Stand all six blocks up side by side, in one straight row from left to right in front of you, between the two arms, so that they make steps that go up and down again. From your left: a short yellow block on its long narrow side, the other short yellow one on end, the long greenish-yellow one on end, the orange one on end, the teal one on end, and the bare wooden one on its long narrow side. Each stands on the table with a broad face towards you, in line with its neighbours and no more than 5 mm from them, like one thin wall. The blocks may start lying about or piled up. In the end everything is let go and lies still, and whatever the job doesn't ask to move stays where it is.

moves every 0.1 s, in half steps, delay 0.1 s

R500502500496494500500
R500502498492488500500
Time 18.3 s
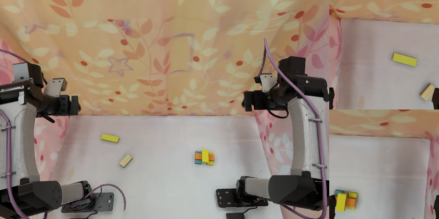C556 R584644351497590544600502504090 L407644346500589545600498505090

R492508494486476497500
R485512489480466497500
R473522480476458497500
R466532472472452494500
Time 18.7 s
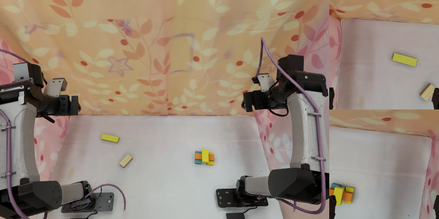C556 R584646351495592538599500513090 L407644346500589545600498505090

R456544463470448494500
R450550459470448492500
R449564455469450490500
R449574451467450486500
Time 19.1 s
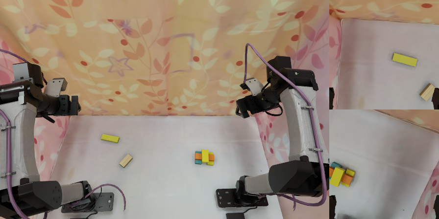C556 R576653348490597523592500539090 L407644346500589545600498505090

R466556462475464488500
R470554464479468487500
R468556464479468487500
R470552464481470487500
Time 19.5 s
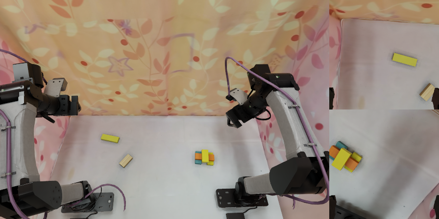C556 R571661344492599512584500554090 L407644346500589545600498505090

R466552466483468487500
R466556466483468483500
R470554468485470485500
R468556466483470483500
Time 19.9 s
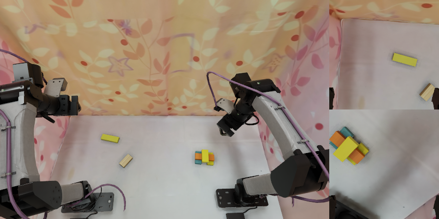C556 R563669340497600504574500567090 L407644346500589545600498505090

R468560468483468481500
R472554470485472483500
R470558468485470481500
R470558468487468477500
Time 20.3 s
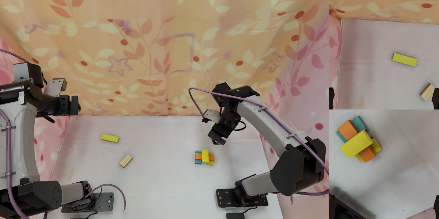C556 R556679335504600497560500580090 L407644346500589545600498505090

R478548471487474479500
R478550471487472479500
R482546473489474477500
R487540475489476479500
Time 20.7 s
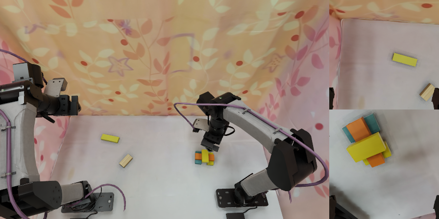C556 R551686332513599494547499588090 L407644346500589545600498505090

R489538475489476477500
R495532480491478477500
R499528478491478477500
R501524478491480479500
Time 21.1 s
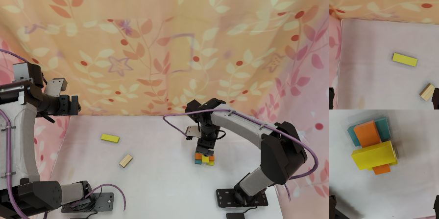C556 R546691330521597494535498594090 L407644346500589545600498505090

R507518480493482480500
R509516483493480480500
R509516483491478477500
R511516483491478477500
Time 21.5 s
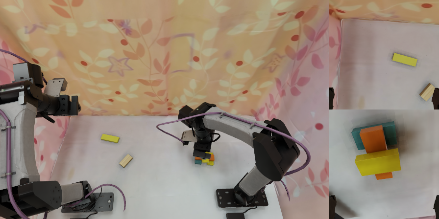C556 R544694329527596495526497596090 L407644346500589545600498505090

R513512483491482479500
R515508485491478477500
R517506487491474475500
R517504487491478477500
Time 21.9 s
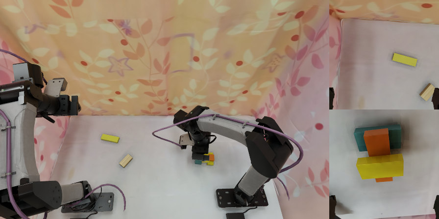C556 R543697329534594497518497598090 L407644346500589545600498505090

R519500489493484484500
R519494491493490486500
R519494491493494488500
R519494489493494488500
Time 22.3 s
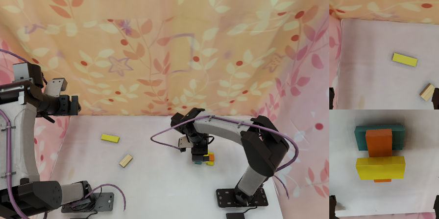C556 R542698328537593499512496599090 L407644346500589545600498505090

R519494489493494490500
R517494489493496490500
R513494491494498492500
R508496493496498494500
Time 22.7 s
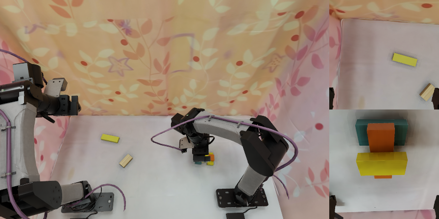C556 R544697328541591498510498600090 L407644346500589545600498505090

R502496496
hold
hold
hold
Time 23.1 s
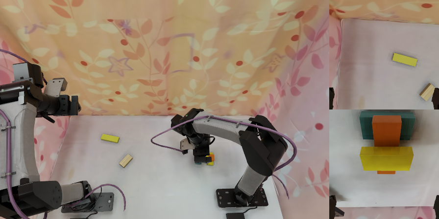C556 R545697327543590497509499600090 L407644346500589545600498505090

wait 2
R498516502
R500532504502502504500
R500548504
R502554502
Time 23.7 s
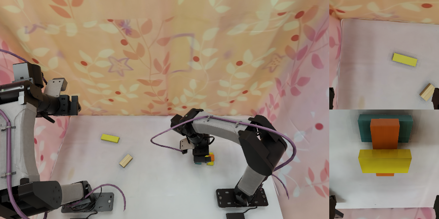C556 R545699327542591498509499600090 L407644346500589545600498505090

R500550502
R498542502
R498536502
R498534502
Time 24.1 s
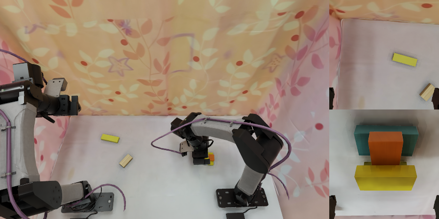C556 R545704327542591498509499600090 L407644346500589545600498505090

R500532500
R502526500
R502524498
R502526498
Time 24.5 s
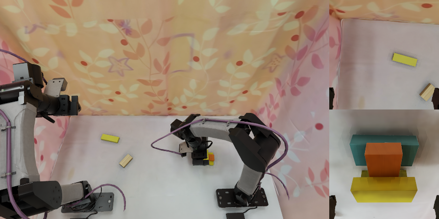C556 R544707328541591498509498600090 L407644346500589545600498505090

R504526496
R506522496
R504516496
R504512496
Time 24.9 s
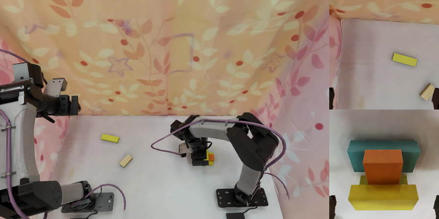C556 R544709328541591498509498600090 L407644346500589545600498505090

R504512496
R506512496
R504510496
R502506498
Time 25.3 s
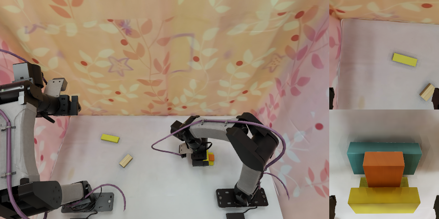C556 R544710327541591498509498600090 L407644346500589545600498505090

hold
hold
hold
hold
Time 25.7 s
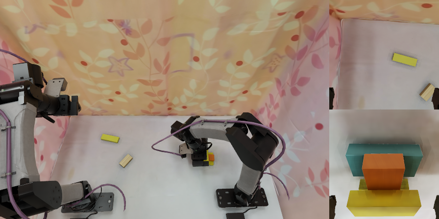C556 R544710327541591498509498600090 L407644346500589545600498505090

hold
R500500498498500500460
R500500498498500500460
R500500498500500498460
R500500498500500498460
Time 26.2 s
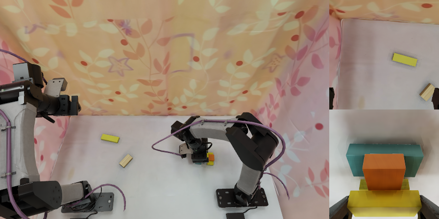C556 R544710327541591498509498600058 L407644346500589545600498505090

R500500498500500498460
R500500500500500498460
R502490500
R502480500500502500490
R500476500500508506490
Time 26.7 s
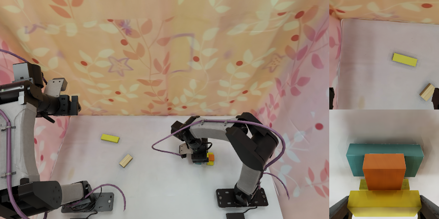C556 R545710327541591498509499600058 L407644346500589545600498505090

R496474502501512514490
R486472507507520524490
R478468507510526533490
R466470506512532539490
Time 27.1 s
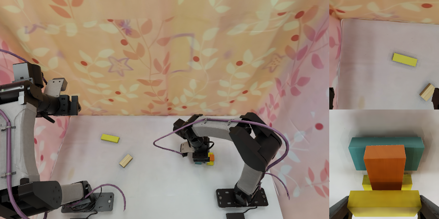C556 R545709327537593494514500599058 L407644346500589545600498505090

R456476505514538541490
R441480508515540543490
R431482510517540545490
R421484513519540547490
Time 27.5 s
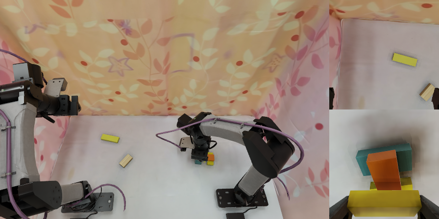C556 R541706327520598494530499595058 L407644346500589545600498505090

R415484517523542548490
R406484522525544548490
R398484524527544548490
R392484527529544548490
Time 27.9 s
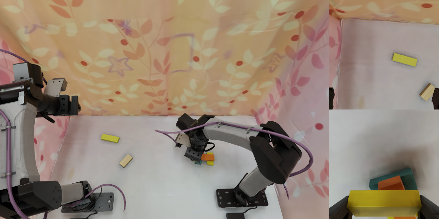C556 R532706327503600500547499588058 L407644346500589545600498505090

R390482531531546548490
R386480535535546548490
R383478539537548548490
R381476543541548549490
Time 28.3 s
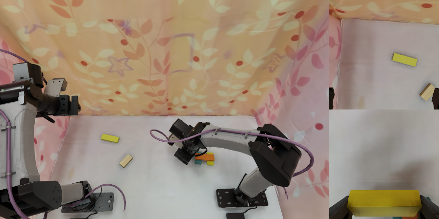C556 R520708327488599511562499578058 L407644346500589545600498505090

R383476549543550547490
R385480549543550545490
R389482549543552543490
R393480550545552543490
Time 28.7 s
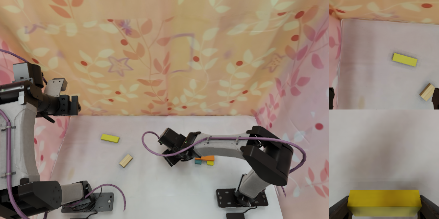C556 R504710328478592531577497564058 L407644346500589545600498505090

R393472554547552543490
R392464556549552543490
R390456557553552545490
R399452554553550545490
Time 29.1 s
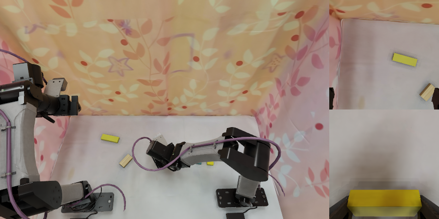C556 R494714330478585548586493550058 L407644346500589545600498505090

R415454549552548541490
R435452544542540537490
R443452541542538533490
R452452537540536531490
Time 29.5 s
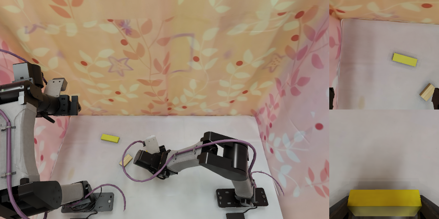C556 R483715334482571568594493532058 L407644346500589545600498505090

R452458531538534528490
R462460524530528526490
R468460524533528524490
R471460522535528522490
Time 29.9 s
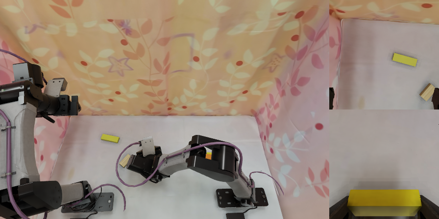C556 R479715336486563576597494522058 L407644346500589545600498505090

R471466522539530520490
R479468517531524518490
R485466517531526518490
R489464517533528518490
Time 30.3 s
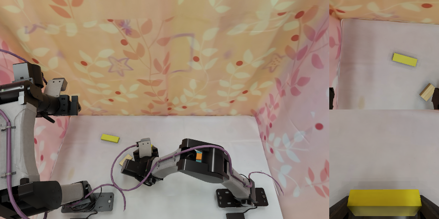C556 R477716337493553585599495512058 L407644346500589545600498505090

R487464515531522516490
R491466509523516513490
R496466508517512513490
R492464507515508513490
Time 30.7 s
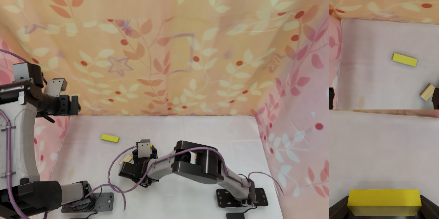C556 R476716338498547588600495505058 L407644346500589545600498505090

R488466507515506515490
R488468505513506513490
R486472505511506513490
R488478503507504510490
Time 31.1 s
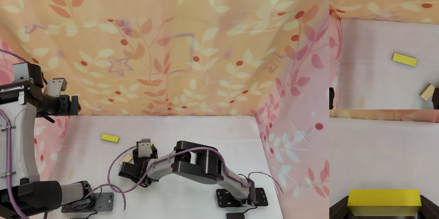C556 R476713339499543590600498502058 L407644346500589545600498505090

R494486502506502506490
hold
hold
hold
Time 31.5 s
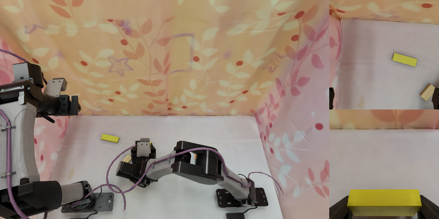C556 R475711339499540592600501501058 L407644346500589545600498505090

R502504498
R502504498
R502504498
R502504498
R502504498
R502502500
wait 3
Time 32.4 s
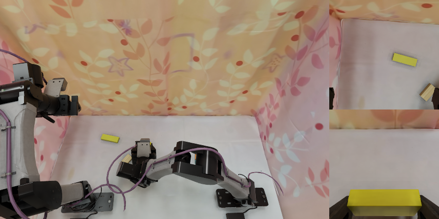C556 R475711339499540592600501501058 L407644346500589545600498505090

hold
R502504526498498500490
R503506546496498498490
R501506544
R495504550
R490506539
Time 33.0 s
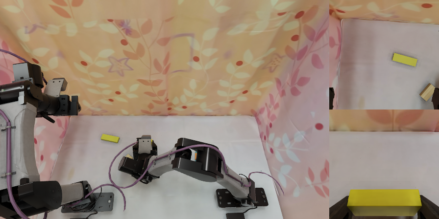C556 R476712345500541591600500500058 L407644346500589545600498505090

R490510535498494500490
R490516529498494500490
R492522526
R495526524
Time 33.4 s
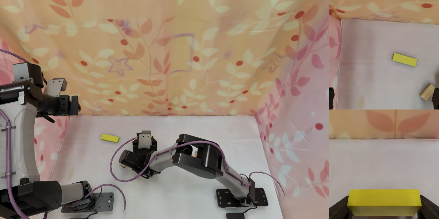C556 R475712350498540592600502501058 L407644346500589545600498505090

R495526516496496498490
R493524514
R495526512
R495526510
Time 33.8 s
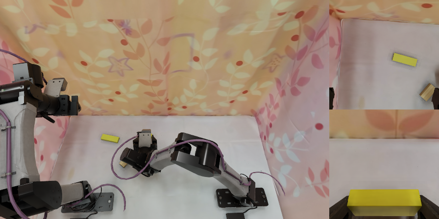C556 R475714352498540592600501502058 L407644346500589545600498505090

R495524510
R496520508
R496516506
R496514506
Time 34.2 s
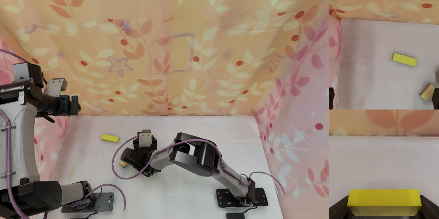C556 R475715352498540591600501502058 L407644346500589545600498505090

R496514506
R496514506
R496512504
R496504502
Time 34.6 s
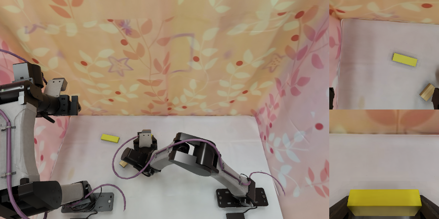C556 R475716352498541591600500502058 L407644346500589545600498505090

R496500502
R496500502
R496500502
hold
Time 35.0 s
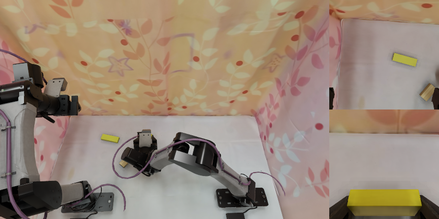C556 R475717353497541591600500503058 L407644346500589545600498505090

hold
hold
hold
R500500498500500500520
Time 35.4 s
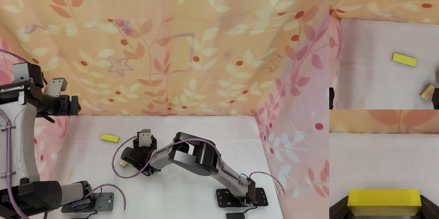C556 R475717353497541591600501503058 L407644346500589545600498505090

R500502498500500500520
R500502498500500500518
hold
hold
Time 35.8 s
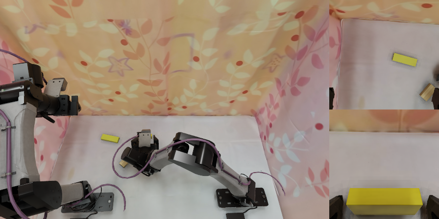C556 R475717353497542591600500503076 L407644346500589545600498505090

hold
R501492488
R500488474
R502482466498498500500
R502476460496494500500
R510470467488488501500
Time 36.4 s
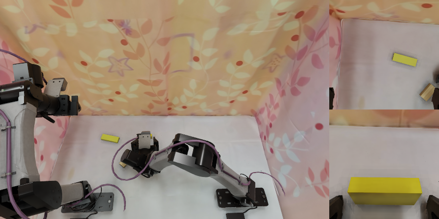C556 R475718350497543590600499504076 L407644346500589545600498505090

R520466473478480503500
R528464476470472502500
R530466472466466500500
R540470470464462496500
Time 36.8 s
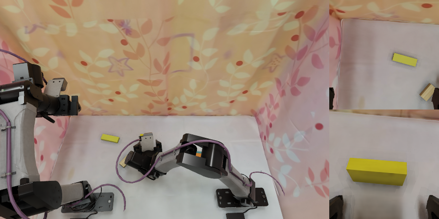C556 R479716345489553584599498514076 L407644346500589545600498505090

R546474469462460494500
R556478463462456492500
R562480462463454490500
R569482460463454486494
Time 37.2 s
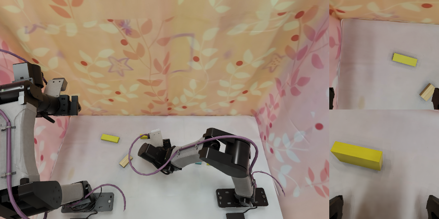C556 R488712342478568570595499530076 L407644346500589545600498505090

R571482458463452484494
R577484457463452480494
R583490453463450478500
R587494451464450474495
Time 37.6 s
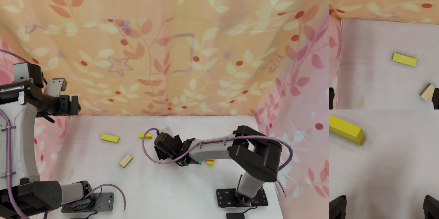C556 R502707339472581551587500549069 L407644346500589545600498505090

R589496447464450472500
R587496447464448470494
R588496445464448470500
R583494447466448468495
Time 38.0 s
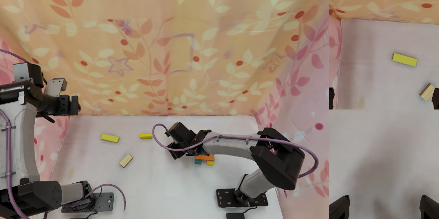C556 R514706336475591534578498562063 L407644346500589545600498505090

R575484452468448470500
R567478458470450472495
R562476462472452472500
R546482465479462479500
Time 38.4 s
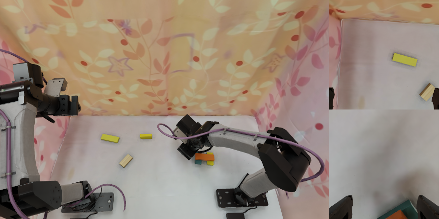C556 R525705333486598516564497577058 L407644346500589545600498505090

R542488465479462477500
R542492467479464477500
R538492474481470479500
R536492476481470477500
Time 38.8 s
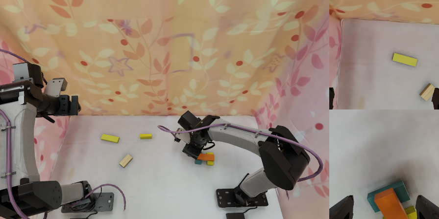C556 R530703331494600507550497586057 L407644346500589545600498505090

R534492476483470475500
R533492478484470473500
R535490480486466469500
R537490480484464465500
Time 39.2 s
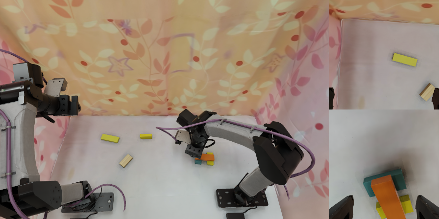C556 R533702330505600500539498592057 L407644346500589545600498505090

R529490482488470471500
R527492480488468469500
R529492480488466465500
R525492483488466463500
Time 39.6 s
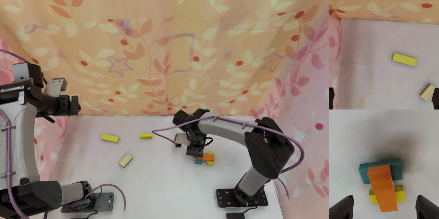C556 R535702330518598498525497597057 L407644346500589545600498505090

R525492485490468463500
R525490485492478473500
R525488485493486482500
R523488485493492488500
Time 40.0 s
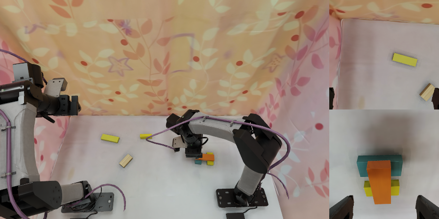C556 R536702330531595499512497599057 L407644346500589545600498505090

R519490485493494490500
R515490487494494492500
R515490487494496492500
R513492487494496494500
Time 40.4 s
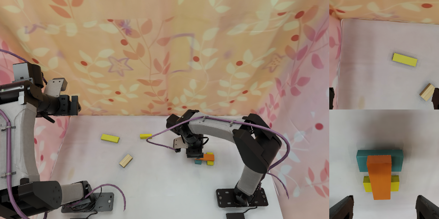C556 R537702329534594499510497599057 L407644346500589545600498505090

R509494491496498496500
R504496494
hold
hold
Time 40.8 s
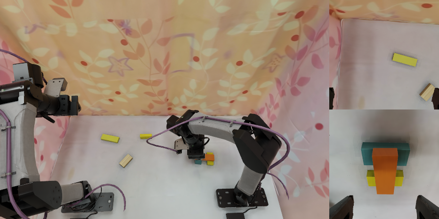C556 R538701328536593497509499600057 L407644346500589545600498505090

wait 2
R498514502
R496528504502500504500
R496544504
R498554502
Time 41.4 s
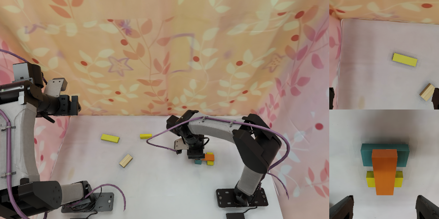C556 R538702328535594498509498600057 L407644346500589545600498505090

R500554500
R498548502
R498542502
R500538500
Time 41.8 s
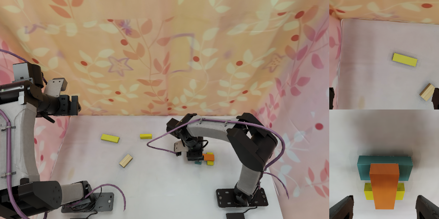C556 R538707328535594498508499600057 L407644346500589545600498505090

R502536500
R502528498
R502528498
R502530498
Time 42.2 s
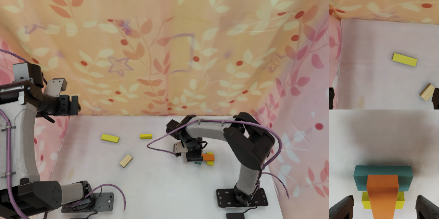C556 R537710328535594499508498600057 L407644346500589545600498505090

R504530496
R504526496
R504520496
R504516496
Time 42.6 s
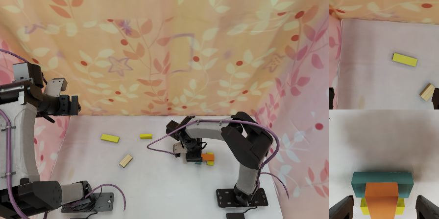C556 R537712329535594499508498600057 L407644346500589545600498505090

R506516494
R506516494
R506512494
R502508498
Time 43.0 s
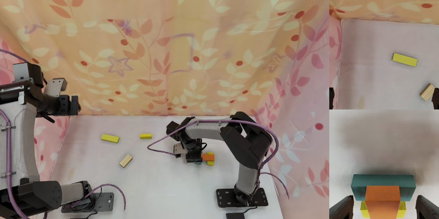C556 R538714328535594498508499600057 L407644346500589545600498505090

hold
hold
hold
hold
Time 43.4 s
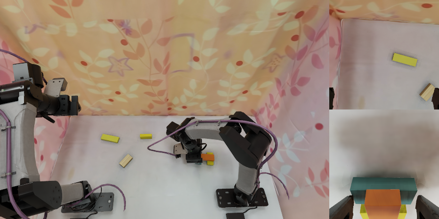C556 R538714328535594499508498600057 L407644346500589545600498505090

hold
R500500498498502500460
R500500498498502500460
R500500498500500500462
R500498498500500500473
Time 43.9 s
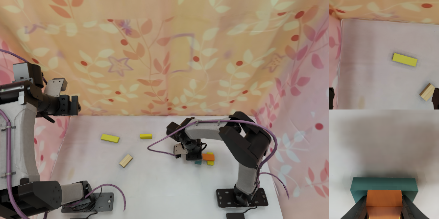C556 R538714328535594499508498600028 L407644346500589545600498505090

R500498500500500500473
R502498500500500500473
R502488500
R500478500500502502490
R500470500502508506490
R498464502503512514490
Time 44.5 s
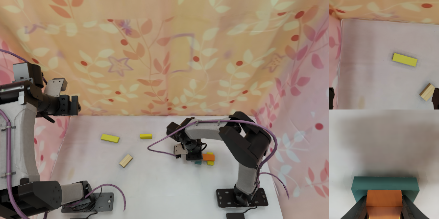C556 R538714328535593498508499600028 L407644346500589545600498505090

R492454506507522524490
R490450505508528531490
R486452503508534535490
R482456501510536537490
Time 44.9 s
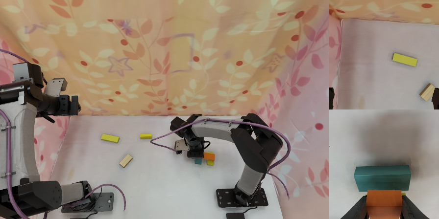C556 R538708328523597497519498598028 L407644346500589545600498505090

R474458504512538541490
R465460508515540543490
R459462516517542543490
R455464519519542543490
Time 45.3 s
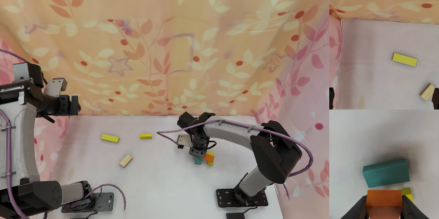C556 R536704328508600499534498594028 L407644346500589545600498505090

R451466521521542543490
R447466523525542546490
R442466527527542544490
R440464532531544544490
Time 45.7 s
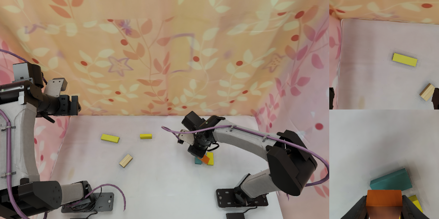C556 R532700328490599508554498584028 L407644346500589545600498505090

R438466534533544544490
R437464540535544544490
R439464544539546542490
R437460548541548543490
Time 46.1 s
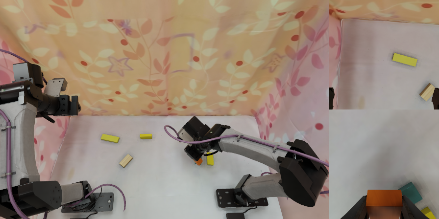C556 R526700328478595522568499574028 L407644346500589545600498505090

R439460550543548543490
R441456554545550543490
R442454557550550541490
R442452557552550541490
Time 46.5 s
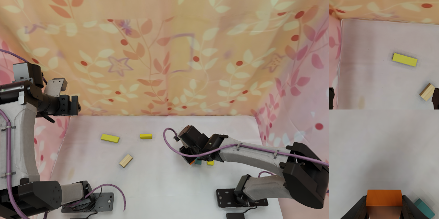C556 R520700330473588540580496560028 L407644346500589545600498505090

R446454557552552541490
R453458555552552539490
R459458554552554537490
R461456552554552537490
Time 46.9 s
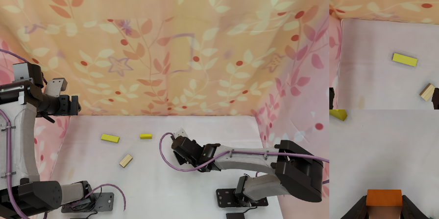C556 R515700332474577558588494547028 L407644346500589545600498505090

R469452546544542533490
R477454543544540533490
R479454541544542531490
R480460533540536529490
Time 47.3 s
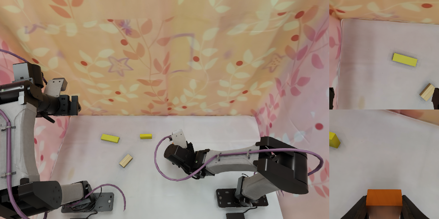C556 R511700336480564574595493532028 L407644346500589545600498505090

R482462531542538527490
R480452533548542529490
R480452531548542527490
R484454529546540527490
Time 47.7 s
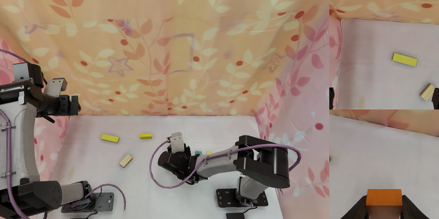C556 R510702337490552585598490517028 L407644346500589545600498505090

R493456524537530524490
R493456518527522524490
R491458513521514521490
R487460511517510521490
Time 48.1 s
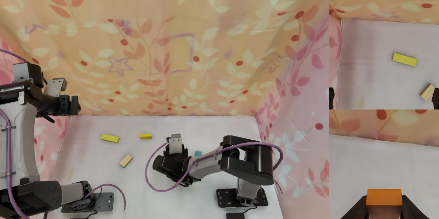C556 R510701339498541591599491506028 L407644346500589545600498505090

R487462509515508519490
R487466509513508517490
R490470507511506515490
R492476506509504511490
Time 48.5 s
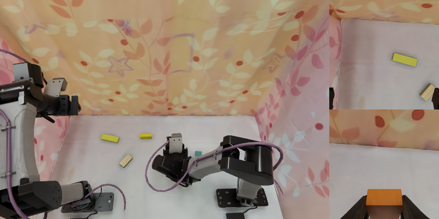C556 R509699340498537593600496503028 L407644346500589545600498505090

R496486504506502506490
R498494502
hold
hold
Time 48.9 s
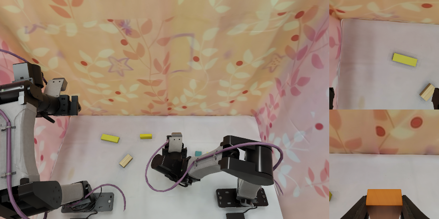C556 R508697341499534594600500501028 L407644346500589545600498505090

hold
hold
R503504524
R503508544496500498490
R501510542
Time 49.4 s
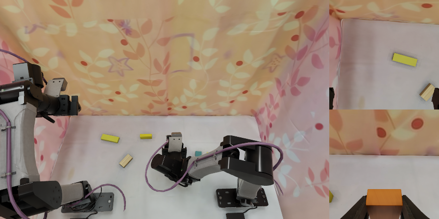C556 R508696342499533594600501501028 L407644346500589545600498505090

R499518542494496496490
R490522535494492496490
R488524533494492496490
R490524531496492498490
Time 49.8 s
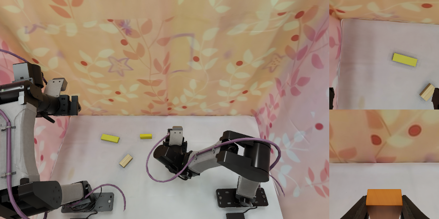C556 R509696349501533594600501499028 L407644346500589545600498505090

R488522525496492500490
R487520519496492500490
R487520515496492500490
R489522511496492498490
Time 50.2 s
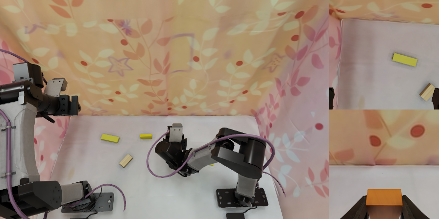C556 R509698353500534594600500499028 L407644346500589545600498505090

R489524511496494500490
R492524507496494500490
R492524506496494500490
R492518506496494500490
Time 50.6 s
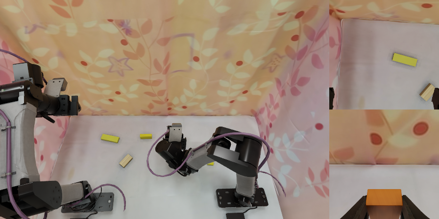C556 R509700354500534594600500500028 L407644346500589545600498505090

R494516504496496500490
R496514504496496498490
R496514502496496498490
R496514502496496498490
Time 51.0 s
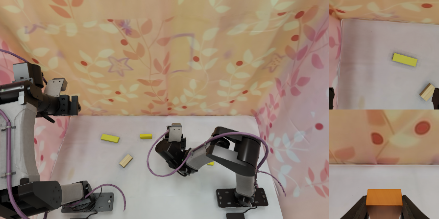C556 R508701354499534594600500501028 L407644346500589545600498505090

R496512502
R496508502
R496504502
hold
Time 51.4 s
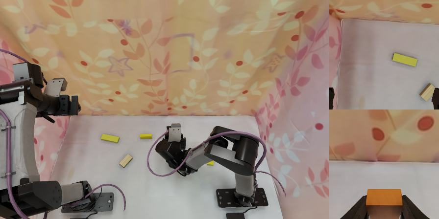C556 R508702354498535594600499502028 L407644346500589545600498505090

hold
hold
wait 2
R502500500500500500520
R500500500500500500520
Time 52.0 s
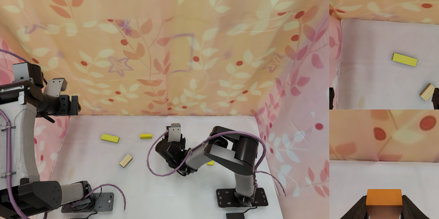C556 R508702354498535594600500502028 L407644346500589545600498505090

R500500500500500500518
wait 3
R501496486
R500492474
R502490464496500500500
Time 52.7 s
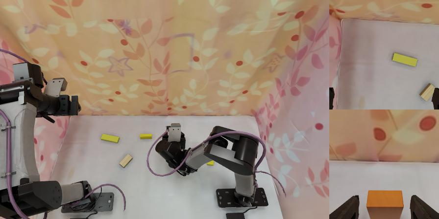C556 R508702354498535594600499503046 L407644346500589545600498505090

R507484458494502500500
R516480465486504501500
R526482470480508501500
R542488471466508500500
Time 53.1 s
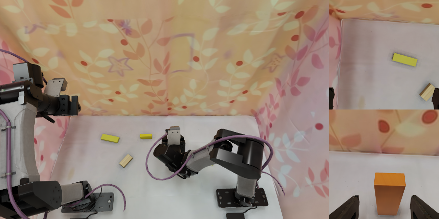C556 R508701349497541591600499503046 L407644346500589545600498505090

R552498463456508499500
R569506456448506497500
R581514453442506494500
R593520452440506494500
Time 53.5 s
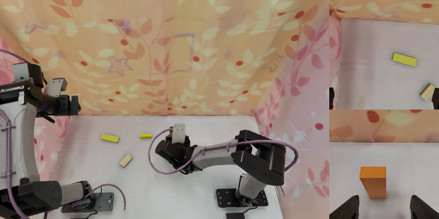C556 R514698345498558581600501501046 L407644346500589545600498505090

R595522450438504494500
R597524446438504494500
R602528442436502494500
R600532440436500494506
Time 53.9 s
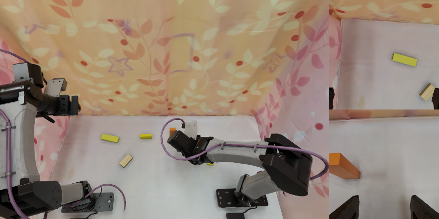C556 R525698342500575566600503497046 L407644346500589545600498505090

R600534438436498492506
R590534437434494492505
R582532437436492494500
R554524443450490497500
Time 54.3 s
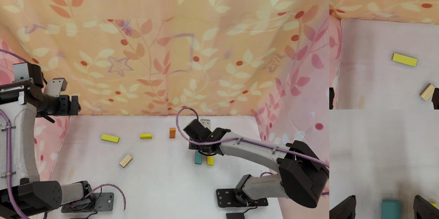C556 R540700338503590543600501491053 L407644346500589545600498505090

R541512450454490501500
R533504458456492501500
R530500466462494502500
R526506464460494502500
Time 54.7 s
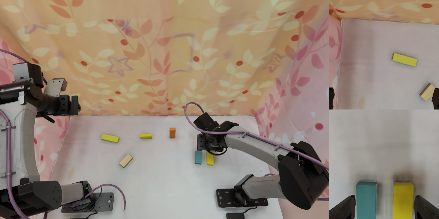C556 R548702334502598522600500491053 L407644346500589545600498505090

R525510459458494501500
R524508463458496501500
R516504467468494500500
R512502465464494502500
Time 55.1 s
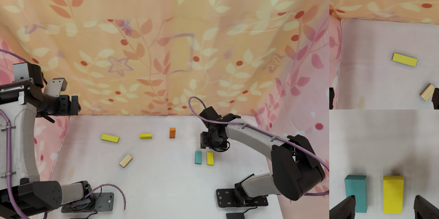C556 R551703333501600508600500491053 L407644346500589545600498505090

R514502463456496503500
R514502467460498502500
R512502463454498503500
R507500458448498503500
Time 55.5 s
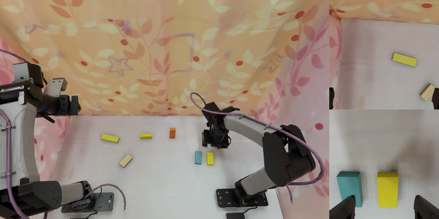C556 R552704333500600493600499491053 L407644346500589545600498505090

R502498460446500505500
R501496458448500505500
R501490454460500504500
R501486456472498502500
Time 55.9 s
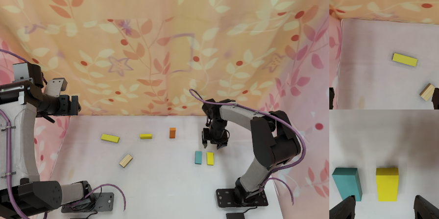C556 R552706333498596473600499491053 L407644346500589545600498505090

R505486458480498501500
R504486464484500501500
R504486466484500499500
R504488468486500499500
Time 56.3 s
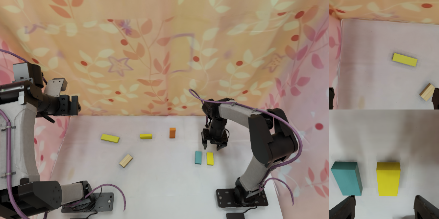C556 R552706331497595469600500491053 L407644346500589545600498505090

R506488472488500499500
R503492480490500499500
R503494486
R502496494
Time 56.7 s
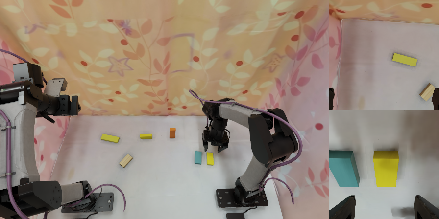C556 R552705328498593464600499491053 L407644346500589545600498505090

hold
hold
hold
hold
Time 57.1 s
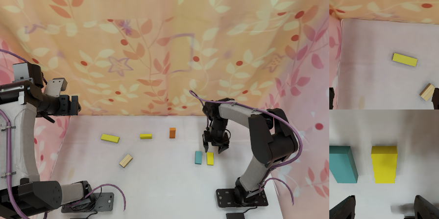C556 R553704327498593463600499491053 L407644346500589545600498505090

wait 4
R498516504504498500500
R498532504
R498546504
R500556498
R502554496
R502548498
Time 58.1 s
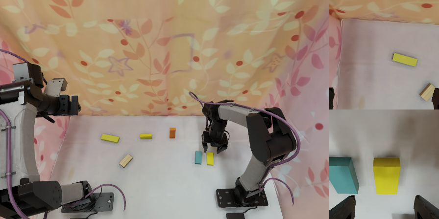C556 R552709329497594465600500491053 L407644346500589545600498505090

R500542498
R500538496
R502536492
R502530492
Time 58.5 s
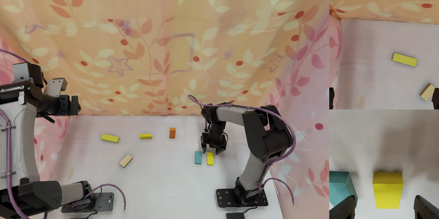C556 R552713329497594466600500491053 L407644346500589545600498505090

R505530490
R505530490
R505530488
R505526488
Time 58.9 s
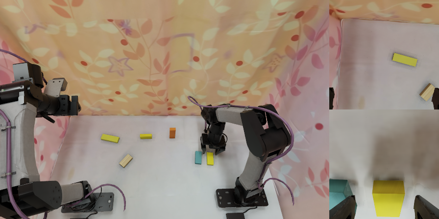C556 R552715329497594466600500491053 L407644346500589545600498505090

R505520488
R505518488
R505516488
R505516486
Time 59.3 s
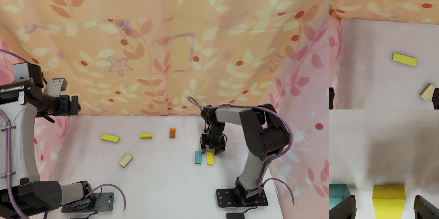C556 R552716330496594467600501491053 L407644346500589545600498505090

R505516486
R505514488
R502508494
hold
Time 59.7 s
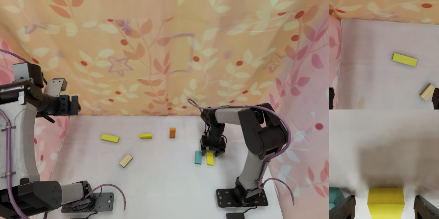C556 R552718328497593465600500491053 L407644346500589545600498505090

hold
hold
hold
R500498498500500500460
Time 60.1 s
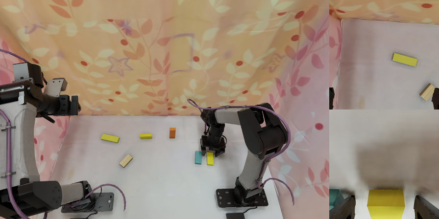C556 R552718328497594465600500491053 L407644346500589545600498505090

R500498500500500500460
R500498500500500500465
R500498500500500500473
R500498500500500500473
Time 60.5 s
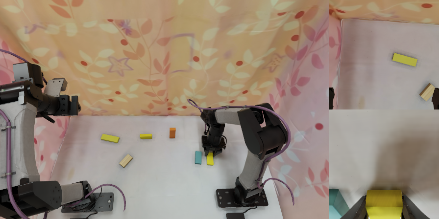C556 R552718328497594465600500491028 L407644346500589545600498505090

R500498500500500500473
R500488500 L494502500496494500500
R500478500 L490502499494488500500
R500468502510498499490 L484508499488480499500
R498460504520498499490 L478512501484472499500
R489450509534498498490 L478522501480464497500
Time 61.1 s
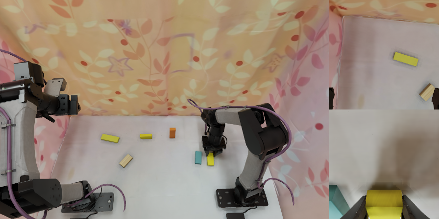C556 R553716328498594467600500492028 L405645347497591541599498511090

R484450507540498496490 L478532499478458497500
R467452514546500495490 L484544497476454497495
R457456519552502495490 L488550499476454497495
R440460526556504497490 L494562500476454495491
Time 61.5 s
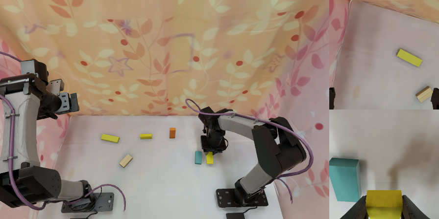C556 R549709327500599484600500498028 L403650347493594532596497528087

R430464530560508498490 L496574500474452492493
R420468535560510500490 L502580500475452490490
R415470539562512502490 L506580506479454491494
R438476538550514505490 L506560504484464495500
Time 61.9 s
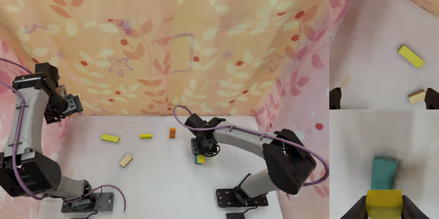C556 R538705327502600509600497503028 L403660348493598519588497547075

R433476542550514507490 L508558506486466495494
R425476542552514507490 L510562507486464495494
R428476538548512507490 L510560505486468495500
R413476541550510509490 L514568503482468493493
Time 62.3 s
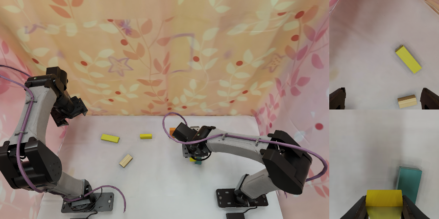C556 R527705328504595530600494504028 L405671349495599510578498562069

R407470548553510511490 L518568505485466491493
R413470547549510513490 L518562503487470491500
R405472542551508513490 L522568501485468489494
R403470544555510515490 L526570504485464487494
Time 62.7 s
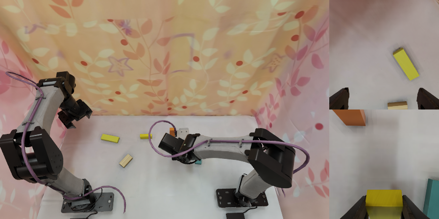C556 R517705330504589546600494503028 L407680351497600505569499573060

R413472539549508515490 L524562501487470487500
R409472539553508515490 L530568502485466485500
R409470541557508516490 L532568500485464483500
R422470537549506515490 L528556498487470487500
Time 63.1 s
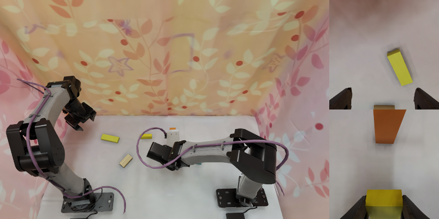C556 R505706333504578563600493504028 L410689353503600500556498583057

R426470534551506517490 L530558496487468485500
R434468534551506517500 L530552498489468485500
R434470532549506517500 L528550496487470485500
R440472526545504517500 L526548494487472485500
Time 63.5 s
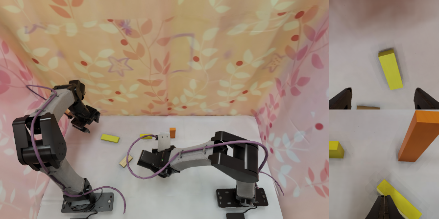C556 R497707335502565576600493504000 L413696354510599498544498590057

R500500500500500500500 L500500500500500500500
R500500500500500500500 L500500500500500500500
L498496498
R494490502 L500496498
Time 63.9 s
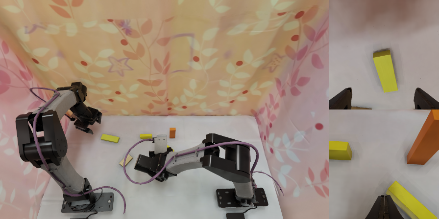C556 R496708335502562578599491504000 L414698355512599498541497591057

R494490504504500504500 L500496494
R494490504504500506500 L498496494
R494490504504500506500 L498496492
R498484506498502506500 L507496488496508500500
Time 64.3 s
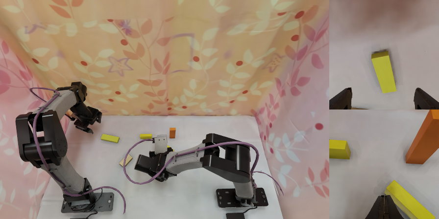C556 R496708335502563578599490505000 L414698355512599499541496591057

R498476506494504506500 L513494483498516500500
R506466504486506507500 L522494475498530500500
R512456505479506509500 L528492468498540500500
R528450506473508510500 L535496458498548502500
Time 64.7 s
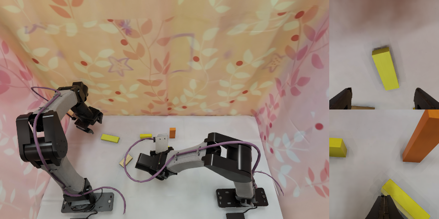C556 R497708335503566575599490504000 L416698354512599498548496588057

R540454502467508510500 L537500452496552502500
R558464500465506508514 L539502450494556502500
R572474494464506506509 L539502454494556502500
R585486489464502502515 L541502454496558502500
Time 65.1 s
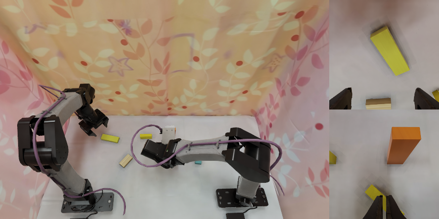C556 R506700337503577563600496499011 L424697349511599494571496570057

R589494489462502500507 L541502454496558502500
R559498488472498500505 L526502464496542502500
R557498489474498500509 L526502468496540504500
R563500490474496502509 L530506466496542504500
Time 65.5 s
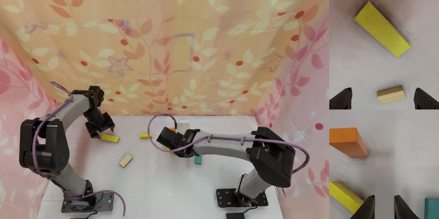C556 R518698337506585552600495496019 L430697345510599492585496553057

R551498491480496503505 L526506470496536504500
R559496494478498505508 L530504468494540502500
R563498492476496505508 L532504470496542504500
R547500491480496503505 L524504471496534504500
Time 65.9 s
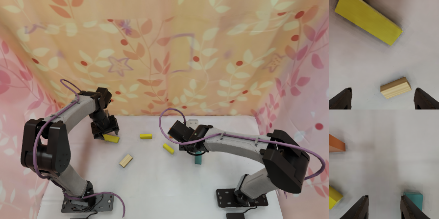C556 R528698337506590542600496496031 L435697343507599490593497536057

R557498493480498503508 L532504470496538504500
R559502492476496505508 L532506470494542504500
R547502493482496505505 L522504473496534504500
R553500493480496505508 L530506474494538502495
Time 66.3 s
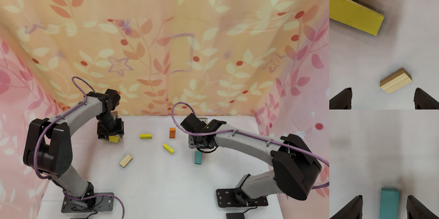C556 R539698337506594533600496493040 L442697340505599488599497516057

R553502489478492505508 L534506474494542504495
R567504492474494506512 L544508473494550504500
R573504492474496506508 L554510473494554504500
R565506488470492506500 L551510481494554506500
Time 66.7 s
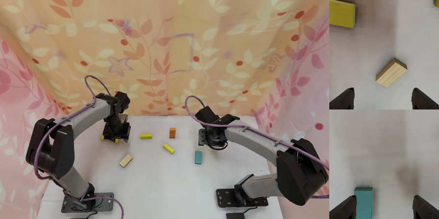C556 R552699338505598521599497490055 L450697336501599487600497491052

R561506488470492506500 L551512485494554506500
R557506487465492508500 L551510487494554506495
R551504493465492510500 L549512485494554506495
R538502496465492510500 L549512485492554507500
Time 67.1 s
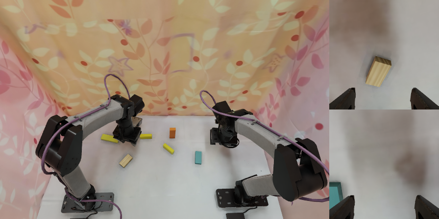C556 R563701336505600506599496489055 L459698335497599486594498467049

R528500496465492512500 L549512485492556507500
R512500495469492510500 L549512487493556510500
R504498492471494510500 L545512487493556510500
R494496492481496509500 L545512489493556510495
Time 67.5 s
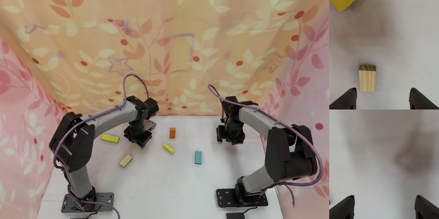C556 R569702337502599490599497490055 L469698334492599486581499442048

R492494494488498507500 L543512491493556510495
R494492496494498506500 L543514491493556512500
R494492500496500506500 L541514490493556512500
R494494502 L539514490493556514500
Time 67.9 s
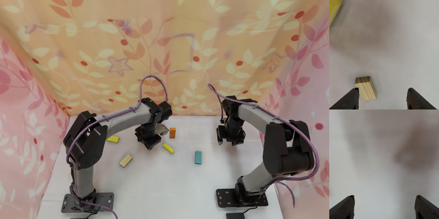C556 R569702336501599484600498492055 L479699333486598489562500422044

R494494502 L537514492493556514500
R494496502 L534514494493556514500
R496498500 L532514494493558516500
L530514496495558516500
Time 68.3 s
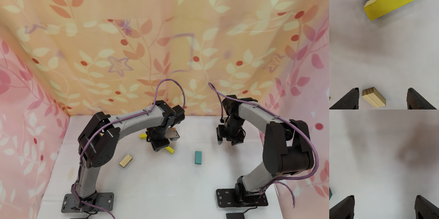C556 R568701336499599483600499492055 L487700333481598493538501408044

L530514496495558516500
L526516496495558518500
L524516497497558518500
L522516499497558518500
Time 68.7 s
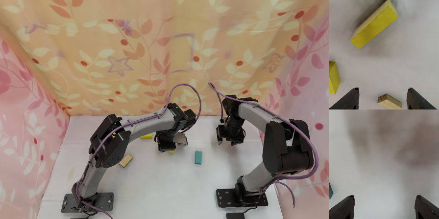C556 R568701336499598483600500492055 L495701333476597499511502401044

L520516501497558518500
L510514503497542516500
L508516502499540516500
L506516502499540516500
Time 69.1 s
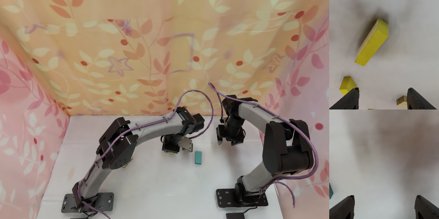C556 R568701336499598483600500492055 L500701333472596507484503401044

L506516500499536514500
L508516500499538514500
L508516502499538514500
L510516505501538514500
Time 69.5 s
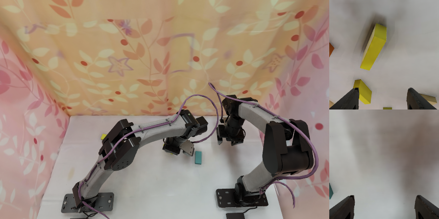C556 R568701336499598483600500492055 L502701333471595513469503405044

L512518505501538514500
L510518505501538512500
L508518506501528510500
L504518506502518508500
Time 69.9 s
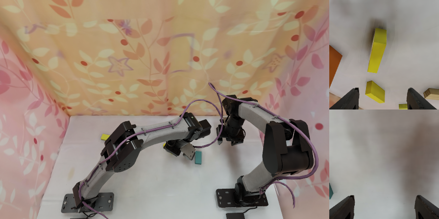C556 R568701336499598483600500492055 L504702334470593519451502413044

L500518504500510506500
L500518502500506506500
L498518500500504506500
L498518498500504506500
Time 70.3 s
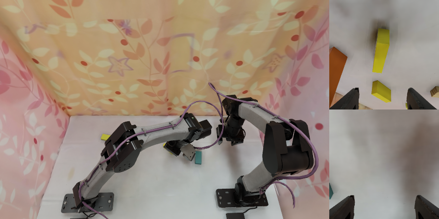C556 R568701336499598483600500492055 L504702334470593521449503414044

L498518498
L498512498
L498506498
L496504498
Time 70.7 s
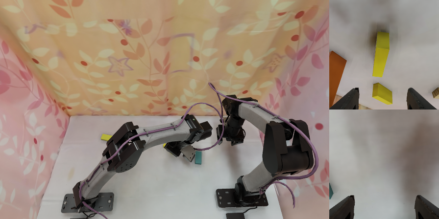C556 R568701336499598483600500492055 L505703334469593521447502415044

L496502498
L496502498
L496502498
L496502498
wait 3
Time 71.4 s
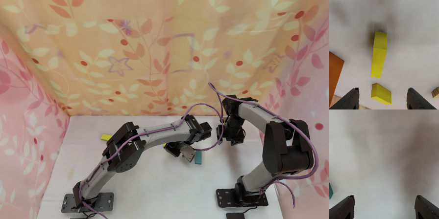C556 R568701336499598483600500492055 L504704334468592521447501415044

hold
L506518502500512504500
L508536504502526508500
L508552504502528508500
L506554504504524508500
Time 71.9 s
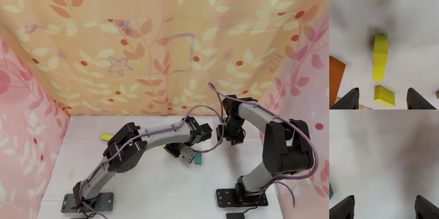C556 R568701336499599483600500492055 L504707334467592523442500419044

L509544509504516502500
L511532511504510498500
L509526509504506498500
L508522506
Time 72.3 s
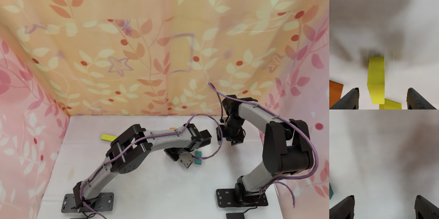C556 R568701336499599483600500492055 L504714334467591526435498424044

L506522504
L504518502
L502516502
L502518502
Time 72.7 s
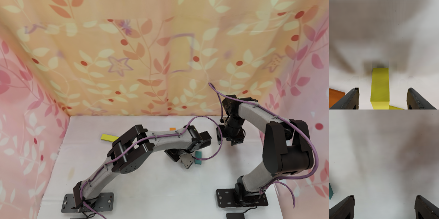C556 R568701336499599483600500492055 L505716334467590527435499424044

L502516502
L500514502
L500508502
L500504502
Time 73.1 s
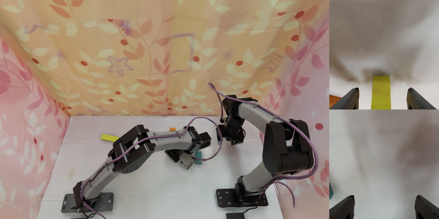C556 R568701336499599483600500492055 L505718334467590528435499424044

hold
hold
hold
hold
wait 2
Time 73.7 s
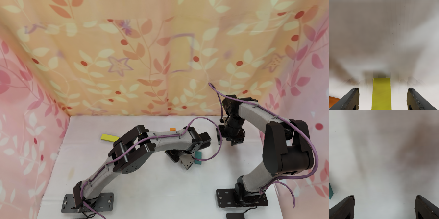C556 R568701336499599483600500492055 L505719335467590528434499425044

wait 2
L500500500500498500460
L500500500500498500460
L500500500500498500479
L500500500498500498488
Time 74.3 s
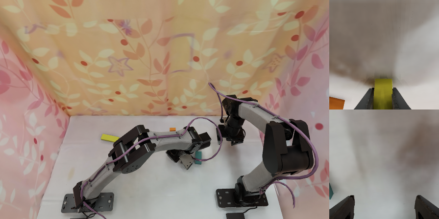C556 R568701336499599483600500492055 L505719335467590528434499425014

L500500500498500498488
L500500500498500498488
R500504498498496498500 L500490498
R498508496496492498500 L500480498
R490508493494494498500 L498472498494496494490
R486506493494496498500 L494466500489492487490
R478502493494498500500 L490456499483486479490
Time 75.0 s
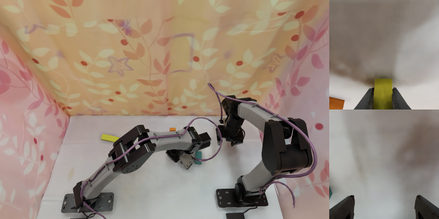C556 R568702335499598481600500493055 L505719335467590527435499424014

R474498494492500500500 L488446499478482469490
R472498492492504500500 L490438499474480460490
R471498488490504499500 L498436500475480454490
R471498482490506499500 L502440500475480450490
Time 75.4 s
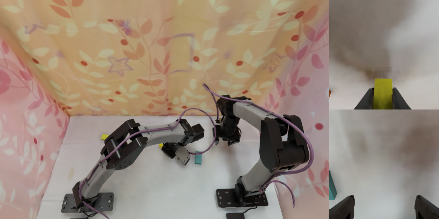C556 R564702336500598479600499495055 L501715335474596515442497418014

R471498482490506499500 L504448498475480448490
R471498482490506499500 L504454498475480446490
R469498482490506501500 L508454500477480445490
R469498482490506501500 L512454505481480443490
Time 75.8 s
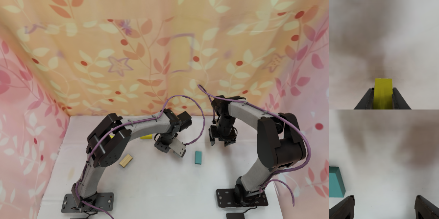C556 R560703335500597477600499494055 L497710335492600500453496412014

R469498482490506501500 L516454507484482441490
R471498482488506499500 L513456509486482441490
R471498482488506499500 L511458511486482439490
R471498482488506499500 L507460512488482437490
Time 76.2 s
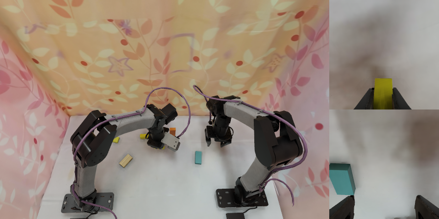C556 R555703334499597474600499493055 L494708336514599490464496407014

R471498482490506499500 L507458514490482437490
R471498480490506499500 L511458515494482436490
R471498480490506499500 L515456517496484434490
R471498480488506499500 L515458519498484434490
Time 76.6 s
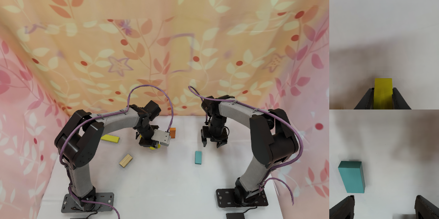C556 R550703333498596472600499492055 L488708336540591485477495403014

R471498482488506499500 L517456521500482434490
R471498482488506499500 L519456523502482432490
R471498480488506499500 L521454523504482432490
R473498478488504499500 L522452525508482430490
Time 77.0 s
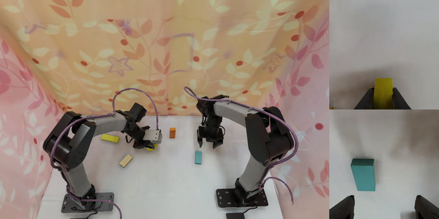C556 R546703333497595469600500491055 L486709337558580487486494401014

R473498478490504499500 L524452526510482434490
R481498481492504500500 L527452524511488447490
R483498483492504498500 L527454524513490455490
R485500485494504498500 L525456524513490457490
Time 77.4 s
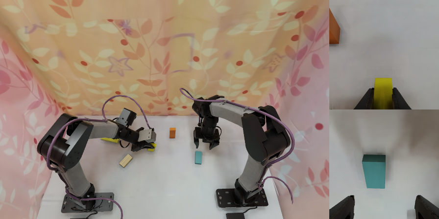C556 R543703332497594467600500490055 L486709338576565493495495400014

R483500485494504498500 L519460521511490457490
R483502485494502498500 L519460521511490457490
R483506487494502500500 L521460521513492459490
R487504489 L519462519512496467490
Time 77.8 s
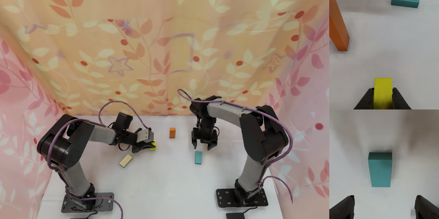C556 R540704331497594466599499490055 L487708338585552501503496400014

R491502491 L517460517512498475490
R494500494 L513460519511502481490
R494500494 L509466513509502485490
R494500494 L507470508507504486490
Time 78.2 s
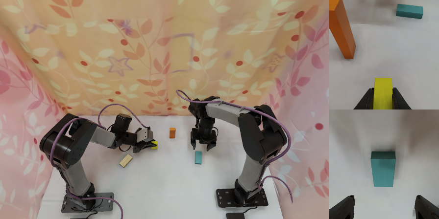C556 R540704330497594465599499489055 L488707340588548503505498400014

R496500494 L508472506507504488490
R498500496 L506476504507504490490
L506482504506502492490
L504486504504500496490
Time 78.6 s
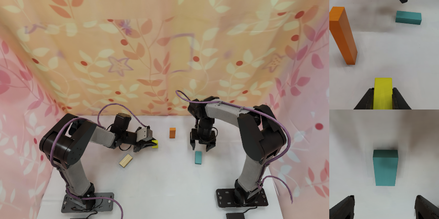C556 R539704330497594465599499489055 L489705340590544503503499400014

L502490504
L500496500
L500496500
hold
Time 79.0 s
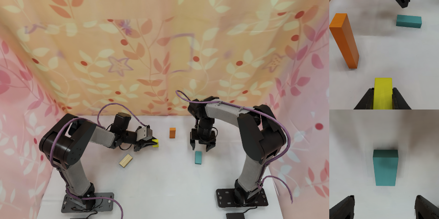C556 R539704330497594465599499489055 L489704341590543503503500400014

hold
hold
hold
L498504498
L498504498
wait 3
R500516498 L501506524
R500530498500502498500 L503510546
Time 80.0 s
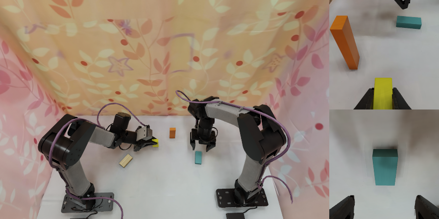C556 R539704330497593465599499489055 L489703341590543503504500400014

R500530498 L505510548
R500540498 L503516550
R500544500 L500522540
R500544500 L500522536
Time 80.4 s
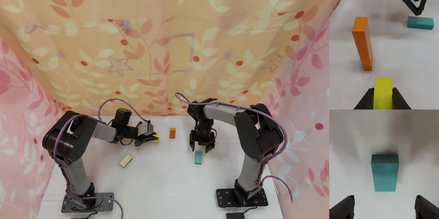C556 R539708329497593464599498488055 L489704348590543505505501400014

R500542500 L500520530
R500536502 L501518520
R500534502 L501518518
R500528502 L501516516
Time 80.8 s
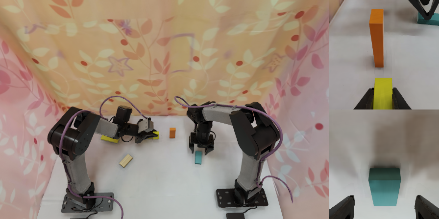C556 R539713329498593463599498488055 L489706352590544506506501400014

R500526502 L499516512
R500526500 L499518510
R502524498 L500518508
R502520498 L500518508
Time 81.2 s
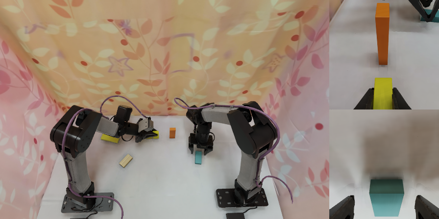C556 R539716329497593464599498488055 L489708354589544505506501400014

R502514498 L498514508
R502510498 L500510508
R504510496 L502508506
R504510496 L502506504
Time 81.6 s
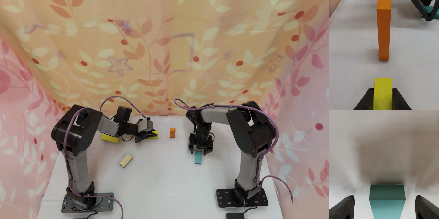C556 R538717330497593464599499488055 L488709354589544505505500400014

R504508498 L502506504
R502504500 L502506504
L502506504
L502506502
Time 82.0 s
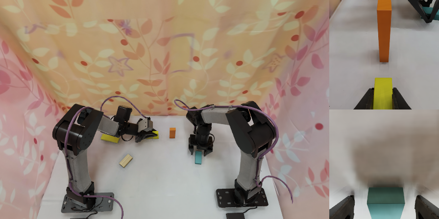C556 R539718329497593465599499488055 L489709354590543504504501400014

L500506500
L498506500
L498506500
L498506500
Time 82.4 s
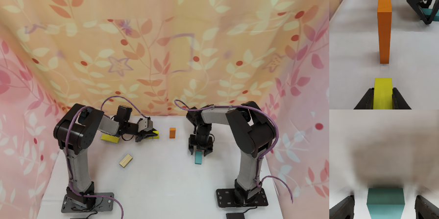C556 R539718329497593465599499488055 L489709354591542503503501400014

L498506500
L498506500
L498506500
L498506500
L498506500
R500500500500500500460 L498506500498498502523
R500500500500500500460 L498506500498498502523
R500500500500500500463 L498504500498498502519
R500500500500500500473 L500494500
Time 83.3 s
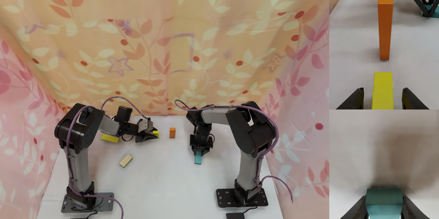C556 R539718329497593465599499488028 L488711354590544504504499400035

R500500500500500500473 L502488500
R500500500500500500473 L502488500
R500492500 L494482500
R500484500 L486476499
R500478500504500500490 L472462498
R502470502510498499490 L462450496
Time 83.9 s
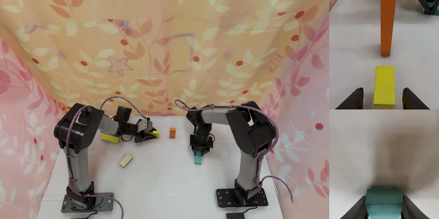C556 R539718329497593464599498488028 L487711355589545504506499400036

R502464504520498499490 L460452492504488502500
R502458506528496498490 L463462488501476510500
R500458508534496498490 L467474484497466516500
R495460516540498498490 L468478498497458520500
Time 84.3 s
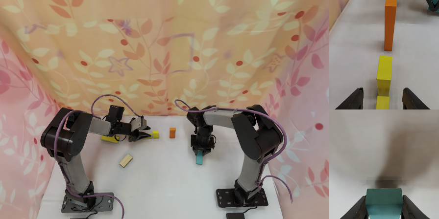C556 R540713328499596472599498489028 L479705353587548513515499401036

R493464522542498499490 L465482508497452520500
R490466525544498499490 L461484512497448522500
R488468529544498499490 L461488512495446522500
R486470529546500499490 L459488512493446522500
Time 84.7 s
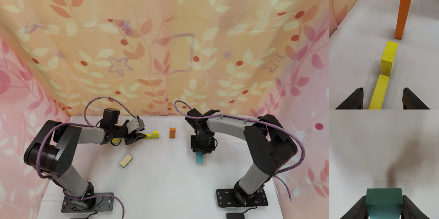C556 R539710328501599487600498491028 L474703353577557529535500406036

R484470531546500499490 L455492509489446519506
R482470533548500499490 L452496505487444519506
R480470535548500501490 L450500501483444519505
R480470535550500501490 L450502499481444519500
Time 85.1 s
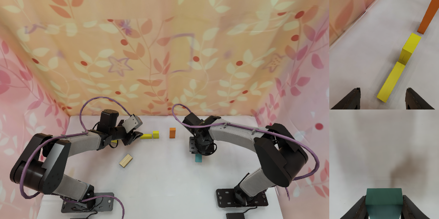C556 R537707328503600505600497494028 L468700354562565544557501418041

R476470537550502503490 L448504499481444519500
R474470538550502503490 L446504499479444519500
R471470540550502505490 L448500499481444517500
R471470540552502505490 L448494503481442515500
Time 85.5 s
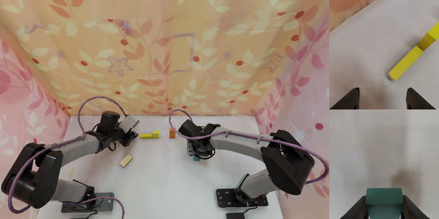C556 R535706329505597524600496496028 L459702352541577550578499437043

R469470540552502507490 L449488507483442513506
R467468542554502507490 L449486509483442513506
R465468542554502509490 L449486507481444511506
R465466542554502509490 L448488505481444509500
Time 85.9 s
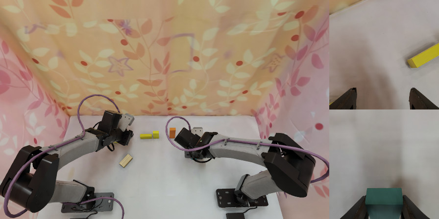C556 R533706331506592540600495498028 L453702352524583550590499457049

R463466542553504511490 L448492503479444509500
R463466542553504511490 L448498499477444509500
R463468540553504511490 L448502499476442507500
R466472538552504509490 L446504497476442507500
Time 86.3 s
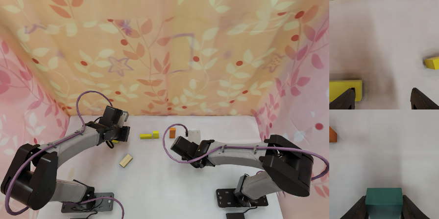C556 R529706333504582557600496500028 L447701352510589545598498481050

R468472536552502509490 L446502497476442505505
R466470536553502511490 L448502495476444503505
R468470536553502513490 L450502495476444503500
R466468534553502513490 L452502495476446501500
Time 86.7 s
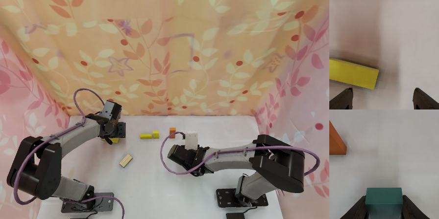C556 R526707335503570571600495501028 L440702352499594534600498508055

R466466534553502513490 L454504495476446499500
R466464532553500513490 L454504493474446496500
R470462530551500513490 L458504491474446494500
R472460526549502513490 L464502492474448492500
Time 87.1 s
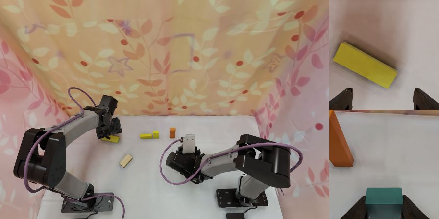C556 R524709338501556583600495502028 L433703352493597522594499534055

R472458524543502515490 L469504490477448491500
R475458520537502516490 L471504490475448488500
R481458517529502516490 L473506490477448487500
R483460513523504513490 L475504490477448485500
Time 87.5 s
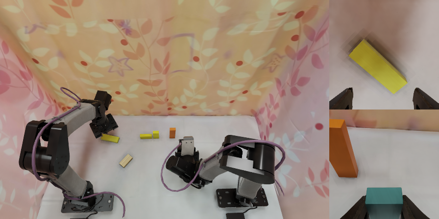C556 R522709340499543590600496503028 L427704353495599510582498557055

R485464511517504511490 L477504491477448485500
R487470509513504509490 L478504493477450483500
R490474507512504507490 L489502491483464487500
R492478506510502507490 L493502490485468487500
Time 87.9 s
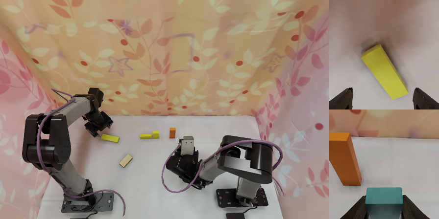C556 R521706341499538592600498502028 L422705353501600501565498576055

R492484504506502504490 L495502490485468487500
R494490504 L490502495485468487500
R496494502 L488504497485464485500
R496498502 L490502495485464485500
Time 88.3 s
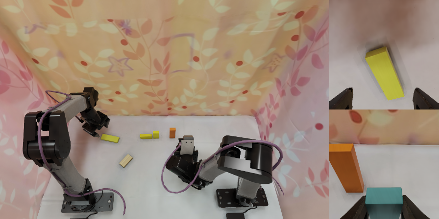C556 R521704341499535594600500501028 L420706353508600498552498585055

L492502496487466485500
L498500494489476489500
L502500492490486493500
L505498490492494496500
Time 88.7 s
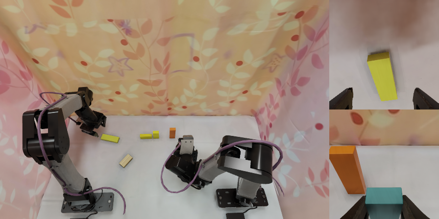C556 R520704341499535594600501501028 L418706354514599496539498592055

L504498492492496498500
L502500492492498500500
L500500492494498500500
L500500492
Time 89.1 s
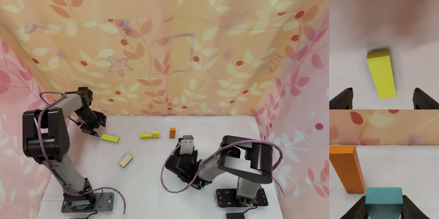C556 R520704341499535594600500501028 L419706354516599495537499593055

L500500492
L500500494
hold
hold
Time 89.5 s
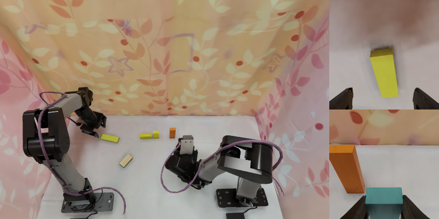C556 R520704341499535594600500501028 L419706353516599494537500593055

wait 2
R499504524500498502490 L504516498496488494500
R497510546 L506530496495476490500
R497510544 L506530496495476490500
R493512542 L506542496496480492500
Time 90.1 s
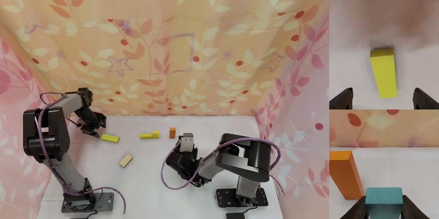C556 R522705346501536593600500499028 L419708352519598492530501595055

R484508537502492504490 L506544500500484492500
R484508535502494504490 L506544500500488494500
R488508531502494502490 L502542502502492496500
R487506523502494502490 L502536506502496498500
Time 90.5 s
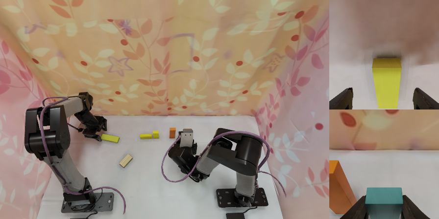C556 R521707351500536593600500500028 L420714351522597492524502597055

R487508519502494502490 L502532504
R491508515 L502528502
R493510512 L502526500
R493512510 L502526500
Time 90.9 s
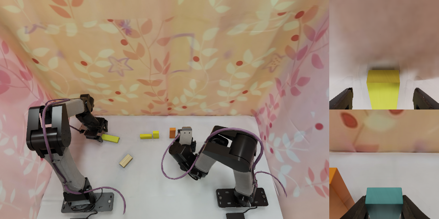C556 R520708354498535594600501501028 L420717352522597493523502597055

R494512508 L502524498
R496510506 L502518496
R496508504 L502512496
R496506504 L502510496
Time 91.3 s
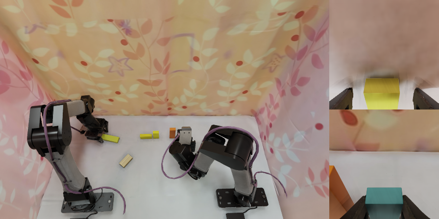C556 R520709354498535594600501502028 L420719353522597493523501597055

R498506504 L502508496
R498504502 L502508494
R498504502 L500508496
R498504502 L500506498
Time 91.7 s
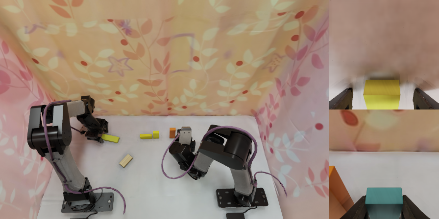C556 R519710355498535594600501502029 L420720352523597493523501597055

R498504502
R500504502
hold
hold
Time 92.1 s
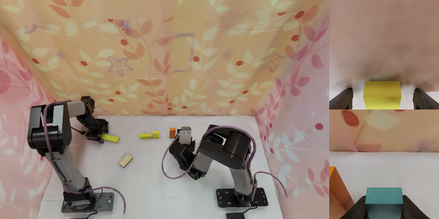C556 R519710355497535594600502502029 L420720352523597494523501597055

R500504498
R502504498
R502504498
R502504498
R502504498498500500514 L500502498500500500460
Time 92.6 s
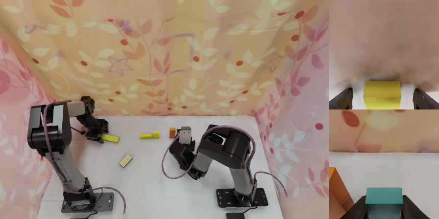C556 R519710355497534594600502503029 L420720352523597494523501597055

R502504498498500500512 L500502498500500500460
R502504498498500500511 L498502496500500500463
R504502498 L498500496500500500474
R504502498 L498500496500500502474
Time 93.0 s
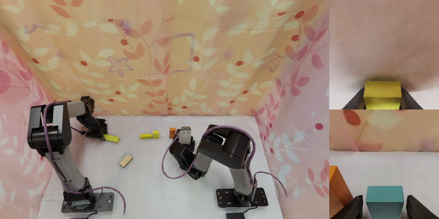C556 R519710355496535594600502503039 L421720352524597494523500597028

L500500496500500502474
R503496490 L498490496
R501494482 L498480496
R502486468 L492472496502508508490
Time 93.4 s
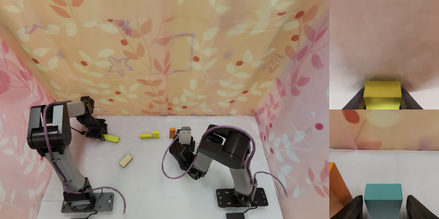C556 R519711355497536593600501503039 L421720352524597495523500597028

R502476460 L486464495503512514490
R517464459502502504500 L480450495507522524490
R534460464500504504500 L476440499512528533490
R546462475494508502500 L482430499516534537490
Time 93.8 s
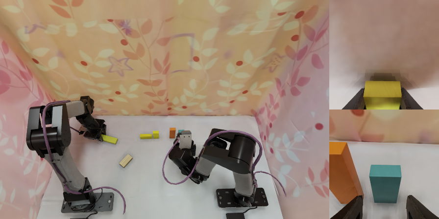C556 R520710349495538592600500506039 L418718351518598493527502596028

R547468483488508501500 L488428495518536539490
R545474487482506499500 L498430492520538541490
R551484483478502497500 L507434490522538541490
R553490483474500494505 L519436491526538542490
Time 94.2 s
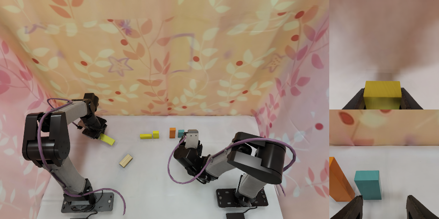C556 R527702346496543590600504502039 L418710349497600500545501589028

R553492481474498492505 L524436495528536542490
R553492481472498492507 L536438500532536540490
R555492479472498492505 L544438505536534538490
R559492480472496492508 L554442503538532536490
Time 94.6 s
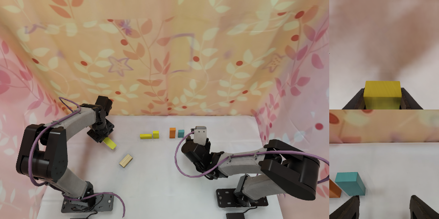C556 R534699345497551586600504501047 L424704346482598510562503579028

R559490478470496492505 L560442504542530535490
R561486478470494492508 L566444506544526531490
R561482478468492492506 L570446506544524527490
R541482482474490492500 L549452513539514518490
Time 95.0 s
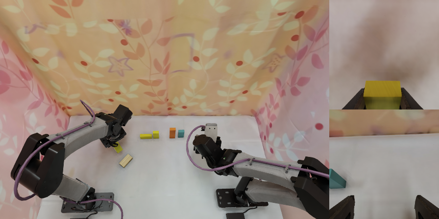C556 R546696343499563578600504498058 L438700342469590531578505562028

R535476484476488493507 L551454511539512516490
R537476484474488492507 L560454510541514515490
R533474488478490495500 L560458510537514512490
R533468490480490497506 L566462508537516512490
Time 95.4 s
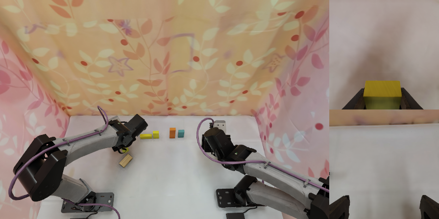C556 R553693342501571571600502497064 L446697341467583545584504554028

R531468488480488499505 L570466510539516512490
R525468487482488499500 L568466510537514510490
R527464490482488499506 L577464513540516506490
R527464490482486499506 L585458517542518505490
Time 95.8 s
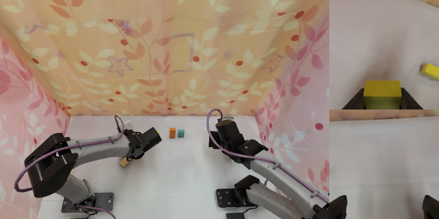C556 R560690341502578563600501496070 L456697339466574558589507544028

R523466491484488499500 L581456519540516502490
R525464489482486499507 L591458518542520501490
R527462490480486499507 L593462518546520501490
R523466491482488501500 L583464517540518498490
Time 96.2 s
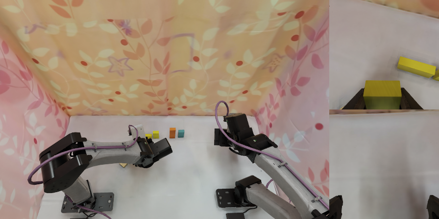C556 R566685340501583556600500497079 L467696339469564570594507535028

R527464492478486501508 L591466516544520499490
R527466488474486500507 L595462518546522497490
R523464489480486501500 L585462517540520496490
R519464489480486501500 L581464517538522494490
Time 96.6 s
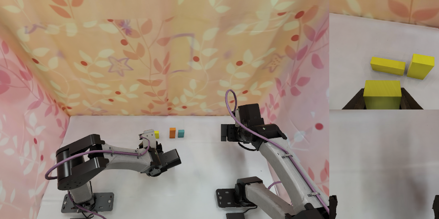C556 R573681340502589545600500496088 L478698339476552582597506524028

R517468483480486501500 L575464519539520492490
R517466489480488501500 L567470516536518496490
R517468491488488501500 L558476510532516498490
R513472489494488502500 L548472509528512496490
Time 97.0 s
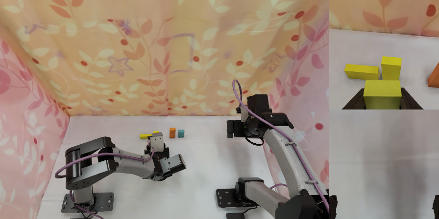C556 R577677339501594534600499498088 L487698340486539591599505513028

R511474491498490502500 L542470509524510493490
R506472494500490500500 L538470508522508493490
R506472498502490500500 L536472506520508493490
R502476500504492500500 L530472506516504493490
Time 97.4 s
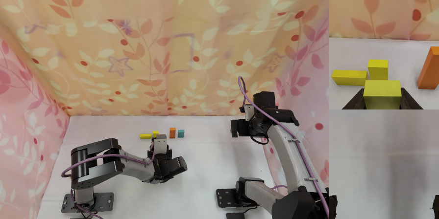C556 R580675338501595532600499499088 L490699341491533594600504509028

R498482500504492502500 L530472504516506493490
R494484502504492502500 L532474504518506493490
R494482502504494502500 L528476504516506493490
R494482502504494502500 L526476504514504493490
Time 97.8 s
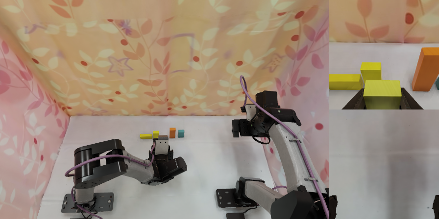C556 R581674338501595531600499500088 L492699341494529595600505505028

R494482504504494500500 L522470503513502491490
R496486504504496500500 L520468501511500491490
R498492502 L516472501508498493490
R498496500 L514474499506498492490
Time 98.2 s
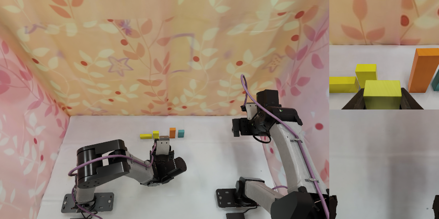C556 R580673338500595532600500501088 L493699342495527596600504504028

L514476501506498492490
L514480501504500492490
L510484503504500494490
L506488502
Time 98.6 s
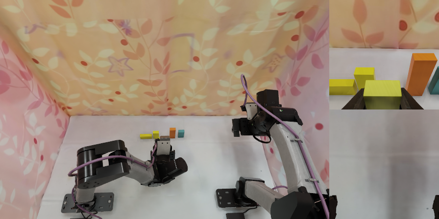C556 R580672338500595532600500502088 L494697342495525597600502505028

L504492500
L504494500
L502496500
hold
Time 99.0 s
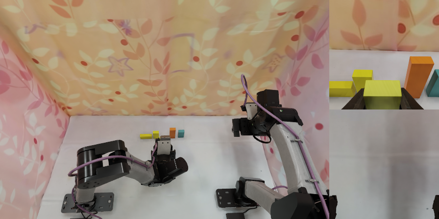C556 R580672338500594533600500502088 L495696342495524597600501505028

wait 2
L500500526
L501504546498500496490
L501506546
L503516548
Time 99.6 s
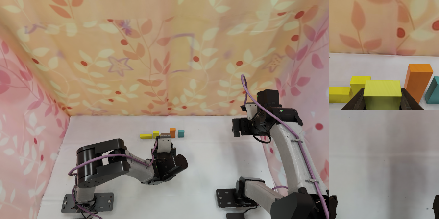C556 R580672338500594533600500502088 L494694346494523597600499507028

L510524541496504502490
L512530539496506502490
L510534535496506502490
L508532529496506502490
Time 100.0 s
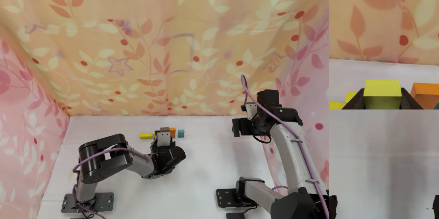C556 R580672338500594533600500502088 L494695352493522597600499507028

L509530525496506502490
L509528519496506502490
L505530516496504502490
L501534514496504502490
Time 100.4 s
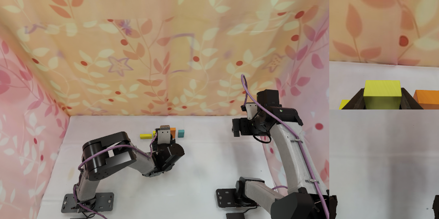C556 R580672338500594533600500502088 L495696354494522597600499506028

L501534510494504502490
L500532508494504502490
L498532506494504502490
L498530506496504502490
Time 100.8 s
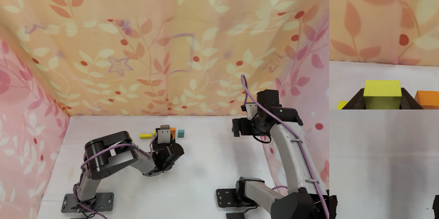C556 R580672338500594533600500502088 L495697355494522597600498506028

L496532506496504502490
L496532504494504504490
L496530502494504504490
L494532502494504506490
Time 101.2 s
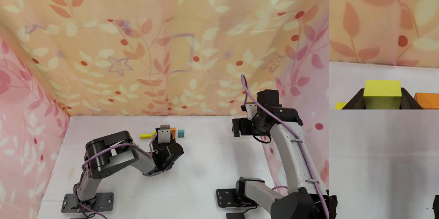C556 R580672338500594533600500502088 L495697355495522597600497506028

L494530502494502506490
L494528502494502506490
L494520500
L496512498
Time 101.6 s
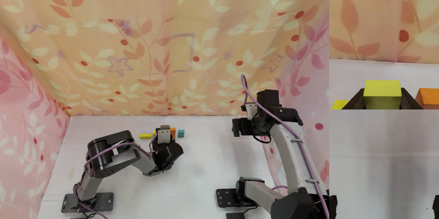C556 R580672338500594533600500502088 L495700356495524597600499505028

L496508498
L498504500
hold
hold
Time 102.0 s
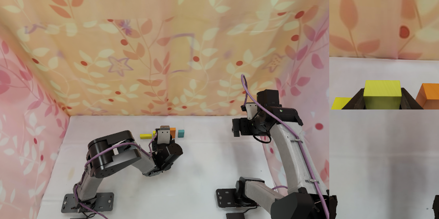C556 R580672338500594533600500502088 L495701356496525597600500504028

hold
hold
hold
L500498500500500498514
L500498500502500498513
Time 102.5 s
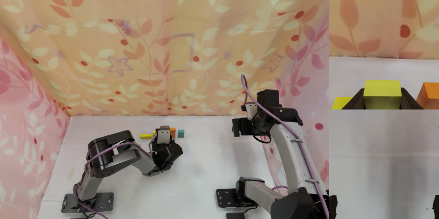C556 R580672338500594533600500502088 L494701356496525597600500504028

L500498500502500498512
hold
hold
hold
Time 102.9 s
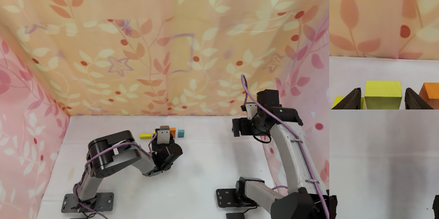C556 R580672339500594533600500502088 L494701356496525597600499505040

L503496486
L504494474
L500492464498500502500
L499488458496498502500
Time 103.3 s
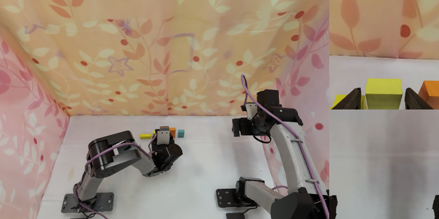C556 R580672339500594533600500502088 L495702354496525597600500504040

L488484467490494499500
L479476477484488497500
L469478482478484495500
L465482482472482494500
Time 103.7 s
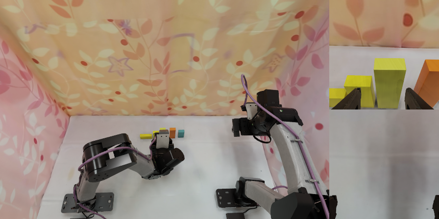C556 R580672339500594533600500502088 L493702350494531595600501506040

L453490475464480496500
L440496468456480495500
L426498463452478495500
L418498459448476493500
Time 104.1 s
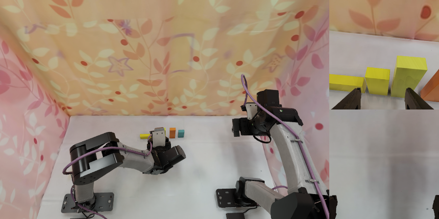C556 R580672339500594533600500502088 L487701347487545588599499515040

L420496457448476491505
L423496455447476489505
L423496453447476487508
L425496453447476487506
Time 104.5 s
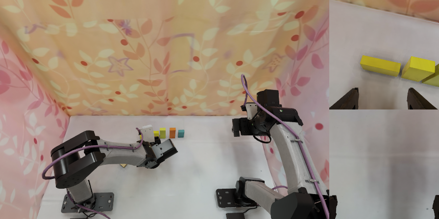C556 R580672339500594533600500502088 L475702343481566573596498527046

L429496452447476485509
L431500450447478485506
L435500448449478483508
L439500446449480481506
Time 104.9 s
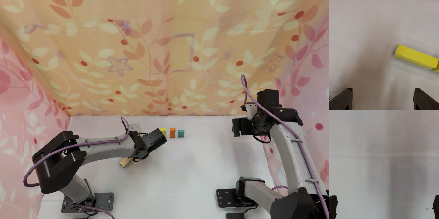C556 R580672339500594533600500502088 L465702339479582553591498540056

L443500444449480479509
L447502443447482479506
L455502443447484477509
L463502444449484477506
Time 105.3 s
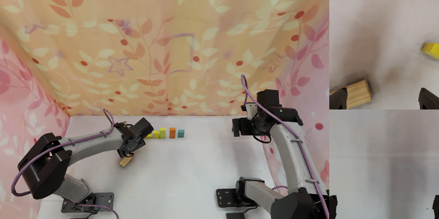C556 R580672339500594533600500502088 L455703335485595528584497555068

L473500446450486473509
L483496449452486471506
L493492451454486467509
L503488456456486465506
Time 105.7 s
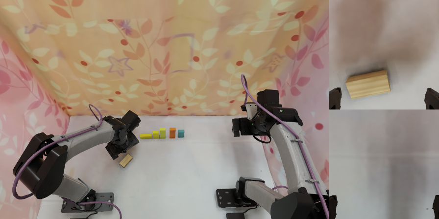C556 R580672339500594533600500502088 L450705330496600506576499564079

L512486461456484463507
L520488465456484463500
L522488465456484461500
L524486465458484459500
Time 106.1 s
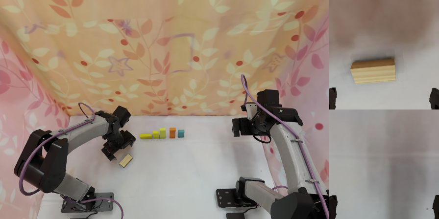C556 R580672339500594533600500502088 L450706327513598488569500573085

L516484469468488466500
L510484471476492474500
L504486472481496481500
L498490472483498485500
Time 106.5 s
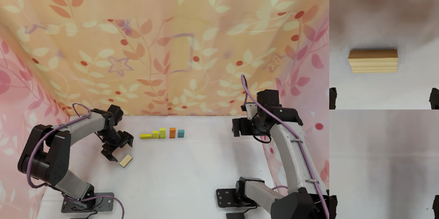C556 R580672339500594533600500502088 L451706326526595481564498577085

L496492470485500489500
L498492468484500493500
L502492470486502495500
L504490472486502497500
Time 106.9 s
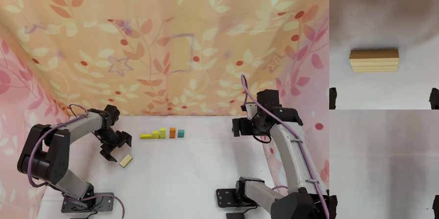C556 R580672339500594533600500502088 L450707326530593479563497578085

L502492472486500497500
L502490472488500497500
L501490476490500497500
L501492484492500498500
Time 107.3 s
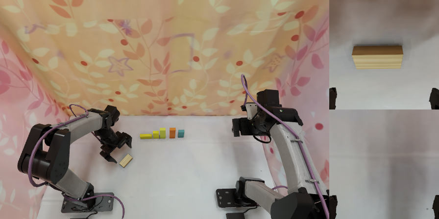C556 R580672339500594533600500502088 L450706324531592476563499578085

L501494490
L500496496
hold
hold
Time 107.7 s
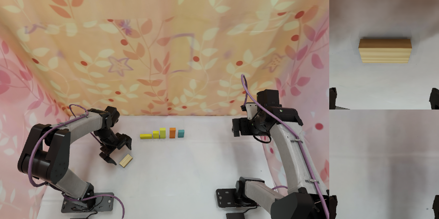C556 R580672339500594533600500502088 L450706322532591473563501578085

L500498504
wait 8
L502516502502502502500
L506532500
L506548500
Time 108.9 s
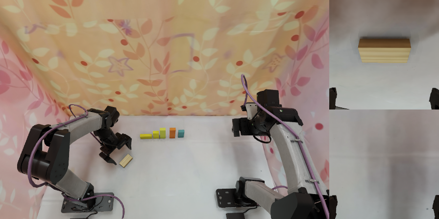C556 R580672339500594533600500502088 L450706322532591475563499578085

L502556498
L504554500
L504546502
L504538502
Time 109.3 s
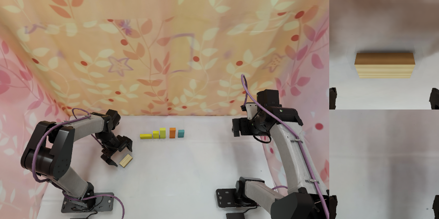C556 R580672339500594533600500502088 L451712322532591474563500577085

L502536500
L502534498
L502528496
L502528496
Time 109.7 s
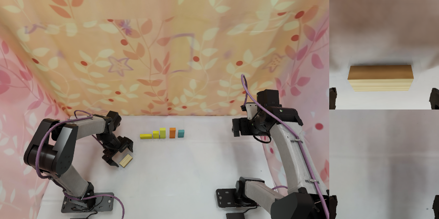C556 R580672339500594533600500502088 L451715323532591475563499577085

L500528494
L500530492
L500524492
L500520492
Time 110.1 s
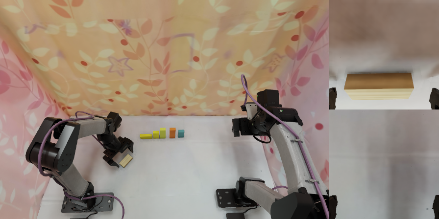C556 R580672339500594533600500502088 L451717323532591475563498577085

L500516492
L500514492
L499514490
L499514490
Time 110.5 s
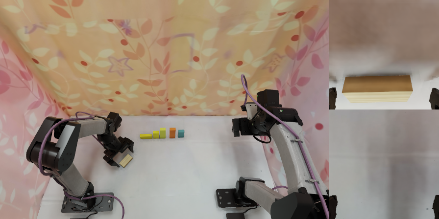C556 R580672339500594533600500502088 L451718323532591476563498577085

L498512492
L498508494
L498504498
hold
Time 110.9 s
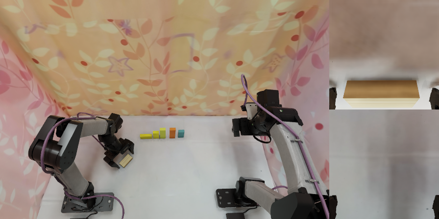C556 R580672339500594533600500502088 L451719322531591474564500577085

hold
hold
L500500500502500500460
L500500500502502500460
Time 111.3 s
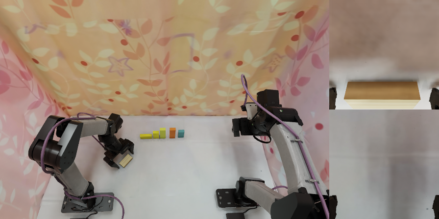C556 R580672339500594533600500502088 L451719322531592474563500577077

L500500500502502500460
L500498500502502500460
L500500500502502500460
L500500500500500500460
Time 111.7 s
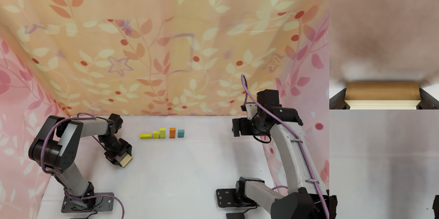C556 R580672339500594533600500502088 L451719322531592474563500577059

L500488500
L500478500502502500490
L494474502506504506490
L490472501509508511490
L488472505517512517490
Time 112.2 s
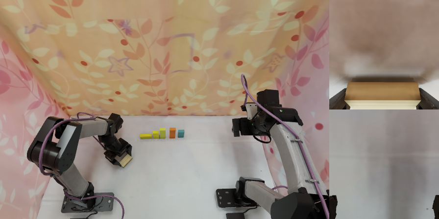C556 R580672339500594533600500502088 L450718322529592475565500576059

L488472505521516523490
L497472510526520528490
L503474510528520532490
L517476515532518532490
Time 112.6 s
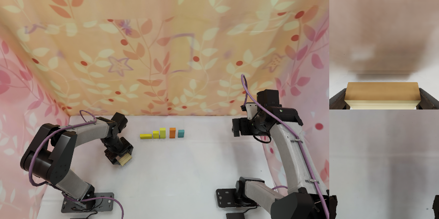C556 R580672339500594533600500502088 L451714322515598485574499567059

L527476524536516532490
L544474533540514531490
L559472546544512527490
L573472553547512523490
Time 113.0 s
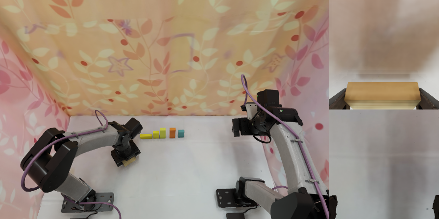C556 R580672339500594533600500502088 L457713322500600497583502556059

L577480553545510523490
L555486543535504518490
L557486544535502514490
L565484544535504514490
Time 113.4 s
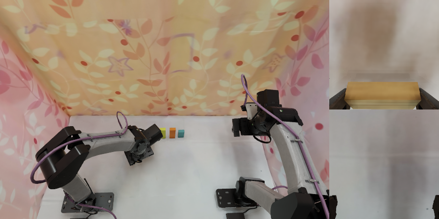C556 R580672339500594533600500502088 L468711325490598516588502547059

L566484542533506512490
L576486539535508512490
L574486539535508512490
L574486539535508512490
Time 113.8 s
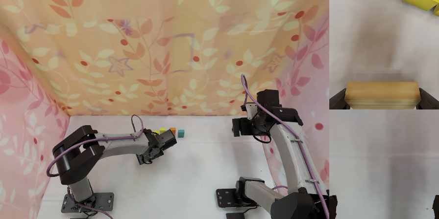C556 R580672339500594533600500502088 L481710329484593532591501540059

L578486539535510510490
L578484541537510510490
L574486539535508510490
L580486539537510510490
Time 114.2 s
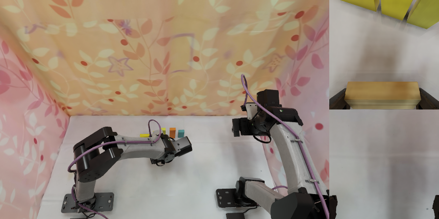C556 R580672339500594533600500502088 L493710332484588545594500534049

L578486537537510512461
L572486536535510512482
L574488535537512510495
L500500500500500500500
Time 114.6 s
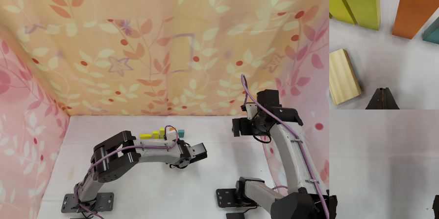C556 R580672339500594533600500502088 L506710335484579559596499527000

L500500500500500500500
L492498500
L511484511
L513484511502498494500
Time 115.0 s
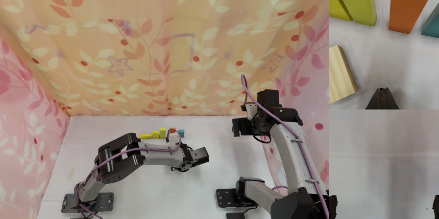C556 R580672339500594533600500502088 L506712334483578560597502525000

L513484511502498494500
R494502496498492500500 L499478510502498494500
R486504493496486500500 L485472511502498494500
R475506488492474500500 L462464506500498494500
R461510484488462499500 L440456504498498494500
R449514479482454497500 L428454504491502491500
R443516478480450497500 L426456505485506491500
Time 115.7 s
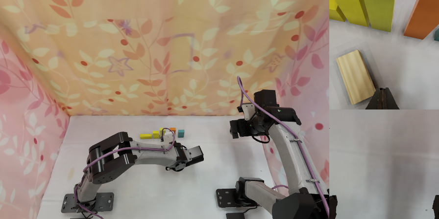C556 R576673337497596529599499516088 L497708333483579559596501526000

R459512483484462499500 L452470505487506491500
R459512481486464497500 L454474505485508491500
R451514479484460497500 L446480503482510493500
R457512483486466497500 L450486501484508495500
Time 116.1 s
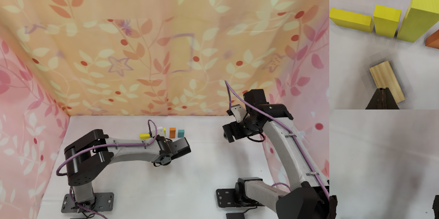C556 R569675336493597522593499535088 L487704334487584553597500525000

R455516483486466495500 L445478507484508493500
R449518483486462493500 L445480507482512493500
R457514483488468493500 L452488503484510495500
R455516485487466491500 L445484509482510495500
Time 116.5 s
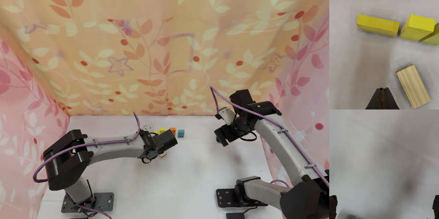C556 R562677334492598516586499550088 L478701335489588547597499524000

R451518485487464491500 L441484508480514495500
R459516487489470491500 L450490503482512497500
R453520487489466489500 L441488506482512497500
R447520489489464489500 L439488508480516497500
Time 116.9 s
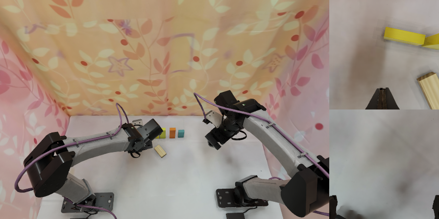C556 R554680333493599509577500564088 L468698337492591540597499523000

R456516491491470489500 L450494505482514497500
R450522491491468489500 L445492509482514497500
R446522491491464487500 L447494509480516497500
R430528492491456485500 L435494518476516495500
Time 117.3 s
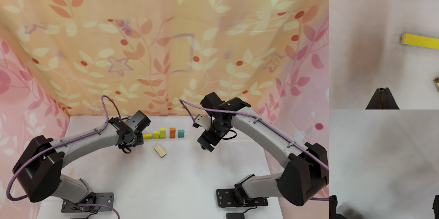C556 R545683332496600504565500576088 L459697339494594533598499520000

R424532491491450483500 L428492524476516495500
R426532493491452483500 L438490530474520492500
R428532496493452482500 L445488541475522490500
R430532496493450482500 L451498551470524492500
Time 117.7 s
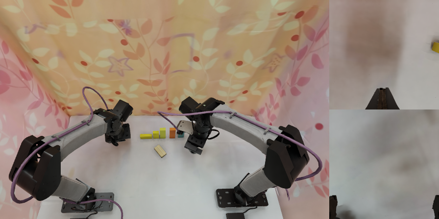C556 R531687331502600499544500590088 L446697343495598520598501519000

R434534494495450480500 L453508553468524492500
R436532496495450478500 L469510546470524492500
R440532496495448476500 L482510539474522492500
R444532497495448476500 L497504520484518493500
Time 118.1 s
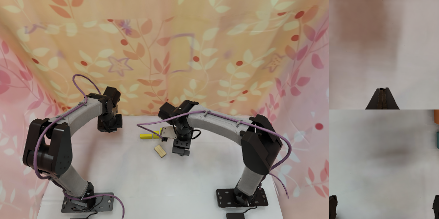C556 R515692332510599500517498599088 L437699354498600505599502511000

R452534493496448474500 L502500506490512493500
R460532494498448472500 L502496498494506494500
R462532496498446470500 L502496502496504494500
R468530498500446470500 L502496506
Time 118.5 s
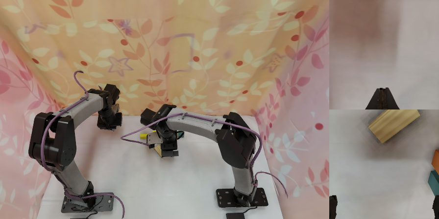C556 R503697333517598505492496600088 L437699354499600501600501506000

R472528498500448468500 L502496508
R494520498498462472500 L502496506
R498518498500462472500
R504518498500462474500
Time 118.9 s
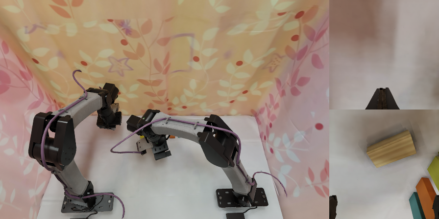C556 R496700334522597511473495596088 L437699355501600501600499506000

R502518500500464474500
R502520498500464474500
R504520500500468474500
R508518500501470476500
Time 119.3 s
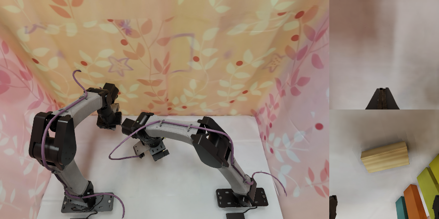C556 R491702335525595518457494590088 L437699354501600500600499505000

R508516498501470476500
R510516501501468476500
R506516502501466476500
R510516503501472478500
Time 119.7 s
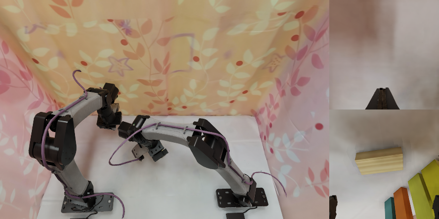C556 R489702336527593524445494583088 L437699354501600500600499505000

R512514501501482482500
R514512499499488484500
R514512497499492486500
R514514497497494486500
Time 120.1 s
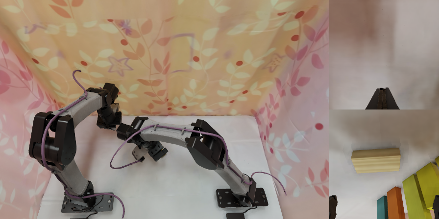C556 R489703337528592527440495580088 L437699354501600500600499505000

R516514495497494486500
R514512495497496488500
R514504493499498490500
R510500495498498494500
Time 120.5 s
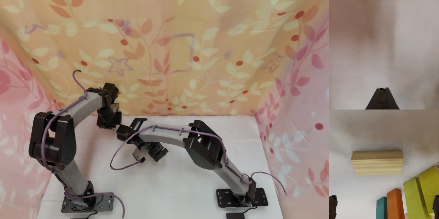C556 R490704336531591527438498579088 L437699354501600500600499505000

R506498496
R504500498
hold
hold
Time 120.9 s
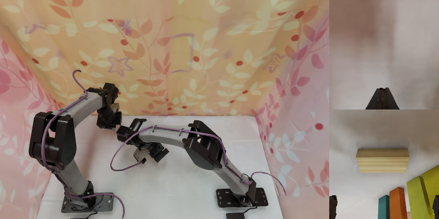C556 R490704336532591527438499578088 L437699354501600500600499505000

hold
R504516500
R508532500
R506546500
R502548502
R494542506
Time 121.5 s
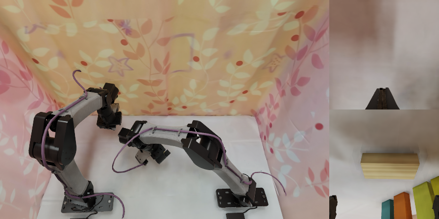C556 R492708335534590526438501578088 L437699354501600500600499505000

R494540506
R494534506
R496532504
R496530504
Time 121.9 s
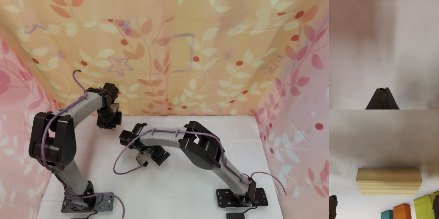C556 R492713335533591526438500578088 L437699354501600500600499505000

R498528504
R498528504
R498526504
R500520502
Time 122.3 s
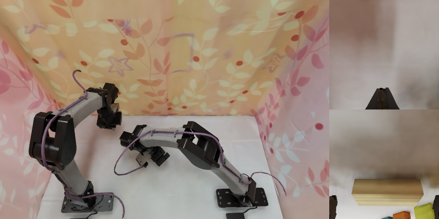C556 R492716336533591527438500578088 L437699354501600500600499505000

R500516502
R500512502
R500510502
R500508502
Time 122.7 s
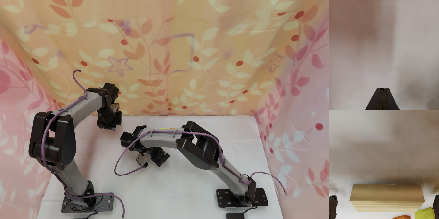C556 R492717336532591527438499578088 L437699354501600500600499505000

R500508502
R500508502
R500506502
R502504500
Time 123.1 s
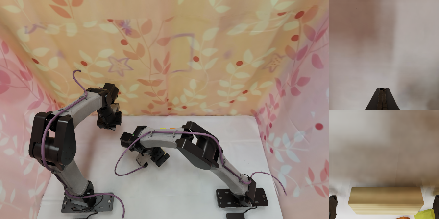C556 R491718336532591527438499578088 L437699354501600500600499505000

hold
hold
hold
hold
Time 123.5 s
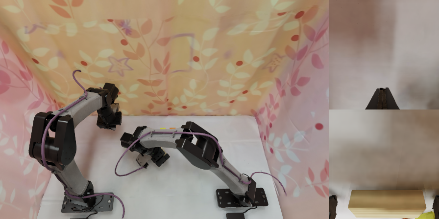C556 R492718336532591527438499578088 L437699354501600500600499505000

R498498500500500500460
R498498500500500500460
R498498500500500500460
R500498500500500500460
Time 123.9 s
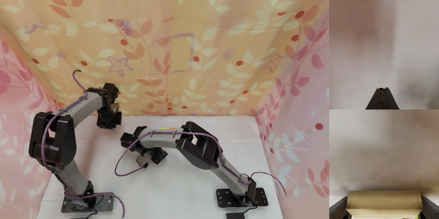C556 R492718336532591527438499578059 L437699354501600500600499505000

R500498500500500500460
R500498500500500500460
R500488500
R500478502500502502490
R500476502498508506490
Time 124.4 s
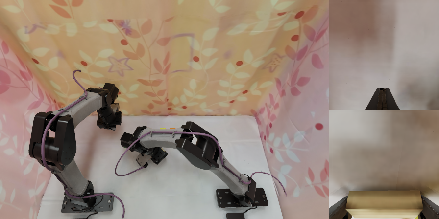C556 R492718336532591527438499578059 L437699354501600500600499505000

R500472502495516510490
R498468498491526517490
R498464498489534523490
R500458494486542529490
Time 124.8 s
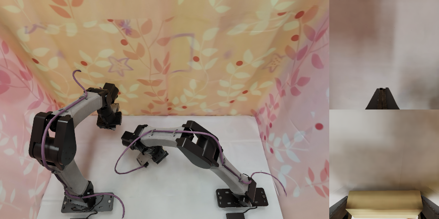C556 R493718336532592521443501582059 L437699354501600500600499505000

R503456488486546533490
R507458484486550537490
R505462484488550539490
R503466486489552541490
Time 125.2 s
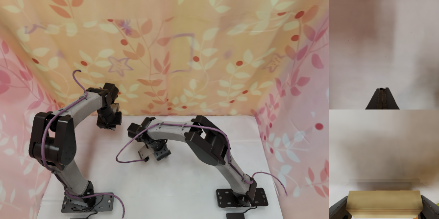C556 R497714335526596510460501591059 L437699354501600500600499505000

R499468490493552544490
R498470492495552546490
R498470496497550546490
R498470502499550548490
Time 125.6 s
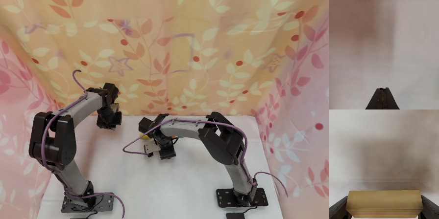C556 R503712332511599501485501599059 L437699354501600500600499505000

R498470506503550548490
R497472510505550548490
R497472512507550551490
R497472518509550551490
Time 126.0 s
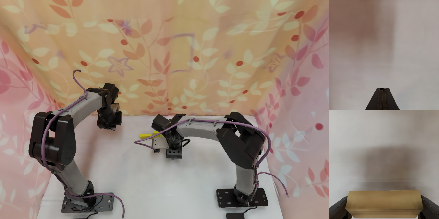C556 R509711332498600500505500600059 L437699354501600500600499505000

R499472522511550551490
R498472526513550549490 L500510496502502504500
R498470530515550549490 L499520490502504506500
R500470532519548549490 L511522489500504506500
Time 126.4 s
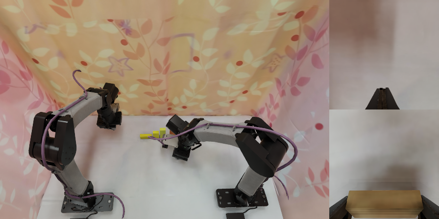C556 R517711331482598507532500595059 L437699355501600501600499505000

R500470536521548549490 L519520487498504504500
R500470540523548548490 L534514494
R499468544525548548490 L540516494
R501466546529548546490 L546518495
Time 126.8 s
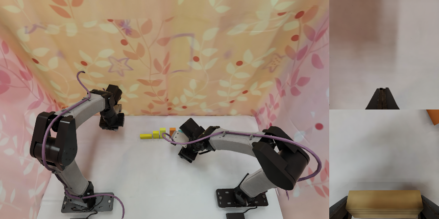C556 R522712332472594517550499587059 L440701354500600501600499503000

R505466546531550544490 L550518497
R505464548535550542490 L552516501
R505464550537552542490 L552512503
R505462552540552540490 L548512503
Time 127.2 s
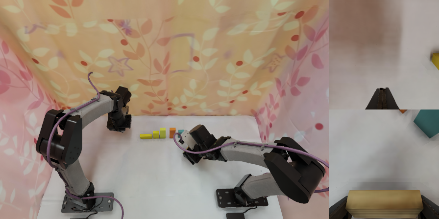C556 R527713333466588533568499574059 L448702353500600500600500502000

R505460552542552541490 L544514503
R505456552544552539490 L536514502
R503454550546552539490 L532512500
R503450550548552537490 L524510499
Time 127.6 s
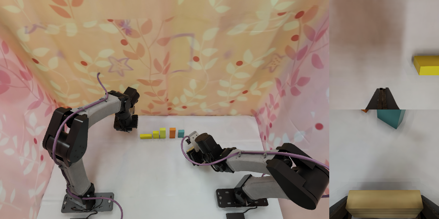C556 R533715335468580551582497556059 L455704354500600501600500502000

R503450550548552537490 L518508499
R497452546540542533490 L510508501
R497452542538542532490 L506508498
R497450542542544533490 L504508498
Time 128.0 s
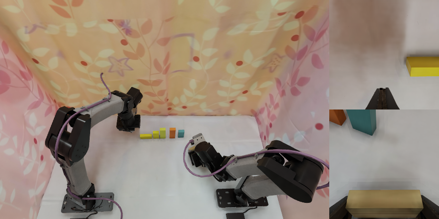C556 R535715338476568569592494538059 L457704354501600501600499503000

R498456534536538530490 L504508498
R502460532538542528490 L504508498
R502456534542548531490 L504508498
R500462530542548527490 L502504500
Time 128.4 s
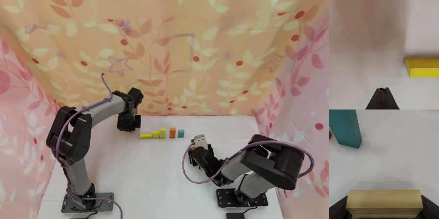C556 R536716339486559580597492523059 L458705354500600500600500503000

R500460530542546527490
R500460526532534526490
R501460520525524524490
R497460518519516523490
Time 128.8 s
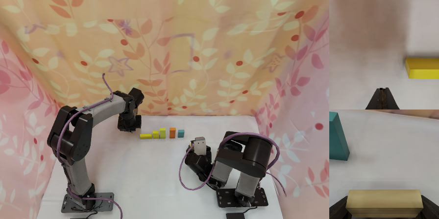C556 R537716341496549587599492509059 L458705354499600500600501504000

R493464514515512521490
R489468511513508521490
R489470511513508519490
R487472511511506517490
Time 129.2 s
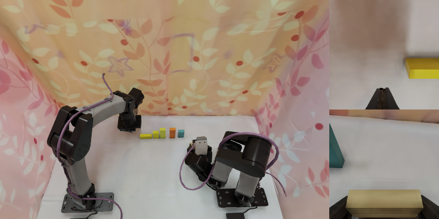C556 R538714341498546589600495505059 L458705354499600500600501504000

R490478507509504513490
R492484506506502508490
R496492502
hold
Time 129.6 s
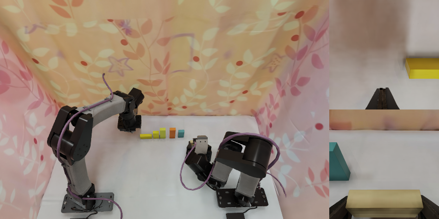C556 R536711343497541591600502502059 L458705354499600500600501504000

hold
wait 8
R497508524 L502508498
R495512548 L504516496
R490518562 L508530494
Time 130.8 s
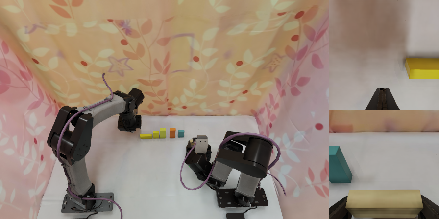C556 R536711345499541591600502501059 L458705354499600501600501504000

R486518557 L510540493
R482510537500490500490 L507538490
R484508525500490500490 L505540490
R489510519500492500490 L504536492
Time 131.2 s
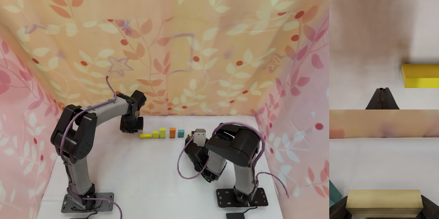C556 R536713352500542591600501500059 L460709354500600501600500503000

R491514517500494500490 L505538490
R493514514 L503534488
R493512510 L503530488
R496510508 L501526490
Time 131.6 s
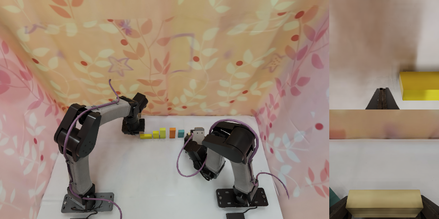C556 R535715355499541591600501501059 L461713354500600501600500503000

R496510508 L501528490
R498512506 L499528488
R498514504 L497524488
R500514504 L497516488
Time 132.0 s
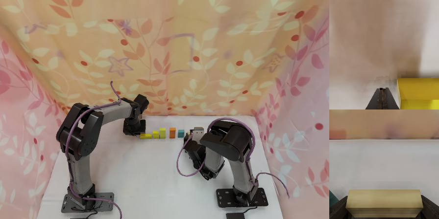C556 R534716356498541591600501501059 L462716355500600501600500503000

R500510502 L495512488
R498506502 L495510486
R498506502 L495510486
R498506502 L495510486
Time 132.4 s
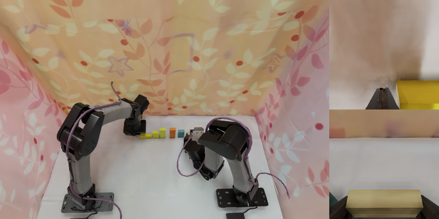C556 R534716356498541591600501501059 L462716355500600502600500503000

R498508502 L495508488
R500506500 L496504494
L498502498
hold
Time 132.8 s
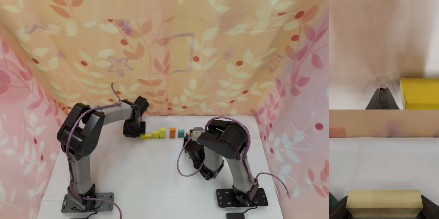C556 R534717356497541591600502502059 L462717353499600500600501503000

hold
R502504498
R502504498
R502504498
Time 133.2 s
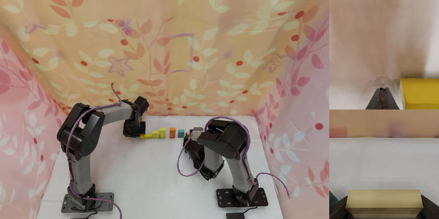C556 R534717356497541591600502503059 L462717353499600500600501504000

R502504498
R502504498
R502504498
R502504498
R502504498498500498514
R502504498498500498512
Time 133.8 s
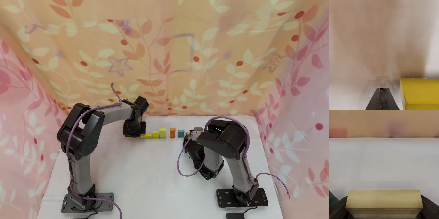C556 R534717356497541591600502503059 L462717353499600500600501504000

R502504498498500498511
hold
hold
hold
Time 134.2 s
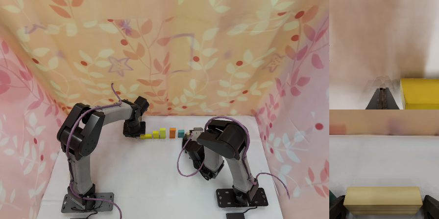C556 R534718356497542591600501503070 L462717353499600500600501504000

R499492490
R497488480
R498482468500500502500
R498470462500500504500
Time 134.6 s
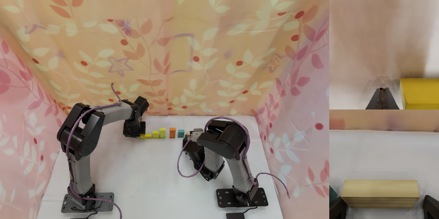C556 R535718354497544590600499504070 L462717353499600500600501504000

R498464464498502506500 L510500501
R498466466494504504500 L520498501
R494468466492506500500 L530498502
R494470462488506497500 L536496504
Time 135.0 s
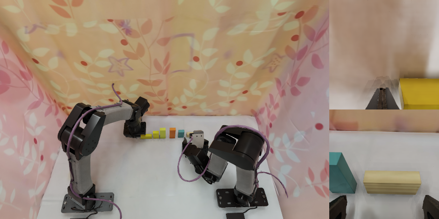C556 R532713348493545589600502507070 L463718353499600500600501503000

R492468463486506495500 L536494504
R492464465486506495500 L534494502
R492462465487506491505 L534494502
R492460461487506489505 L534494502
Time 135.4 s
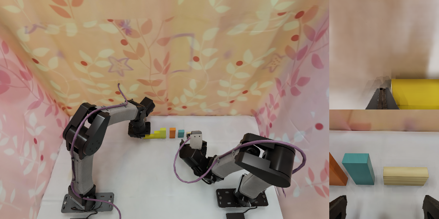C556 R528706343491550586600504508070 L468718353499600500600501503000

R490452461487506489506 L534494502
R490442461487506491500 L532494502
R490434463487506491506 L532494502
R490428461487506491505 L532494502
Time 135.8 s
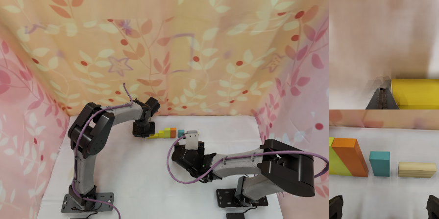C556 R522699337490557582599504509078 L473718354499600501600501503000

R500446472491506491500 L524494501
R502444472491504491505 L522494499
R500438472489504491505 L522494499
R492432473488502495500 L522496501
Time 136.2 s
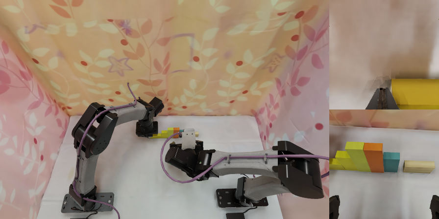C556 R519690333493562578600501509084 L476718354499600500600501503000

R484420473486500497500 L526496502
R490422471484500495500 L526496502
R493434476484500495500 L524494501
R497440480486500495500 L516494501
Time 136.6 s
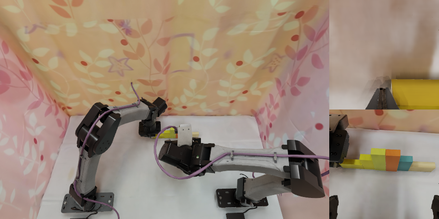C556 R514678330491566574600502509085 L480718354499600500600501503000

R501448482489500491500 L508494500
R503464486493500492500 L504496500
R505476488494500494500 L504496500
R511492491496500494500 L494494500
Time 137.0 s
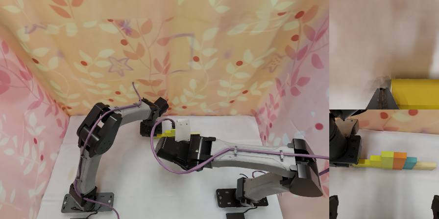C556 R512670328492570571600502509085 L481718354499600500600501503000

R508494493 L484492501
R502490496 L470474498
R500488498 L458456491
R498488498 L443436480506500498517
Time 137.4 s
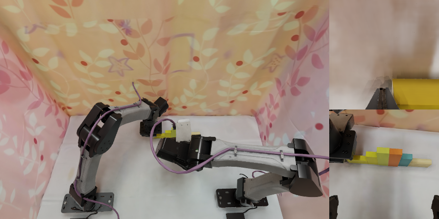C556 R514671328494572570600499509086 L480718354499600500600501504000

R498490498 L439416474514500499517
R500494500 L447418475518502499513
R500496500 L451420475522502499539
R500496502 L452434473522504501538
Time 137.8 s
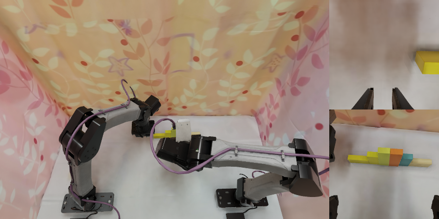C556 R513670327494572570600499510086 L472706349500600506600500505034

R500496502 L454442471522502503521
L467454484518502501500
L475458490518502501535
L479464491516502501535
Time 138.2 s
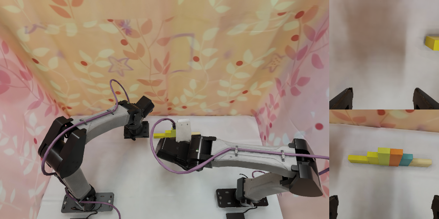C556 R513670327494572570600499509086 L467699346500599513600500505063

L479464489516502503519
L483464491516502501500
L484468493516502501500
L484474493514502503500
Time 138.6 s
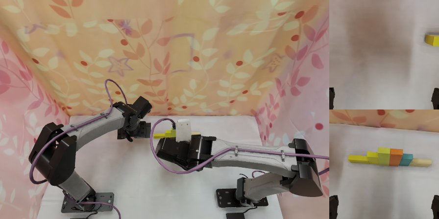C556 R513670327494572570600499509086 L465695344499598519600500504089

L486476493512500503500
L486476493512500501500
L486476493512500501500
L486480495510500501500
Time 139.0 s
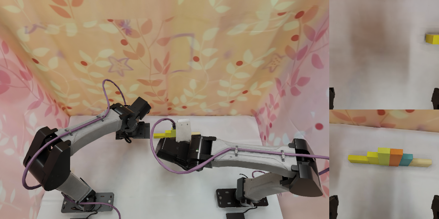C556 R513670327494572570600499509086 L463692343499597523600500504089

L490486497508500500500
L492490498506500500500
L492492498
L492492498
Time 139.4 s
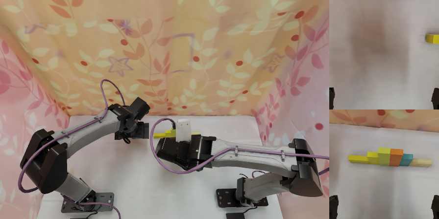C556 R513670327494572570600499509086 L463691343499597524600500504089

L494492498
L496492500
L498494502
hold
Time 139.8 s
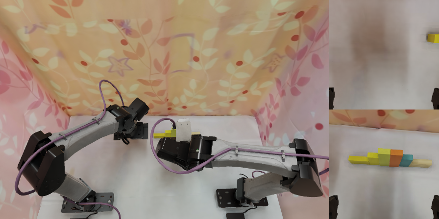C556 R513669327494571570600500509086 L462690343498597526600501504089

hold
hold
hold
hold
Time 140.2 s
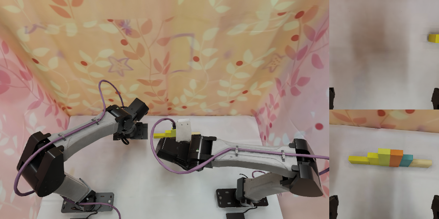C556 R513669327494571570600500509086 L462691342498597526600501504089

hold
hold
hold
hold
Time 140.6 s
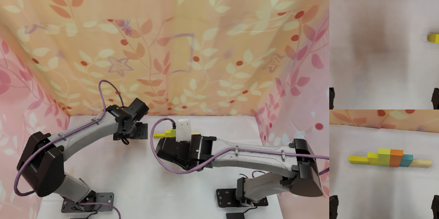C556 R513669327494571570600500509086 L462691342498597526600501504089

hold
hold
hold
hold
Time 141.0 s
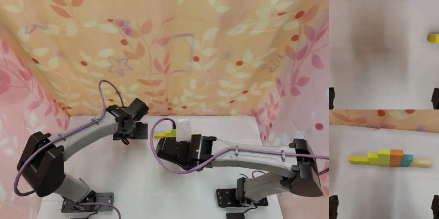C556 R513669327494571570600500509086 L462691342498597526600501504089

hold
hold
hold
hold
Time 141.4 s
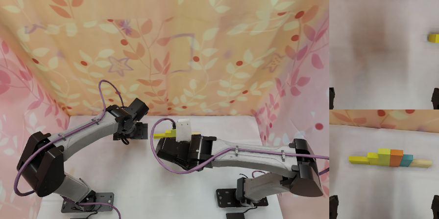C556 R513669327494571570600500509086 L462691342498597526600501504089

done
